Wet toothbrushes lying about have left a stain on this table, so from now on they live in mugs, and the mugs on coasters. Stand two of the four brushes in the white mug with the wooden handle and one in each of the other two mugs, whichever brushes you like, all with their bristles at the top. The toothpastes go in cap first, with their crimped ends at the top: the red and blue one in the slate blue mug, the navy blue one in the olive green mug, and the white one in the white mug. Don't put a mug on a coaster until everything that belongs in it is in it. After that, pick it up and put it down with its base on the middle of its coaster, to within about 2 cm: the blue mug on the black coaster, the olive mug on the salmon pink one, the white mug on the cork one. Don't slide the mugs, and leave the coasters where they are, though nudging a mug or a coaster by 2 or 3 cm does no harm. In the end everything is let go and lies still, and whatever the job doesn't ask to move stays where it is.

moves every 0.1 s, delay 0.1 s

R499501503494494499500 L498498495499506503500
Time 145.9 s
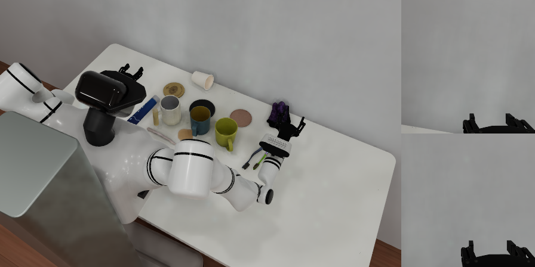C555 R582749443545494589589504456062e520711350 L430756510544500590589486457062e382712419

R499501505488488499500 L496495490499512506500
R500502502479483496500 L484491488499517511500
R500504502473478495500 L482489484498521514500
R503499498470476493500 L482487479497524517500
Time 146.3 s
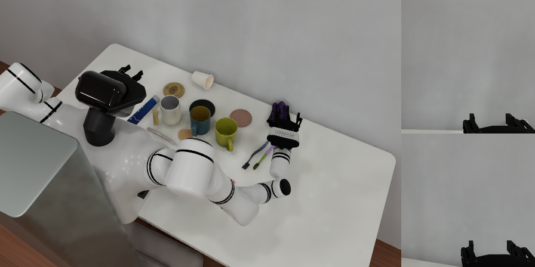C555 R578751447519519596598498481062e526708341 L431754502565509576576493436062e365702425

R501498497468475493500 L481486478497524518500e448443518
R495494496466476493500 L485485475495524519500e458437515
R489490496466476494500 L485488470494523521500
R479487491467480495500 L488487468492521522500
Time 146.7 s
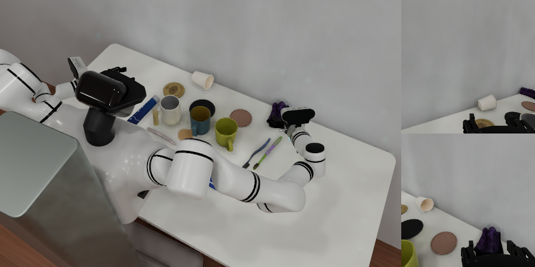C555 R571754445488562577598496519062e547689340 L427750489581534547550501413062e348678433

R471486488468487497500 L491484469492518522500
R459487482473492497500 L495485468490512522500e495428505
R456488478476498497500 L497487467489507523500e500433499
R453491472480504497500 L499491465489501524500
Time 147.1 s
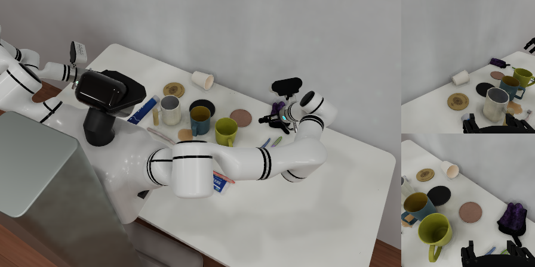C555 R555751436482589543596507526062e555670349 L426746473573564523533496406062e346651438

R452490472484508497500 L502493466489496524500
R451492468487510497500 L508493467489489522500
R452493468489512496500 L511494471490486521500
R452493468491513496500 L510500468489482521500
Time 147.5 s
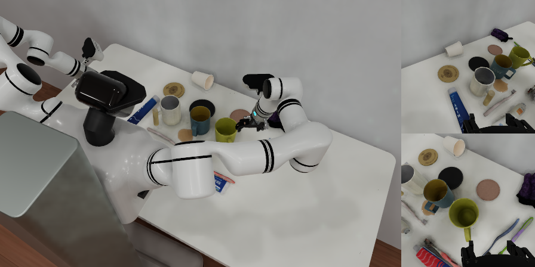C555 R535749423491596525600508504062e556661352 L428744459545588517549491413062e353636440

R452493469492514496500 L512501472490481521500
R457494471493514495500e493491526 L513504471491484517500
R459494474495513496500e490496531 L514503476493486515500
R469494483497508497500 L512502482495490511500
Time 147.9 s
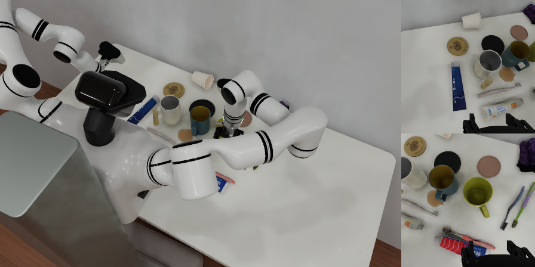C555 R518746410501599516598502478062e554658359 L431745450516598513574497432062e367638448

R478497488498505498500 L511501487496493508500e533513512
R489499495499502499500 L505501493498496504500e515512506
R495499499 L501502495
L499501498
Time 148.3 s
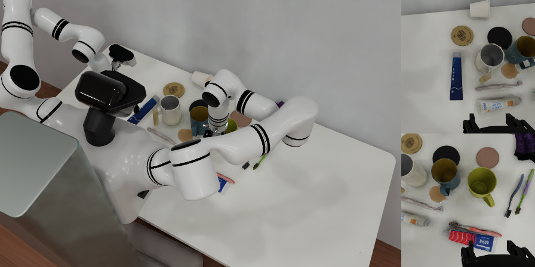C555 R512746407503599514597500474062e552658364 L434745447509599511578500437062e377641452

hold
hold
R499508497501495500500 L498507504
R498516494502489500500 L497513509501500499500
R496520490504479500500 L495519514503499498500
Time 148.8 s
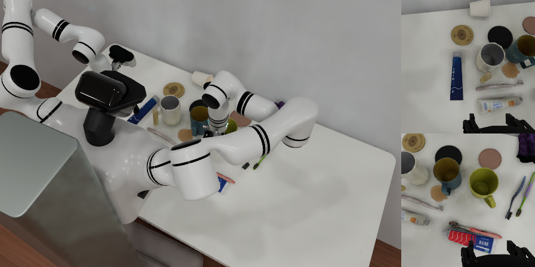C555 R512749406503599515598500482062e553660361 L434748448510599512578500437062e375643452

R496520490507470500500 L495521516505499496500
R498519489508466500500 L493525518506499495500e478533498
R500518489508465501500 L492528518507500494500e472539495
R500517490508465501500e507503459 L489532519508499493500
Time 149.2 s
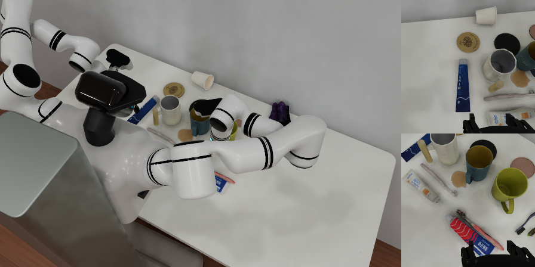C555 R509756402492597525594499534062e556662350 L432757457517596522578501437062e368654451

R502517490508466500500e504501464 L490533519509499492500
R500519490507466500493 L492531517508499493500
R500519489507466500493 L493529514507499494500
R499523492506473501493 L496524512506499495500e478538477
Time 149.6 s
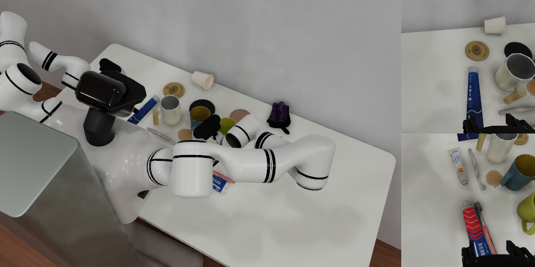C555 R508764398477594527561492579056e558663340 L429768466526590535579501438062e358669445

R499527492505481501500 L497522509505499496500e482534477
R496525496502491501500e497522495 L499519506502498496495
R494522499e496525496 L500516504501499498495
R494513499 L502507503
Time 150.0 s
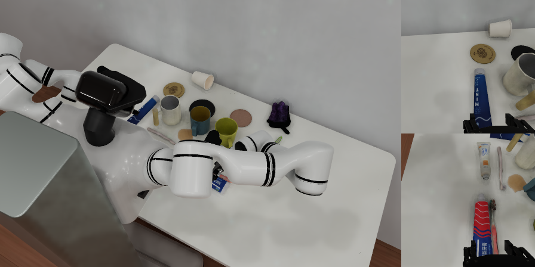C555 R508774397472592527547489587054e558665338 L428776469530587540579501439059e353678439

R497505498 L501502500
hold
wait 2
L505513506
L509526512
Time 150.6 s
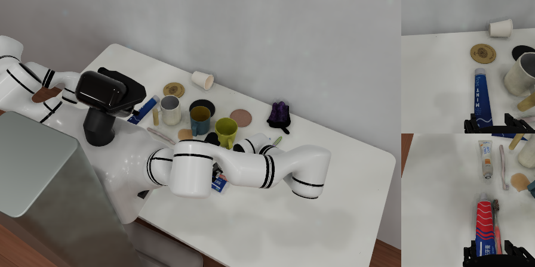C555 R507775396472592526547490587054e557668338 L429778471530587540580501440058e355682439

L514532512
L516531511500500499500
L513523507e513520495
L510515503
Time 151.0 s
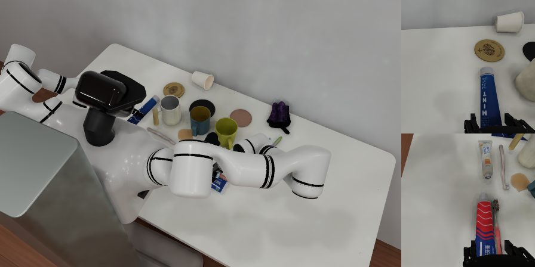C555 R507775396472592526547490587054e557668338 L433790476529586541580501440058e360688438

L506509501
L503506501
L503503500499500500460
L502501499499501500460
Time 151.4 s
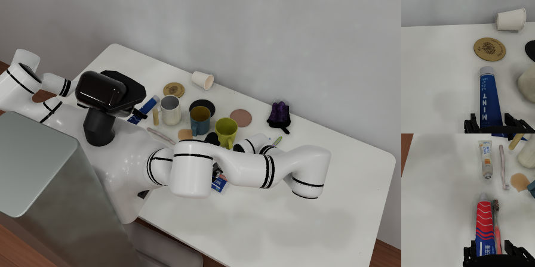C555 R507775396472592526547490587054e557668338 L434793477530587540580500441046e362691437

L501500500500501500460
L500500500500500500460e498502497
L500500500500500500460
L500501499500500500460
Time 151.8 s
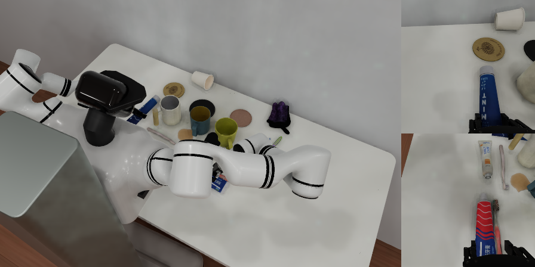C555 R507775396472592526547490587054e557668338 L435792477530587540580500440042e362691438

L500488499
L500475500
L504458501498497498490
L507449501496493496490
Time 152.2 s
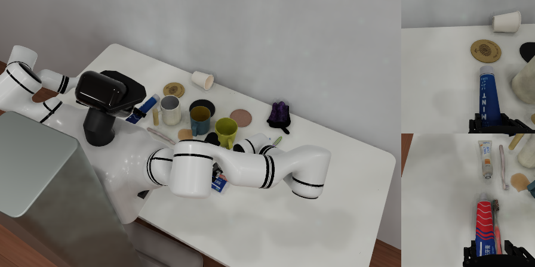C555 R507775396472592526547490587054e557668338 L435784475530588538581497442042e361686440

L517446497492488493490
L522449493488484491490
L529455489486481488490
L531461487484479487490
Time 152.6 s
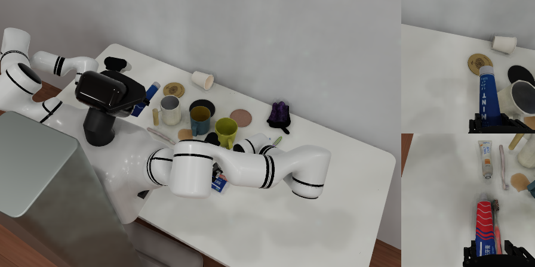C555 R507775396472592526547490587054e557668338 L444764472534589531591477465042e362677445

L533467483482479487490
L536469482482478486490
L538473481482478485490e516515501
L539476480481478485490
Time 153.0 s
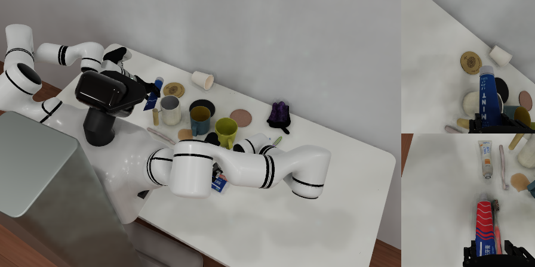C555 R507775396472592526547490587054e557668338 L457751466544587521589454507042e367678447

L539479479480477485490
L540479480481478485490
L541481480481478485490
L542482481481477485490
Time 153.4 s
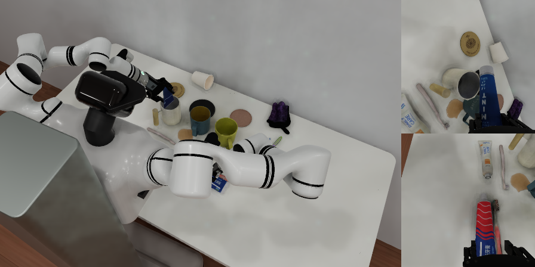C555 R507775396472592526547490587054e557668338 L472743459556582515567445551042e376686445

L543484481481477484490
L544485481481477484490
L544487481481477484490
L545487481481477484490
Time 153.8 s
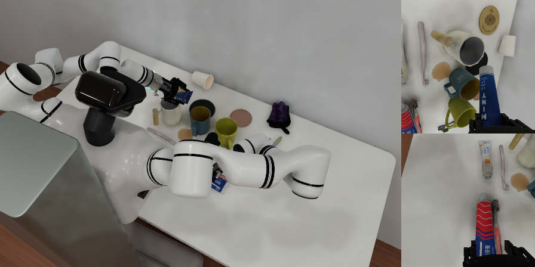C555 R507775396472592526547490587054e557668338 L489738453568572516529453584042e388697439

L546490481480477485490
L547491482481477485490
L548494483482478485490
L550497484482478485490e536509473
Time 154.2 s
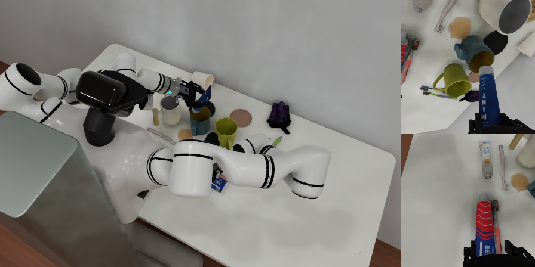C555 R507775396472592526547490587054e557668338 L507735448575562524488477597042e403705429

L548502487484482487490e532501481
L546504491489486489490
L534507499493491494490
L526507500498498497490e516488506
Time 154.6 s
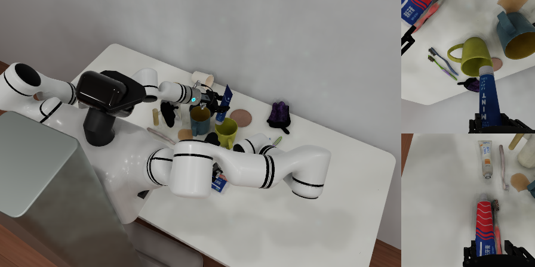C555 R507775396472592526547490587054e557668338 L524738445577555530464499593042e414705423

L513503503
L504499502
L501498502
L501498502
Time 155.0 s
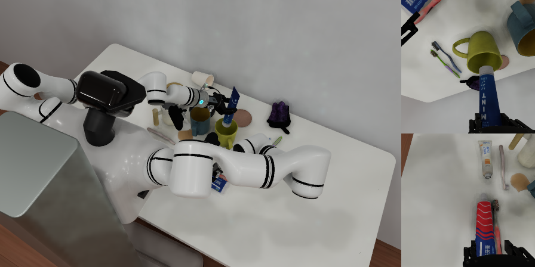C555 R507775396472592526547490587054e557668338 L527739445578555531463500593042e416703424

L500498502
L500498502
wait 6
L501514500
L502528500
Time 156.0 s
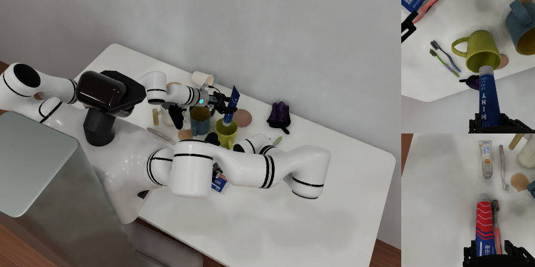C555 R507775396472592526547490587054e557668338 L528740446579554531464500593042e416703424

L501543499
L503546499e501498502
L502540500e504496503
L502528503
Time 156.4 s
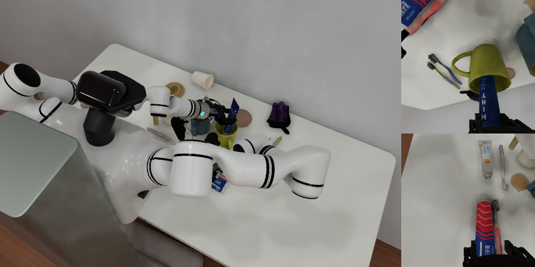C555 R507775396472592526547490587054e557668338 L528758445578555531463501593042e416704424

L503521502
L503520498e508493502
L503509498501501500516
L502500501502501500516
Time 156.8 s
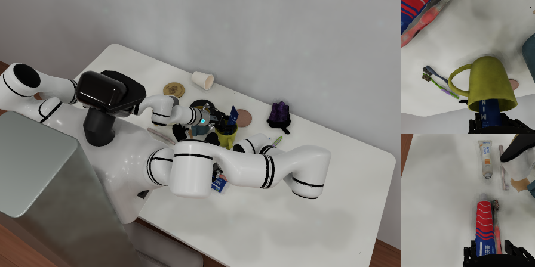C555 R507775396472592526547490587054e557668338 L529766445578555530463501593042e417703424

L501499502501500500514
hold
hold
hold
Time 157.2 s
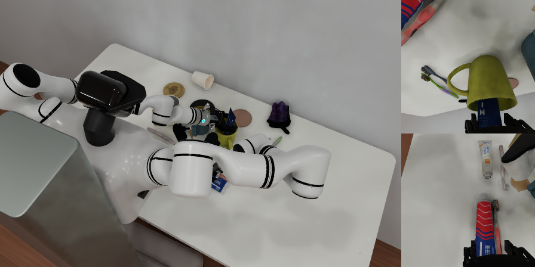C555 R507775396472592526547490587054e557668338 L529765446578554531463500593056e418702424

hold
hold
hold
hold
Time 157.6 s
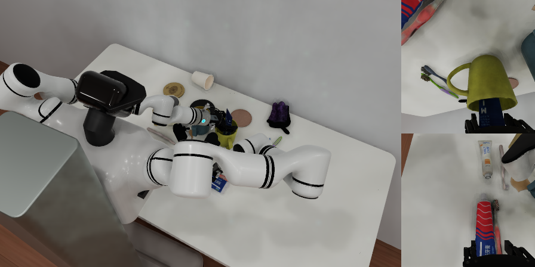C555 R507775396472592526547490587054e557668338 L529765446578554531463500593056e416702425

hold
R497501502502500503500 L490493496
R494501503503500505500 L480486492
R495502502503501506500 L464486496500503503500
R496502503503500506500 L453488500501506506500e464485536
R497502502502501506495 L442495506501510510500e459474543
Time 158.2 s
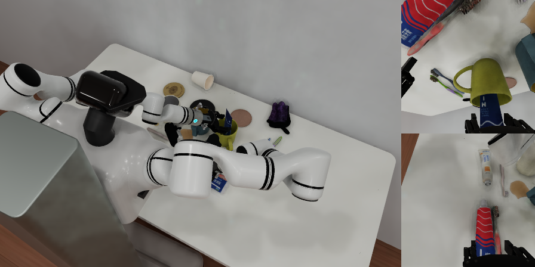C555 R505775398464588530546489588054e557669336 L517760440578557526469499595056e407700432

R497501502502502505495 L437500509502514512500
R498501501501501503500 L434505512502514513500
L435506509501515513500
L437506509502516513500
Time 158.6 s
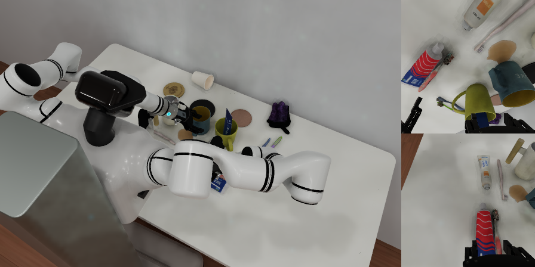C555 R504776399461586532548489587049e557670335 L492762439571570509493495600056e392686446

L438506509502516513500e469454519
L439507509502516513500e474456513
Re499503496 L439508507501515513500
Re499504496 L440509507501515513500
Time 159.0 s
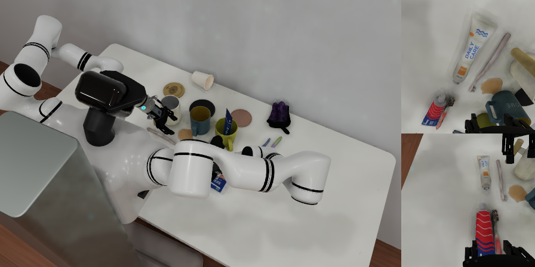C555 R504775399461586532548489587049e557670335 L467766440555583494520494598056e382669453

R500501498 L444508507501516512500
L451509507501514511500e488484500
L459510507502512510500e481503497
L464517498499506509500
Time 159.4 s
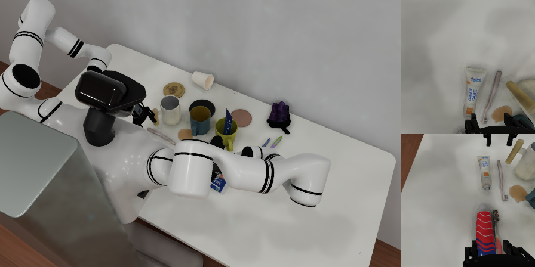C555 R504776398461586532548489587049e556670334 L446771441538591484544497590056e380658454

L476517498499504506500
L492508498500502502500
L496504498e494508498
Le494506498
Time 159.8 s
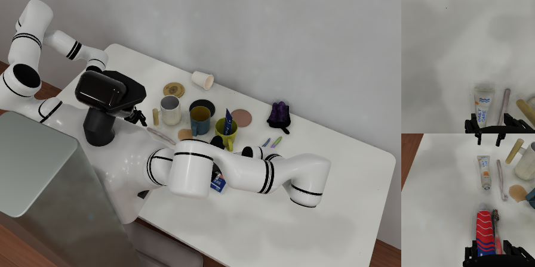C555 R504776398461586532548489587049e556671334 L441774441533593483547499588056e378660454

L497502498
L498501499
hold
hold
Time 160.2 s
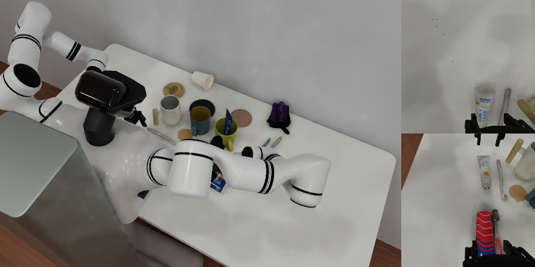C555 R504776398461586532548489587049e556672335 L440775441533593483547500588056e377662454

hold
R494513505 L505514497499502500500
R488526510 L509528495
R483531513 L512535490499502500500e508540493
R482530515 L513535488499504499500e506543490
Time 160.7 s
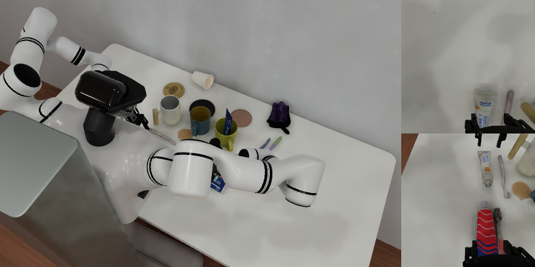C555 R501784401461586532548489587049e554677337 L444783441533593483549499587056e380669453

R486523511 L507527489
R489515508 L504518491
R494509506e493513501 L505510496
R495505504e494510499 L502507497e494519491
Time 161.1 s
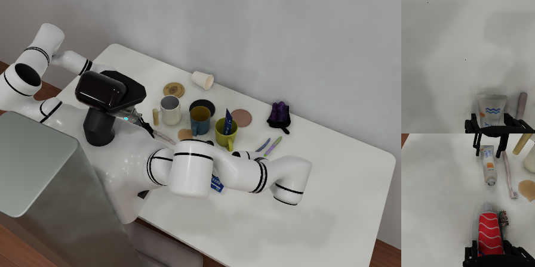C555 R498791404461586532548489587049e551685341 L446791438533593481551500586056e381679450

R497503500499500501460 L501503498500500500460e492516492
R499502499499500501460 L496504497499499501460
R500501500500500500460 L498501499500500501460
R500500500500500500460 L500500499500500500462
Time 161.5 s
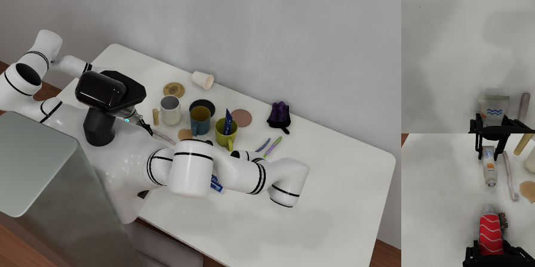C555 R497792405460586532548489587045e549687341 L446792438533593481551500586039e380682449

R500500499500500500460 L500501499500500500462
L500501500500500500462
R500489499 L500488499
R500479499 L500476500
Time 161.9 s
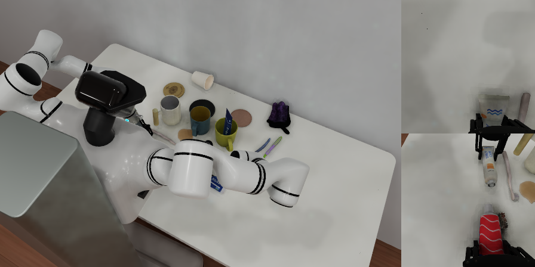C555 R496791404460586532548491587045e550685341 L446791436532593480551501586038e379680449

R501467506502495495490 L502461505
R502461511504492491490 L502452509e491472508
R502459518507486486490 L506444515e494465509
R502461520507483482490 L508440519
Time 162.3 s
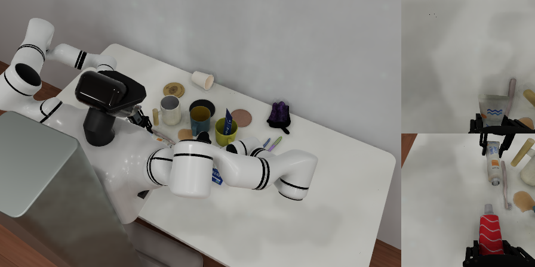C555 R497777407466589531539483591045e553678345 L447773438532592480551501586038e377670452

R500464525508480478490e498492532 L513443526506505501490
R498466529509478477490e493495539 L516448530512510501490
R495470528509478477490 L517459529520517502490
R495471530510478477490 L516467527525523503490
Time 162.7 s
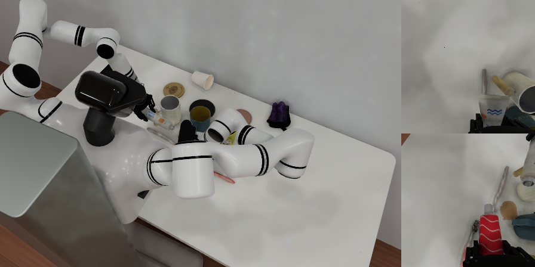C555 R498765416487593534504466594045e551674358 L453753448528595490562489578038e382656454

R495473531510477476490 L516474524528526503490
R495474532510477476490 L516477524530527503490
R494476533509477476490 L515481521530528503490
R495477534509477476490 L517483519529529503490
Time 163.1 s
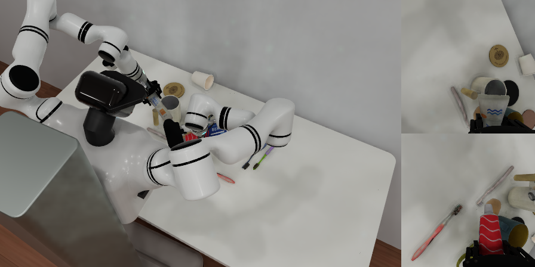C555 R498755428507589544463461584045e542670376 L457744458525595520586469540038e392649455

R495479535510477475490 L516486518529529504490
R496480536510478476490e472498526 L516487517530528503490
R495483536509478476490e475502519 L516489515530528503490
R497486536509479476490 L517491514529528503490e500530502
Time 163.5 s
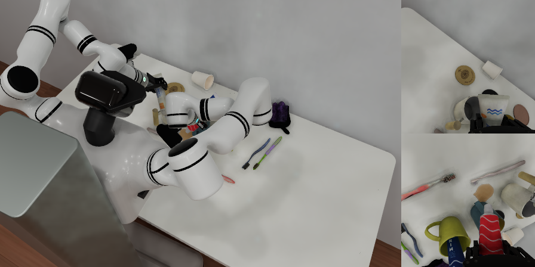C555 R498748442521578560426472561045e531667387 L462740467532582548594469489038e398651454

R497489537509479478490 L518492515528528503490e489536503
R498490539509480479490e489508505 L512498515527526503490
R500495537507484482490e495515499 L512499515525524503490
R502502533505488486490 L515498514522522501490e461536498
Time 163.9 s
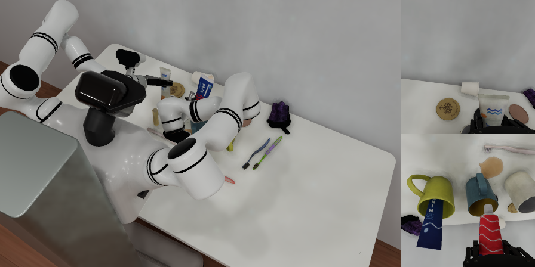C555 R498745457524563574407493536045e526669391 L469737473551561560581489443038e394662454

R502507525503492492490 L508504513515513501490e466529496
R502506520503496496490e502517493 L503507513509507501490
R500503511e503516492 L505503506504504500490
R501504502 L502500502e495504499
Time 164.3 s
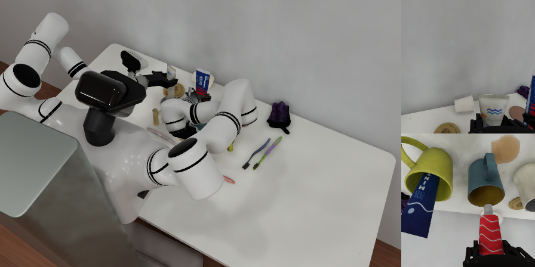C555 R499747465523558578404500529045e525673390 L472739477559553561572500431038e385670454

Le496504499
hold
hold
hold
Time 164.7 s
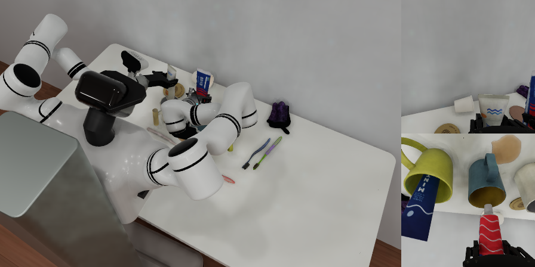C555 R499747465523558578404500528045e525676388 L472738477559553561572500431038e384673453

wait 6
R500511499 L500514499
R500522499 L499529499
R499533497e497532485 L499545495e488544483
R498535498e497538480 L500548494e484550477
R499533495 L497546493
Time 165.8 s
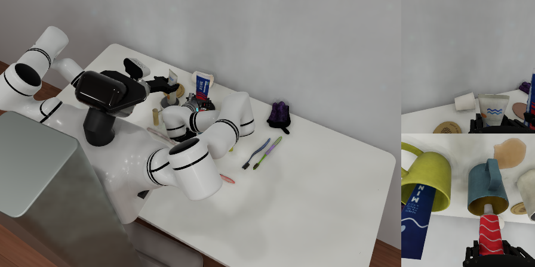C555 R499758465523557579404500528045e524684385 L472752479559551562572501431038e382682449

R499526496 L499537493
R499519499e497521485 L502525495e493526481
R499517499e497522483 L501522495e489526479
R499513497499500501516 L499515495498499499516
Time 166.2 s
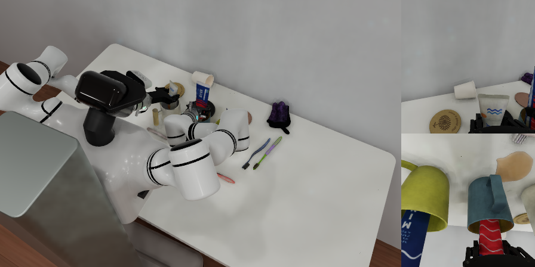C555 R499766465523558578404500528045e522692380 L472763478559552562572501431038e379693442

R499506497499500501516 L500507495499500499516
R500500500500500500514 L502500498500500499514
L500502498
L500502498
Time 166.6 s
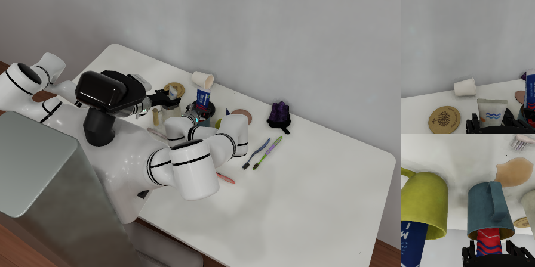C555 R498767464523558578404500528059e522694379 L472764477559551562572500431052e378696439

L500502498
L500501498
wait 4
R497493491 L493494492
R494486482 L486487485
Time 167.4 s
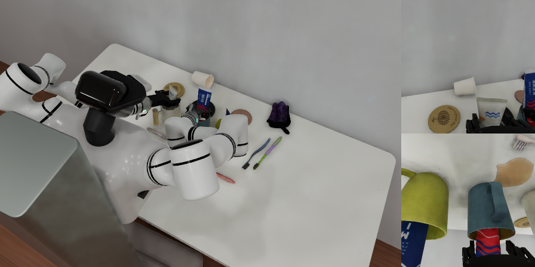C555 R498766463523558578404500528059e523694378 L471764475559552562572500431052e377697439

R498480474498501501500 L483485481499496506500e486506491
R505475470497503502500e517505482 L483486480498491513500e501513488
R518477467495507504500e521504478 L492497469490497521500
R528484462492510506500 L499507463485506528500
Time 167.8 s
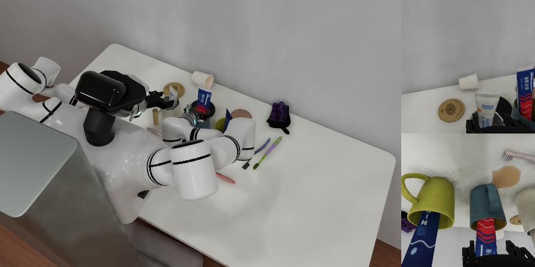C555 R499757452524562575405498532059e528693374 L464761466544566561575511435052e378695439

R538492462489511506495 L507505469486518527500
R543497464488512507495 L507507473486525524500e525453530
R548504466487512507489 L504507483488528521491e518449526
R549508469487512506491 L504508486489530519491
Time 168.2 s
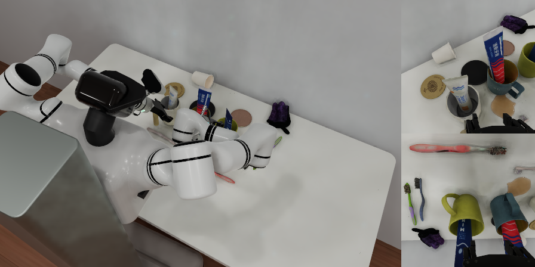C555 R514756437527576559412496547052e538689367 L466765452530590532542518411050e390682449

R550513472487513506487e523488474 L505507489491531517488
R549517474488513507491e519490474 L507506489491531516493
R548523476489513507488 L507507489492532515490
R548526480489512506491 L509508488494533514493
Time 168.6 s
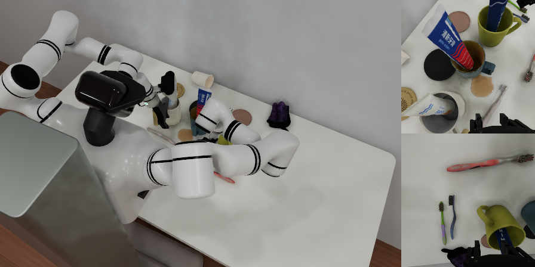C555 R532762427528588540421497561038e546685359 L467770447515598509490510401037e401669452

R541528487491509505488 L506511486495530513490
R535529491493508504492 L506511486496527511493
R522525497496505502494 L504510490498519507495
R513520501499503501500 L504510492499513504500
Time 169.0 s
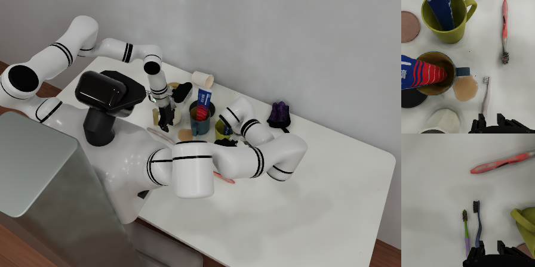C555 R547773424527592527428501569026e548683356 L468774444501600501452501412027e414670448

R502511502 L502505496499507502500
R501504500 L502501498
L502499500
L502499501
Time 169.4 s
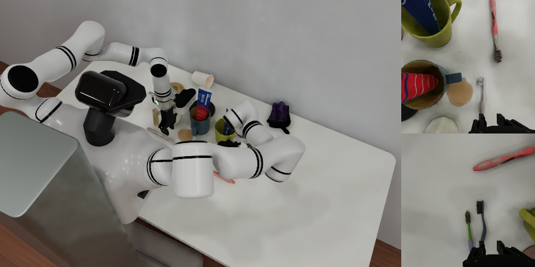C555 R547776424526593527429500570025e548684356 L468776442499600499447499415027e417672446

L502499501
L502499501
hold
hold
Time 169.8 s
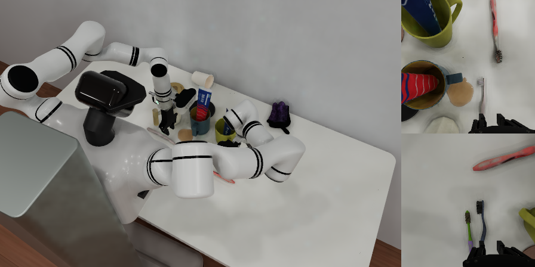C555 R547776424526593527429500570025e547685356 L468776443499600500447499415027e418673445

hold
R504514504 L500514500
R507527507 L500529500500502499500
R507534508 L498538498
R506534509499501501500 L498538497500502500500
R504525507 L499529496
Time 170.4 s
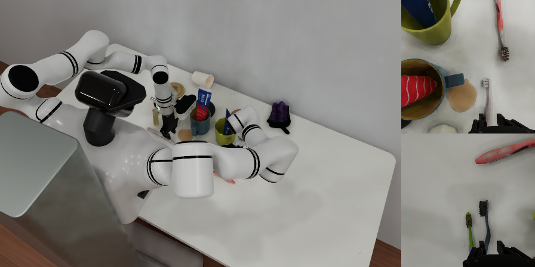C555 R552788427527593526429501570025e544689358 L469788444501600501444501417027e419679442

R500516507 L498521496
R499510505500500500485 L499513498500500500486
R500507504500500500485 L499510498500499500486
R499503503501500500480 L499505499500500500478
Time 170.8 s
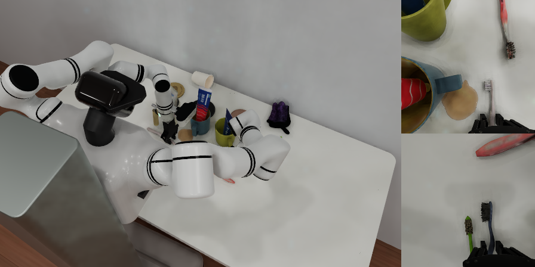C555 R552794429527593526429501570012e540692361 L469794443501600500444501417015e421684439

R499501502501500500487 L498503500500500501485
R499500501500499500491 L498501501500500501491
R499500500500500501491 L498501500500500500491
R499500500500500501491 L499501500500500500491
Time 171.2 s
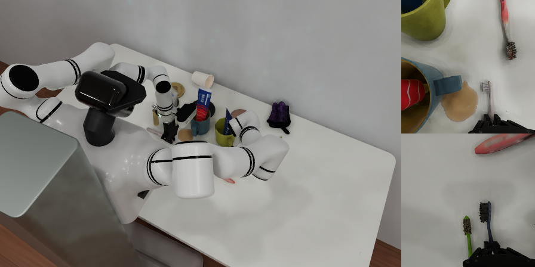C555 R552794429526593526429500570009e541691361 L469794442501600500444500417010e421684438

R499487499 L498491501
R500474499 L498481501
R498459496502505504491 L497469502501499497491
R495452492504510508491 L495464503501498495491
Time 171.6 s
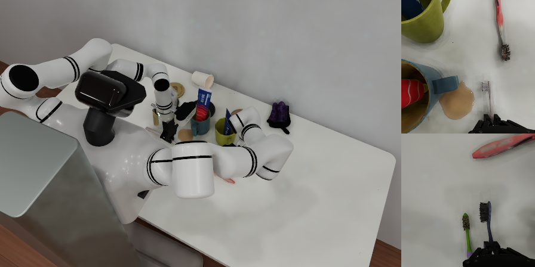C555 R550785428524593527431497572009e544688358 L469788440502600499445500416010e417680443

R490453491507517515491 L491461505501496491491
R488457490508522521491 L490459506501494488491
R485462491509525524491 L488459506501492483491
R484467492510527525491e504503460 L487459508501489479491
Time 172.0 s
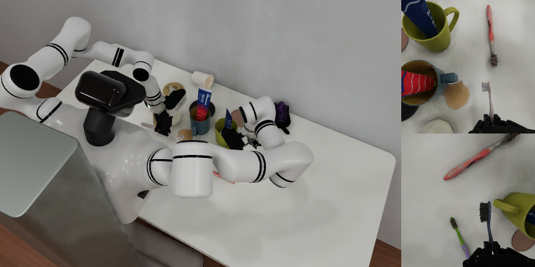C555 R543766427506594534460471587009e550683347 L466772439519598500453509412010e398671451

R481473493511528526491e498511458 L485463508500488477491
R478478492511529528491 L485466509500487475491
R476479495511528528491 L485470509500486474491
R477479498511529528491 L484472508500486474491
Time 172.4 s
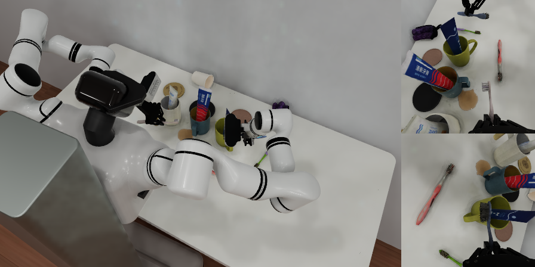C555 R535755426488585551514451586009e548688331 L463756441553585507475523406010e368670448

R474481499512529529492 L484474507500486473491
R474482500513529529491 L484476506499485472491
R472483502512529529491 L485479505498484472491
R473483505512529529492 L488478505498484472491
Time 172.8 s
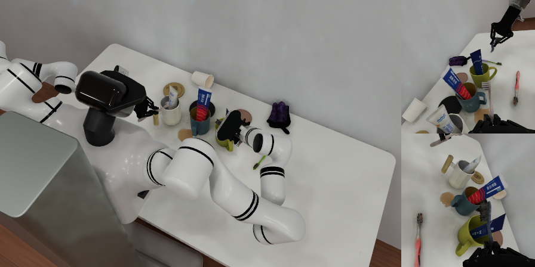C555 R525747427482568571567456560009e534698316 L459745445579557520504528404010e344680428

R471483508513529528491e427537477 L490477508497484471491
R471483509513529528491e412535484 L492476510498485470491
R467483514513529528491 L499478517499487473491
R467483517512529527491 L506478523499488476491
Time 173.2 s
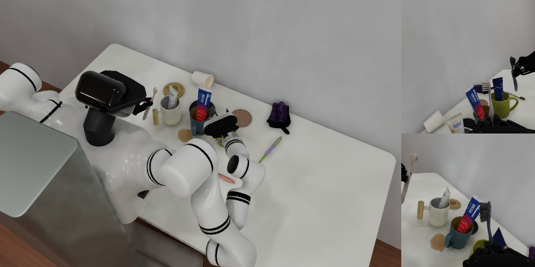C555 R512741430491550586596482520009e507709309 L455737450590524537533519408010e339691409

R464485530509521519492e420508519 L516483527499492483491
R465489541507515512492e470507522 L521490527499495488491
R474499548504507504491 L527496526501498493491
R485507551501500497491 L529501522
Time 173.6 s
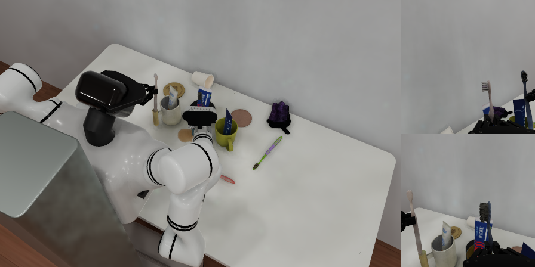C555 R498739444502541591600504496009e487714317 L462734461589509545544512411010e347701408

R491507543501498496491 L525502516
R495504532502497496491 L520503511
R500503516 L511501505
R499499506 L505497502
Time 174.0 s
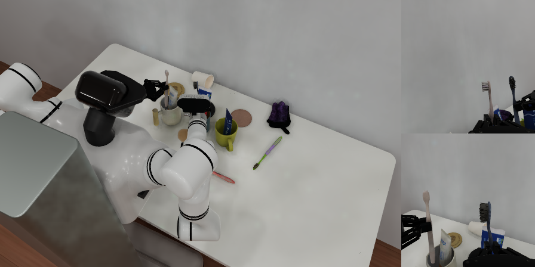C555 R496742457502541591600501497009e495717327 L469736466589508545544512411010e354705413

R499498501 L501497501
L501497501
L501498500
L501498500
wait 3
R500510500 L500503500504501502491
R500520499 L500507501509501504491
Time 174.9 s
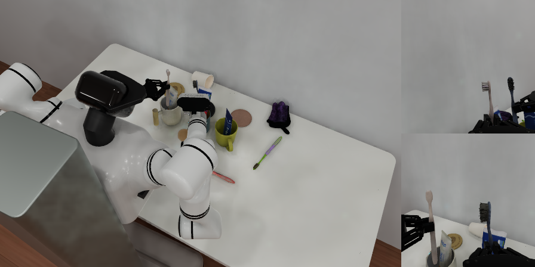C555 R496742458502539592600501498009e496717327 L470736467589507545544514411010e356706413

R500532498 L500520500507501503491
R500534498e503500499 L501528498
R500534498e503500501 L501538496
R500530499 L502541497
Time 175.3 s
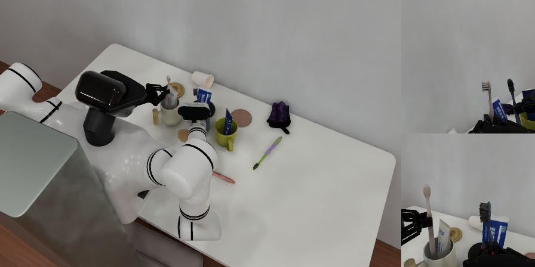C555 R496756457502540592600501498009e495717327 L469747467589507545543521412010e362709414

R500524499 L503536496
R499519500 L505525495
R499515501 L504519495
R499514500 L504518496
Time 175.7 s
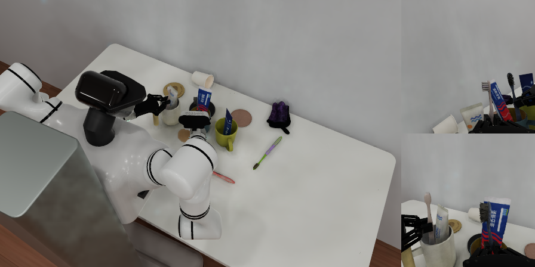C555 R496764456502540592600502498009e496717328 L468759467589507545543521412010e373713414

R499508501499500499516 L504509496500501500516
R499503501499500499516 L504502496500501500516
R499499501500500499513 L501500498500500500513
R499499501 L499502499
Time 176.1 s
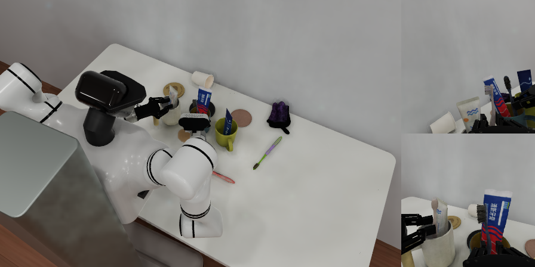C555 R496767456502541591600501497023e496717329 L470761466589507545543521412024e378714414

hold
L499502500
hold
hold
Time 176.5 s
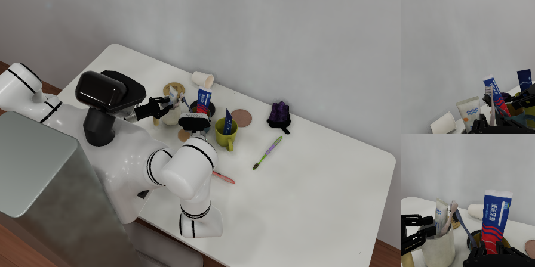C555 R496766456502541591600501497023e496717329 L469761466589507545543521412024e378714414

hold
hold
hold
R500494488 L489499494
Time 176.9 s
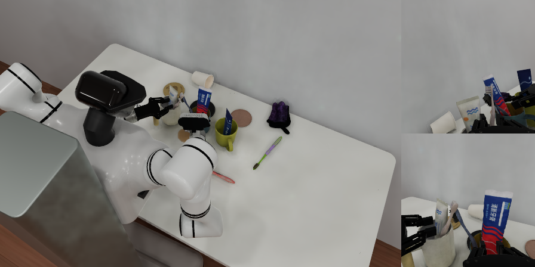C555 R496766456502541591600501497023e497717327 L469762466589507545543521412024e375714414

R499489476 L477498488
R512485463 L480499475500502504500
R521483456 L491499464500504506500
R538492455495508501500 L506504457499512514500
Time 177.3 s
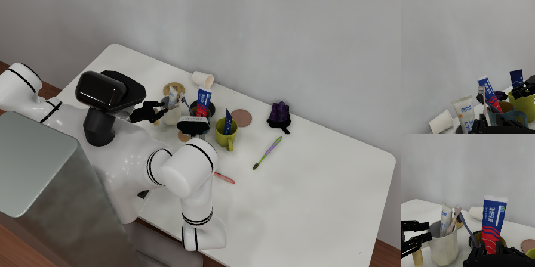C555 R498758445501540592600501498023e499715317 L465760456591510541539522410024e366711412

R550504455491514502500 L516511458499517521500
R556512461489518503500 L521511460500520524500
R555515467489520504500 L523513461501521525500
R553519472489521504500e481503504 L525512464501522525500
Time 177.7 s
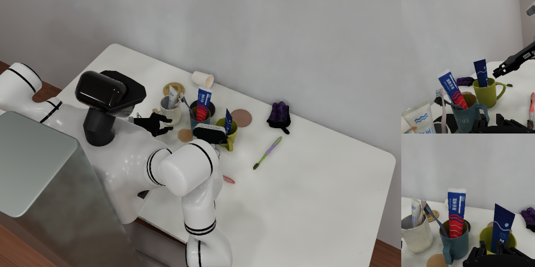C555 R519761430520552583597503474023e500711309 L474765437590540516506526404024e360702422

R552520476489521504500e482507513 L527512465501523525500
R550523480489522506500 L531511466502522523500
R550523483490521505500 L534510466502522522500
R544524489492516504505 L536510466502519517505
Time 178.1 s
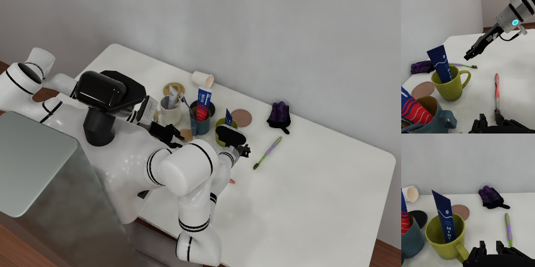C555 R542770421540566564584501445023e497714315 L484773421571570490469518407024e380689443

R541524492493512503505e525505522 L539509470503516513505
R530520499496506502500e531501513 L531509473501510507500
R524515502 L525507479499504502500
R513508502 L510507490
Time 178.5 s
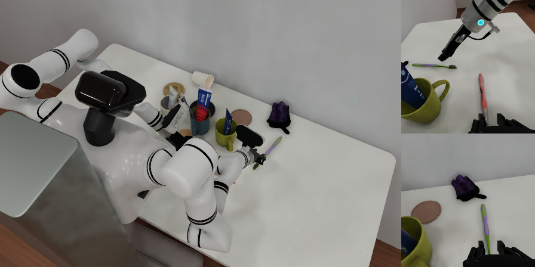C555 R555779419545571555577500437027e503715321 L496777413560578483454516413028e407679448

R505503500 L503502494
hold
hold
hold
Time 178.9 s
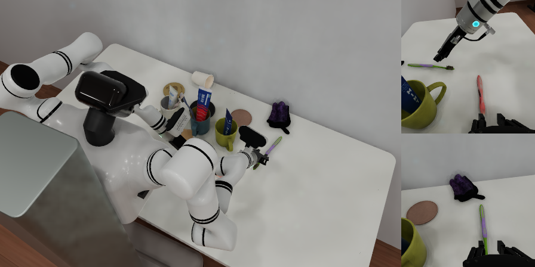C555 R556779419545571555578500437027e505715322 L496778411560578482454515412028e409680447

hold
hold
R507511507 L509511497
R513521514 L517522494
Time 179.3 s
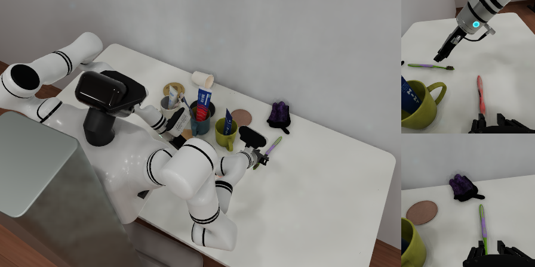C555 R557781420545571555577500437027e506715324 L498779412560578483454517413028e411682445

R515525519 L519527488
R514523521500500500500 L519527486
R510517517e516498520 L515521489496500500500
R505511514e516497514 L511514490495500500500e484543473
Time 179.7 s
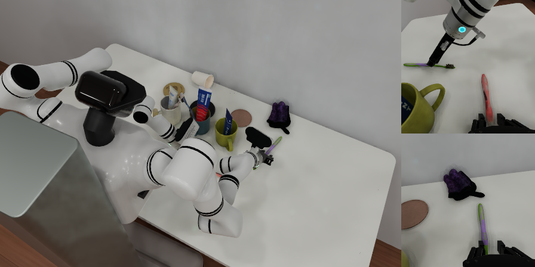C555 R562791427545571554576501435027e510716332 L507788410561578486453521414028e415691437

R507505508500499498487 L502515492494498502487e488532477
R506504504500500499487 L498515488495498502487
R502502503500500500476 L502505493498500500476
R500501502500500500483e505498501 L500502497498500501483
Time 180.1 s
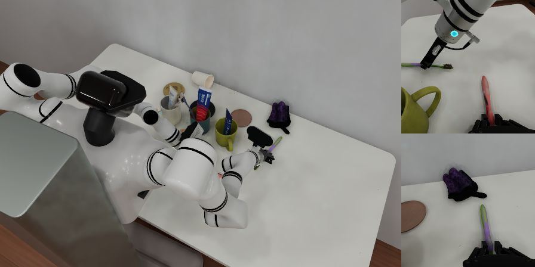C555 R565793429545571554577500436012e513715335 L508792408560578483454516413013e412701430

R499500501500500500488 L500500499499500500488
R502499499499499499488 L500500499500500500488
R502500499500500499488 L500500499500500500488
R501487500 L499490499
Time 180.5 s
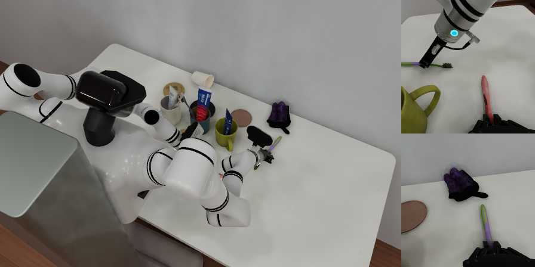C555 R565793429546571554577500436012e515715334 L508792408560578483454516412013e412699431

R498476500 L499479500
R497460500 L501466507
R496452497 L499460511
R486443498 L494455517503501498490
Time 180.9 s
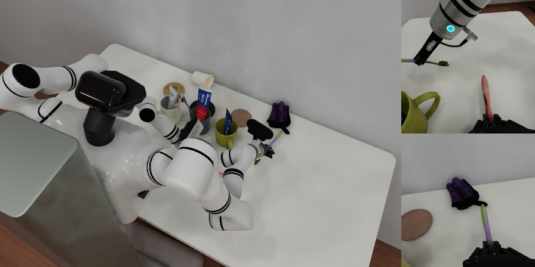C555 R563778429545571554577500436012e516714332 L506782406559578481455513412013e411691439

R478441497 L489452523503502498490e477472527
R469445499503504504490 L482455530504502499490e469474524
R465450500506509508490 L476460533503500501490
R464459503511517514490 L473465535506503502490
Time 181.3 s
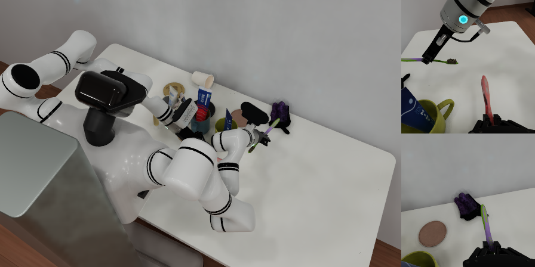C555 R552756428546571554572506431012e514714334 L500764414560578482452516414013e404677449

R467468504515524519490e478506526 L475465537509505502490
R469476504516527522490e477504526 L475470536513508503490
R473478505517527521490 L475474535517512503490e483468508
R474482505518528522490 L476478533520514504490e488470505
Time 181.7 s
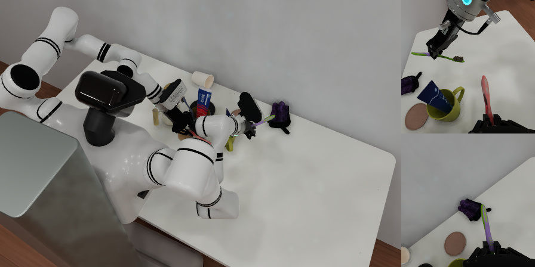C555 R541745429545573552534540415012e507716343 L490751427555583489440529426013e397663454

R475484505518528522490e505496521 L476482531521515505490
R479485504517528522490e510495521 L479483530523517504490
R482486504516527521490 L481484530524518504490
R482488505517527521490 L481486528524519505490
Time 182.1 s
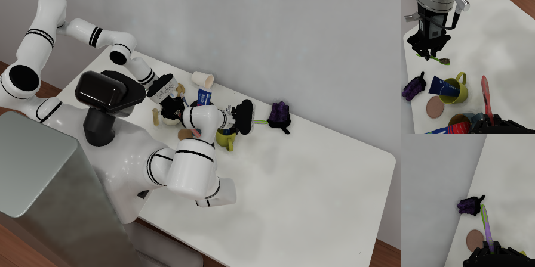C555 R532740430543574552479564426012e506715351 L480746439548588503422544455013e394651455

R482489506517528521490e505495516 L482486527525518505490
R483490505517528521490e507494516 L482488527525519505490
R485491506517527521490 L484489526525520505490e495489498
R486493506517527521490 L484490526526519504490e494496500
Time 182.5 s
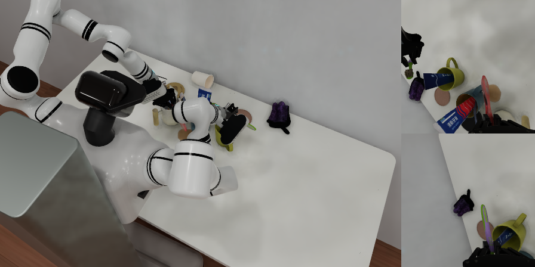C555 R526737431541575553432563462012e507713357 L473741450544587522411546496013e394643454

R485495506517528522490e503495510 L483492524525519505490
R486496507517527522490e505495509 L483494525525519506490
R489497507516527521490 L487492525526520505490e491508502
R491499509516528521490 L487495523525520505490e487516504
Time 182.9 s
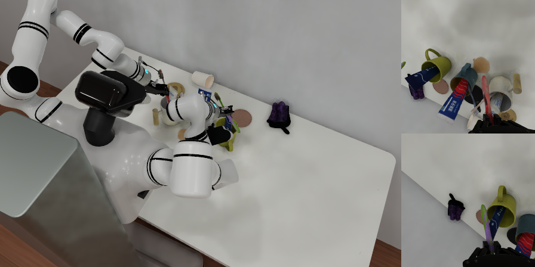C555 R520735434538574555409539511012e507712360 L466737460547578541413533537013e392643454

R490501511517528522490e502497505 L485500521523518505490
R493504513515525519490 L489501518520516504490
R499507514513522516490 L493501516518515503490
R502510515509514511490 L497504513513510503490e483524502
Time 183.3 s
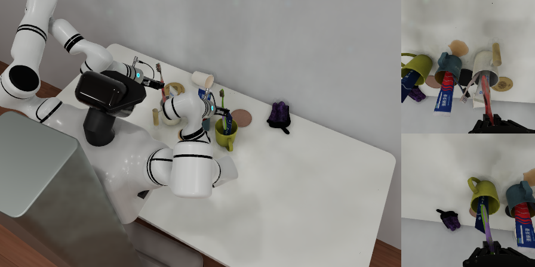C555 R517737439538573557415504552012e507712361 L462737469554567552425511565012e387649455

R506512513504507506490e511498499 L499506510508506502490e483526501
R504508507501504503490e511497501 L498506504
R504501503 L497504500
L500501498
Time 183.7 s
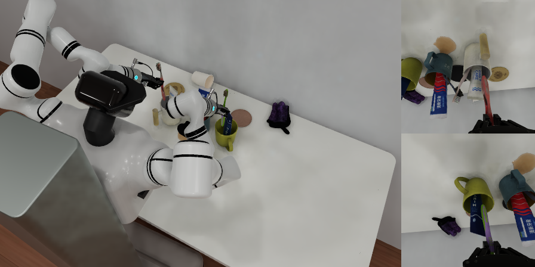C555 R518740442538573557418498557012e509711361 L462738472555564554428504569012e384655455

L500501498
L500501498
L500501498
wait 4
R499514499 L500514500
R499528499 L499528500
R501542496 L497543499
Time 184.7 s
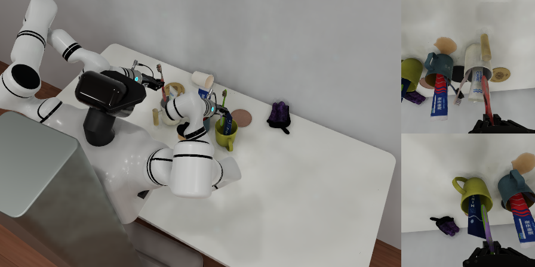C555 R517745443537573557417498556012e509712358 L461743472555564554428504569012e383661454

R502547497e509505477 L498548498e486552490
R502541496e512501484 L498543496e483550487
R504532497 L496538495
R502524498 L499528497
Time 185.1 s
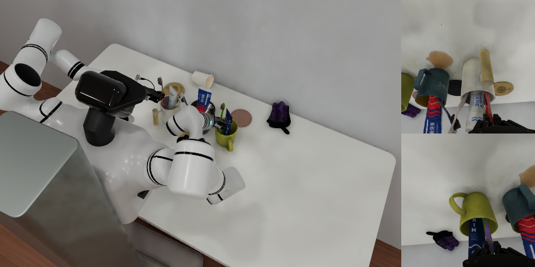C555 R517761442537573557418498557012e512714352 L461760472555564553428505569012e380676451

R502521498 L499522499
R502512499501500499516e510497500 L500511499499501500516e490516491
R502504499500500499516e511496502 L499504499499500500516e490511493
R504499500500500499514 L497503500499499500513
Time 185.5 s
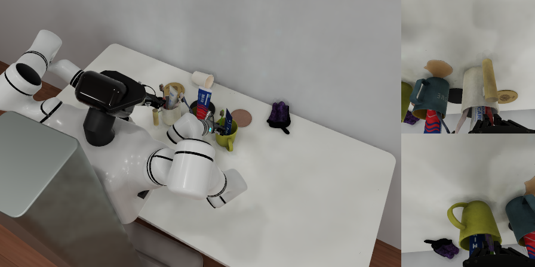C555 R517766442538573557418498557024e513714350 L461765472556564553428505570024e378682448

L499502500
hold
hold
hold
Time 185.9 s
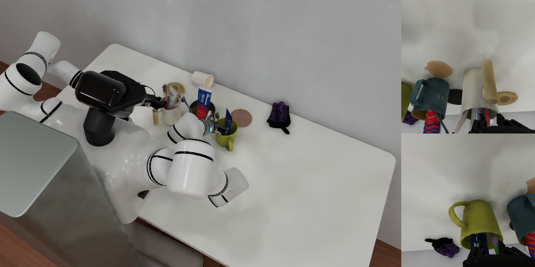C555 R517766442538573557418498557027e514713351 L461765471556564552428505570026e377683448

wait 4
R495490493 L495495495
R490481485 L490489491
R492478481500489500500 L488487489500502503500
R496479480500478500500e547484471 L488488491502505505500e487497498
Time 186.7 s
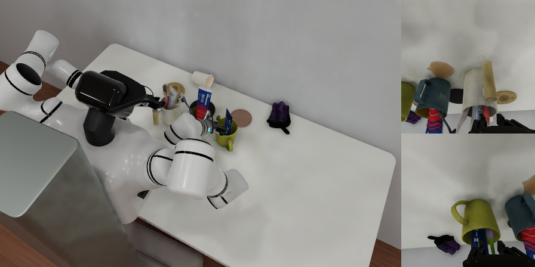C555 R513760438533572560414497551027e519711346 L458762468555566551429504571026e375681448

R511487477500471493500e562472455 L492487491503509508500e491494500
R517493478500465487500 L490490489502510511500
R519499480501466480500 L495492490504514515500
R518500485504468475500e527466454 L499495493506518518500
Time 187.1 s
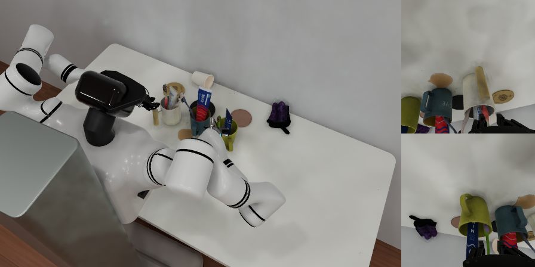C555 R516755431513568572401513506027e537701331 L455758463552572545443490581026e376676450

R513501489506469473500e512475458 L501497493506519519500e523480509
R512503488506471473500 L502496493506520518500e523484506
R510503489506471472500 L501500491505519518500
R510503491507471471500 L502500492505519519500
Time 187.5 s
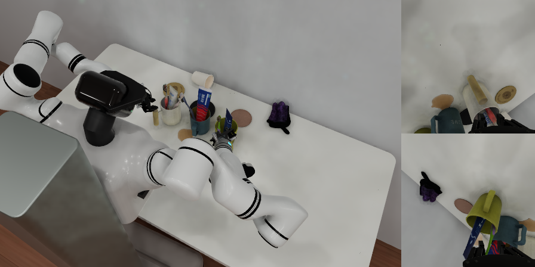C555 R519755428502556583420551468027e543691316 L454758460542583538474471592026e387667454

R509504491507471470500e491493472 L504499493505519519500
R508504491507472470500e483501472 L504500492505519518500e529496498
R506506490506473472500 L504502492506519518500e527503496
R503507490506473472500 L501505490505518519500
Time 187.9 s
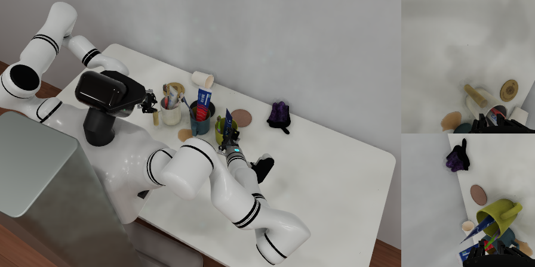C555 R522755425489548587468581451027e539689307 L454759458528589535510461591026e400662454

R503507491506473471500 L503504490505520519505
R500508492506474471500 L504503492505520519505e531502490
R501505494506474471505 L503503492505519519500e529508488
R502504495506474471505e509498509 L502505490505519519500
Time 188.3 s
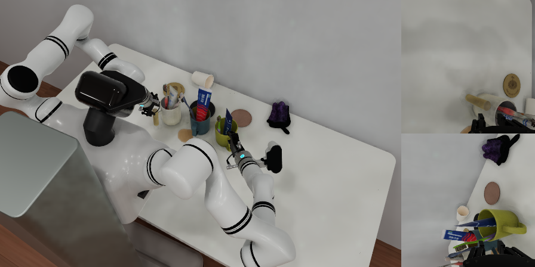C555 R524756422476547585527587459028e534693305 L455760456511592537547462580030e413662450

R503504496505475470500e517491511 L502506490505520519500
R506502497504476469500 L502506492505520519500
R506503497503475467500 L503506492505519519500e525515481
R507503498503475466500 L503506492505519519500e523520480
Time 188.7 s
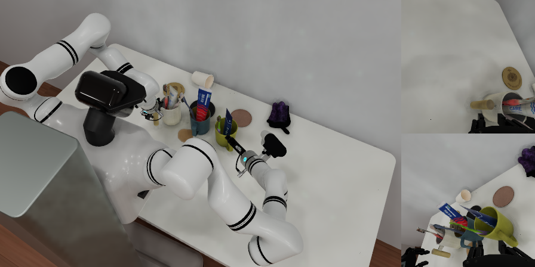C555 R525758420470555578574565483031e539690308 L455762454496590543576475559030e425664443

R506503498502476466500 L501509492504517517505
R506503498501477466500 L500509494504516516505
R507503501500479467500e533460522 L501508495504514513500
R507502503499482469500e535454531 L501508496503512511500e507519486
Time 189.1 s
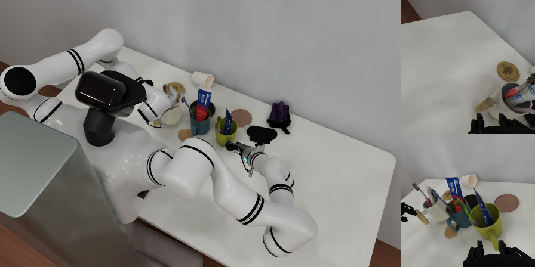C555 R526762418474568568596525512031e546683313 L455765452487585550592491539035e432670436

R510498507500487475500 L500509498502509509500e501521491
R507497511501490480500 L498510499501505507500
R501502504500495490500 L499507498500503503500
R496502501500498498500 L500503498
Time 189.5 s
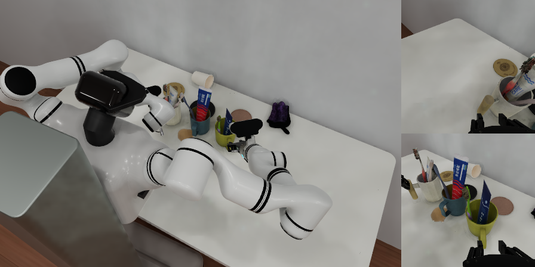C555 R529762420484574565597499524031e552676318 L455768452483583554595500530035e434675432

hold
hold
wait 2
R498511511 L498513507500499500500
R496521520 L496525515500498500500
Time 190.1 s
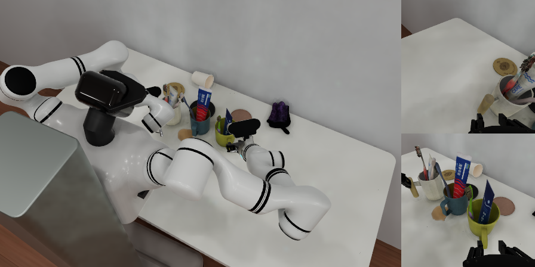C555 R529764421484575565597500524031e551679320 L455770453484583554596500530035e433677432

R493525525 L494529518
R492524526501500500500e487531520 L495529516500498500500e486526498
R492520522e487527516 L495525513e485527497
R491518517 L493523509
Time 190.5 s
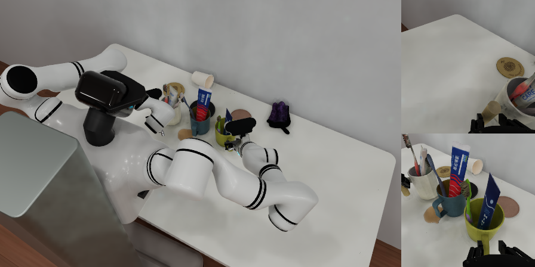C555 R527774430485574565597499524031e548688327 L453780461482582554595500532035e430684432

R495510510500500501468 L496513504499500500465
R498501505501500501468 L498504501499500500465
R500499502501500500480 L500500500500500500478
R501499501500501500486 L500499501500500500479
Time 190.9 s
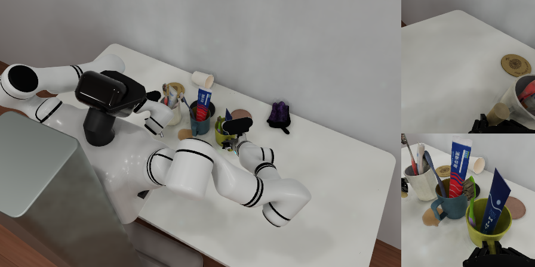C555 R525776432484574565597500524014e546691330 L452784462482583553595500532021e428687431

R501499501500501500486 L500499501500500500480
R499499500500500500486 L500499501500500500480
R499493500 L495495503
R500486501 L490490505
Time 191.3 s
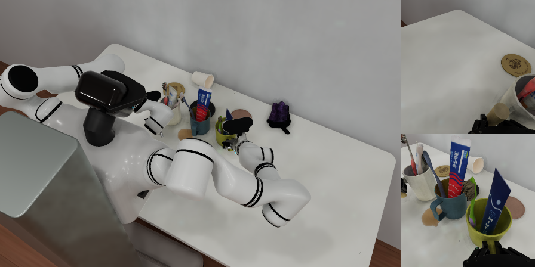C555 R525776432484575564597501524014e546691330 L452783461483583552595500531021e426687433

R505480507501501499490 L482487517e477500519
R507479510501503499490 L476486526e469501523
R511480520501505499490 L477487540502501500490
R514482529501506499490 L485487548501505500490
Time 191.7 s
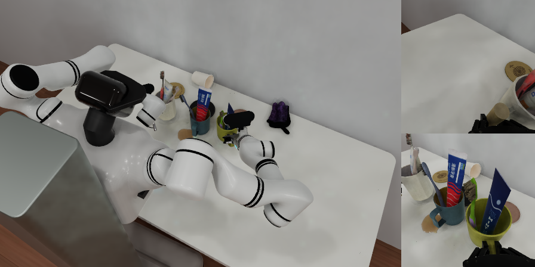C555 R528769436487575565598500519014e547691332 L445779469483584552596501530021e418685440

R517487537501508500490 L497489555501508500490
R519491541500510500490e489515532 L503491555501510500490e474493515
R518496540500509500490e485517533 L509495551501510499490e479499509
R512501537501508501490 L508499547501508499490
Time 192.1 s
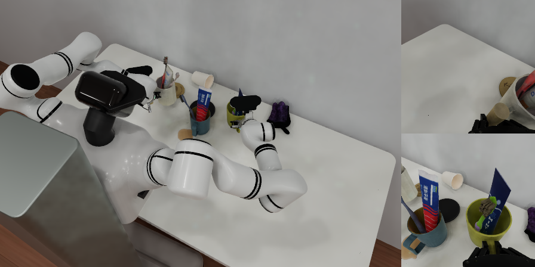C555 R537765451496574567600499506014e544694341 L446776490491583555599501514021e409681446

R509506529500507500490 L509500538501506499490
R509506526501506500490 L512500532501505499490
R505507517501503500490 L510502523500503500490e500509496
R503508510 L509502516e500511495
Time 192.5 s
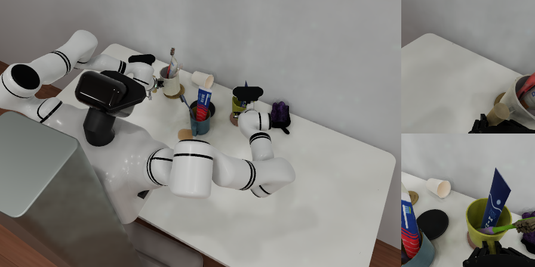C555 R540769459501575567600500498014e540697350 L450776504496583556600501507021e407681447

R500504506 L503505505
R499500504 L501502500
R499497503 L502500499
R500498502
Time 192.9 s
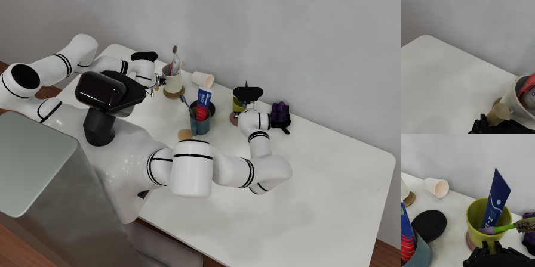C555 R540770460501575567600499498014e539697352 L450777505495583556600501507021e408684446

R500498502
R500498502
R500498501
hold
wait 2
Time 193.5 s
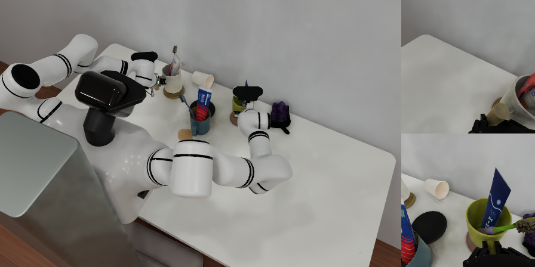C555 R540770461501574567600500498014e539697352 L451777505496583556600501507021e408684445

hold
R501506500 L500506500
R500512499 L501511499
R499512499 L500512498
R498509500 L500509498
R500506500 L499506500
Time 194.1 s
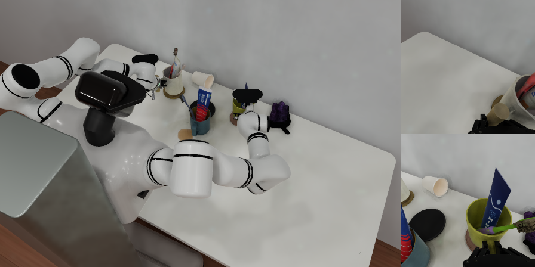C555 R541773461502574567600499498014e538698353 L451781505496583555600500507021e409686444

R499505500 L498505500
R499503501500500500521 L499503500500500500515e497506497
R498502500500500500521 L499502500500500500515e497505498
R499500500500500500518 L497501500500500501513
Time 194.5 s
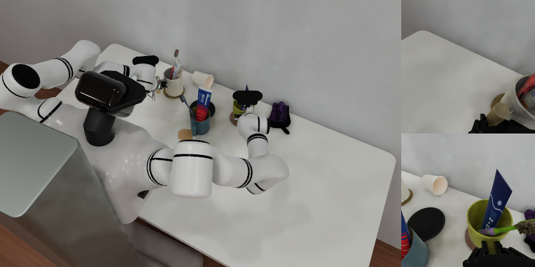C555 R541774461502574567600499498030e538699353 L452781505497583556600500507032e409687443

L497502499
R500502499 L498502499
R500502499 L498502499
R500502499 L499501498
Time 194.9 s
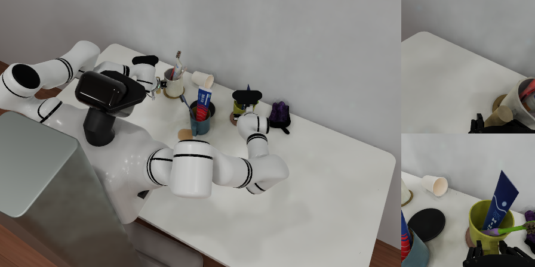C555 R541774461502574567600499498034e538699353 L451782505496583556600501507035e409688443

hold
hold
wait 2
R499490491 L500493496
R499481483 L501486491
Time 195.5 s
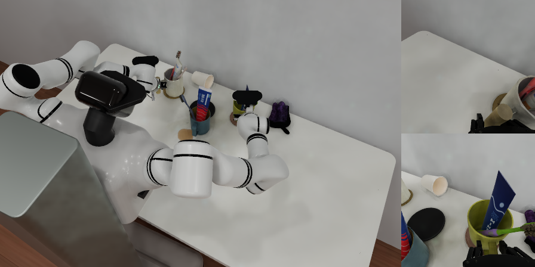C555 R539773460501574567600500498034e539698351 L451781504496583555600501507035e408687444

R503472476500498499500 L501481490
R503469472499497499500 L501478491
R489467473498488499500 L502475491
R475468473496479499500 L503473490
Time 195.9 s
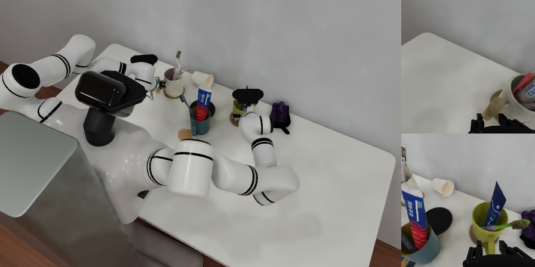C555 R536761451495575566600500508034e544694343 L451774498495583555600501507035e405683447

R460475477495482500500e513483496 L502469493
R450481482494487499500e503495506 L502467496
R438492485493497499500 L501468499
R437497490493507498500 L502472498
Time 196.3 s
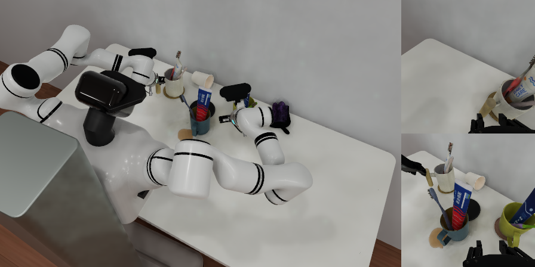C555 R517754442485581557598502522034e545691345 L451762495495583555600501507035e404677450

R439501495495517497500 L501477499
R443503499496524498500 L502481499
R451505503497526499500 L502489500
R458507504497527500500e434521544 L502495501
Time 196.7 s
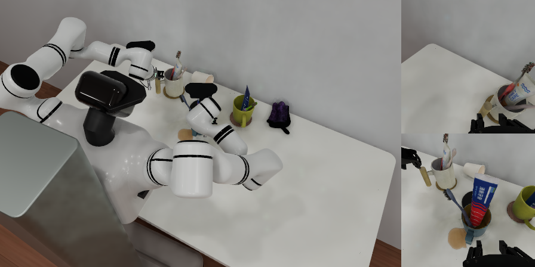C555 R497757440506585552599500488034e530701360 L451755495495583555600501507035e403673451

R472508504498521500500 L502499500
R481508505499514500500 L502499500
R494505503500507500500 L502499500e501495501
R497501501e501496506 L502499500e501495501
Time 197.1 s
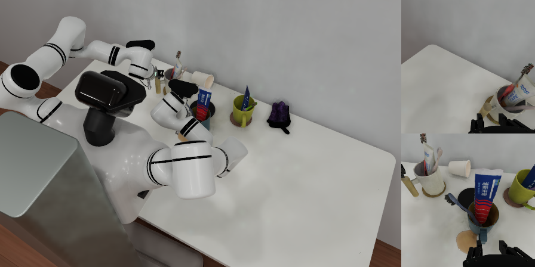C555 R490760441517587547594500466034e514705370 L451756495495583555600501507035e403672451

Re506495504 L502498501
R502498502
R501499501
hold
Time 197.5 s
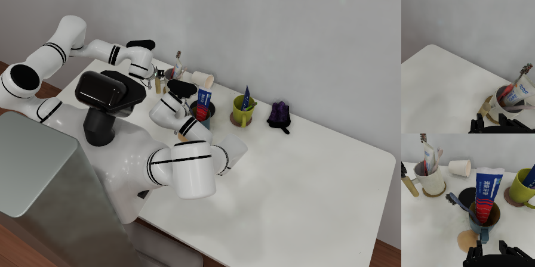C555 R490760441517586547594500466034e515705370 L452755495496583556600501507035e403672451

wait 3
R504512507
R507525514
R510531516
R509531516e506492508
R506526513e507489511
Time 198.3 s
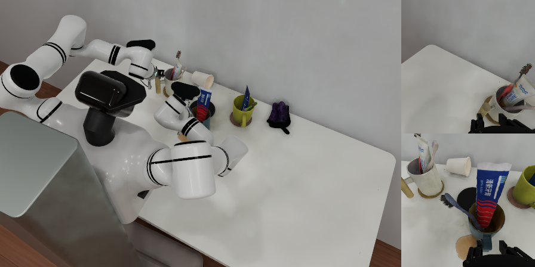C555 R492772447517587547594501466034e515704370 L452755495496583556600501507035e403671451

R507519512
R504510507500500500465
R500504502499500500465
R498500501500500500477
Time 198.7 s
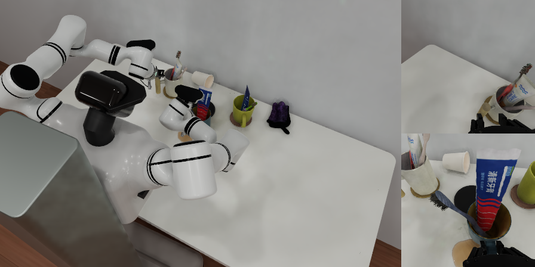C555 R494776450517587547594500466017e516702372 L452755495496583556600501507035e403671451

R499500500500500500483
R499500500500500500483
R499500500500500500483
R499493500
R499485500
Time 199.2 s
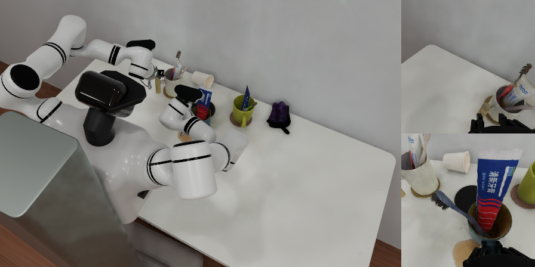C555 R494776449518587546594500465017e517701374 L452755495496583556600501507035e403671451

R501480506500495500490e517480513
R504479510501491500490e524474514
R510479518502486499490
R511483522501483499490
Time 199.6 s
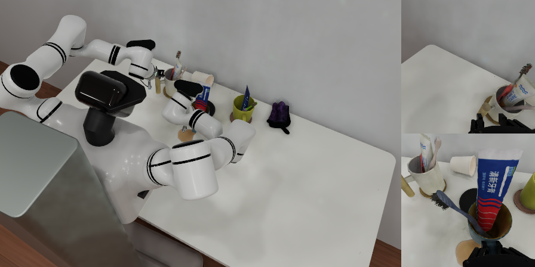C555 R493769452511587548598500478017e523695376 L452755495496583556600501507035e403671451

R512487526501481500490
R514489530501479500490
R515493532501481500490
R515495534501485501490
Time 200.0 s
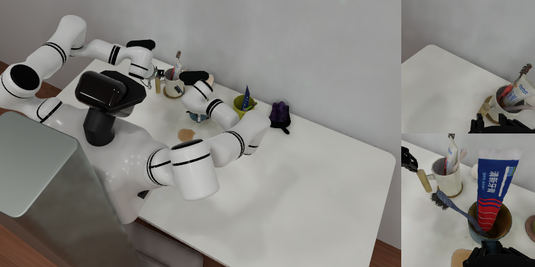C555 R497766462496587549600499509017e530687379 L452755495496583556600501507035e403671451

R513501531501492501490
R511505529
R504509518
R498509511
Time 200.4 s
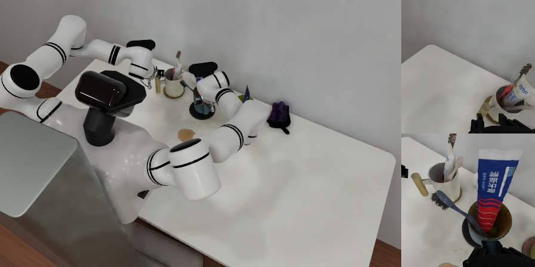C555 R502769472493587549599499516017e528684382 L452755495496583556600501507035e403671451

R497505505
R497500503
R497498503
R498498503
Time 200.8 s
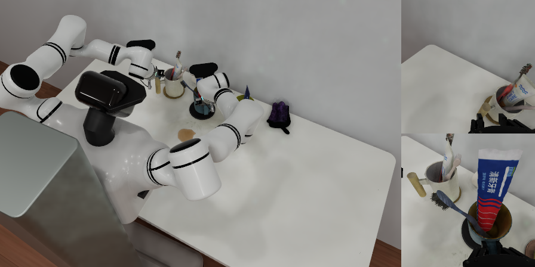C555 R502771473492587548599499516017e526684384 L452755495496583556600501507035e403671451

R498498503
R499497503
R499498502
hold
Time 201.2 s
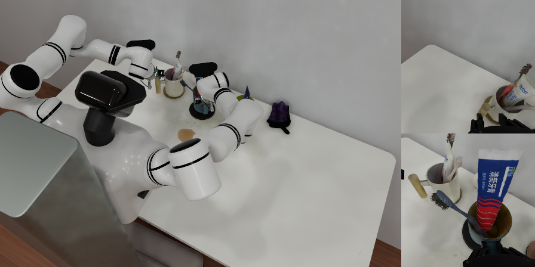C555 R501770473492587549599500516017e525685384 L452755495496583556600501507035e403671451

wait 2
R500505501
R499511501
R498512500
R497509499
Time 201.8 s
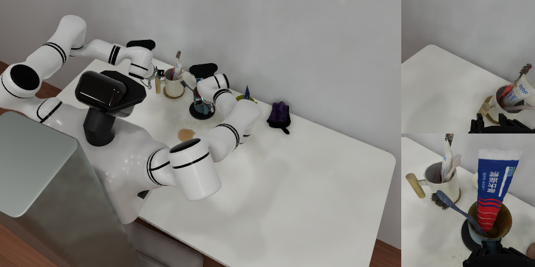C555 R502773474492587549599500516017e524685384 L452755495496583556600501507035e403671451

R499507499
R499506499
R500504498500500500522
R499502498500500500522
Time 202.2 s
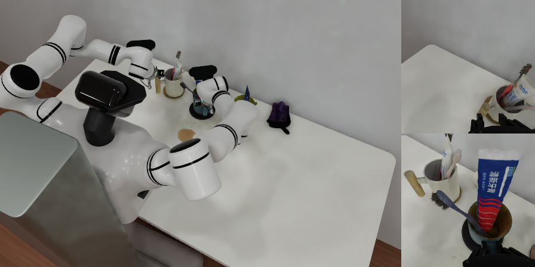C555 R501775474492587549599500516019e523686384 L452755495496583556600501507035e403671451

R500502499500500500518
R502503498
R502503497
R500502498
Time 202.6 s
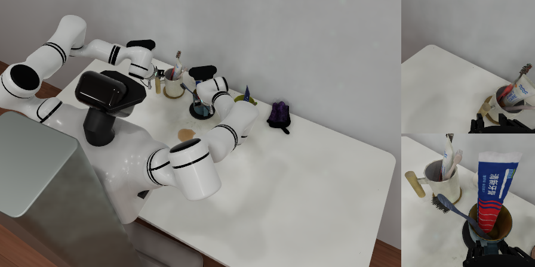C555 R501775474492586550599500516037e523686384 L452755495496583556600501507035e403671451

hold
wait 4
R501491495
R502481491
R505473487
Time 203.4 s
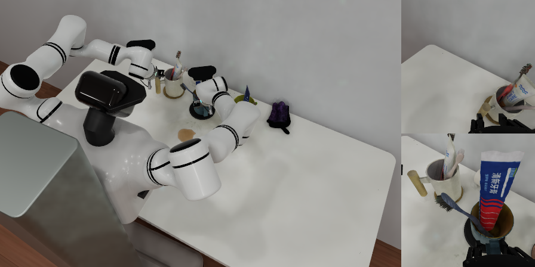C555 R500771472491587549599501516037e526685382 L452755495496583556600501507035e403671451

R508470484
R508474487
R508480491
R504490496
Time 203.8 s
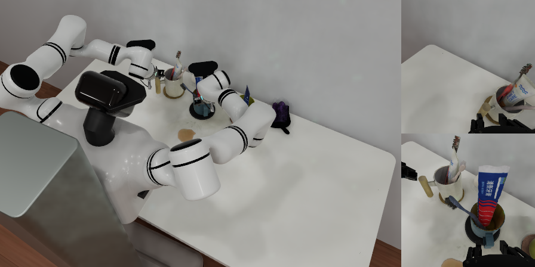C555 R502762467492587549599500517037e533682379 L452755495496583556600501507035e403671451

R503496499
hold
hold
hold
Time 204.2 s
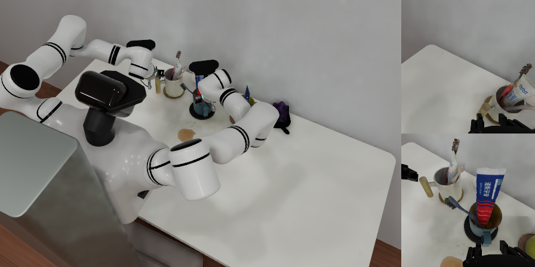C555 R502761467492587549599500517037e534681379 L452755495496583556600501507035e403671451

hold
hold
hold
hold
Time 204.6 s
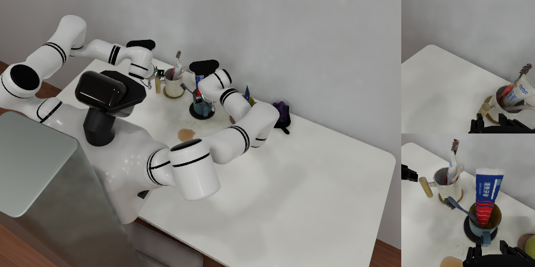C555 R502761467492587549599500516037e535681379 L452755495496583556600501507035e403671451

hold
hold
hold
hold
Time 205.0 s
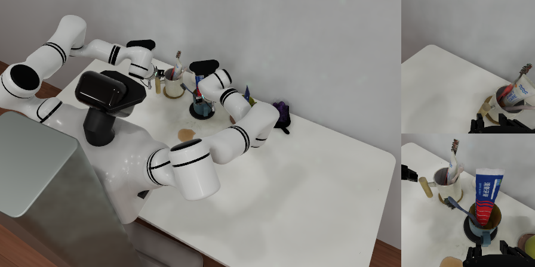C555 R502761467492587549599500516037e535681379 L452755495496583556600501507035e403671451

hold
hold
hold
hold
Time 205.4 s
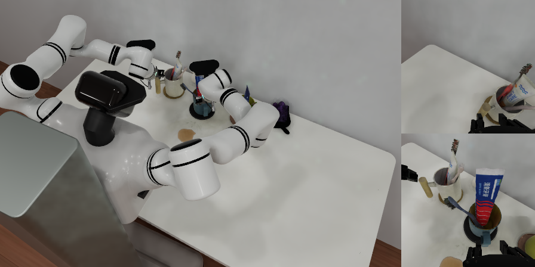C555 R502761467492587549599500516037e535681379 L452755495496583556600501507035e403671451

done
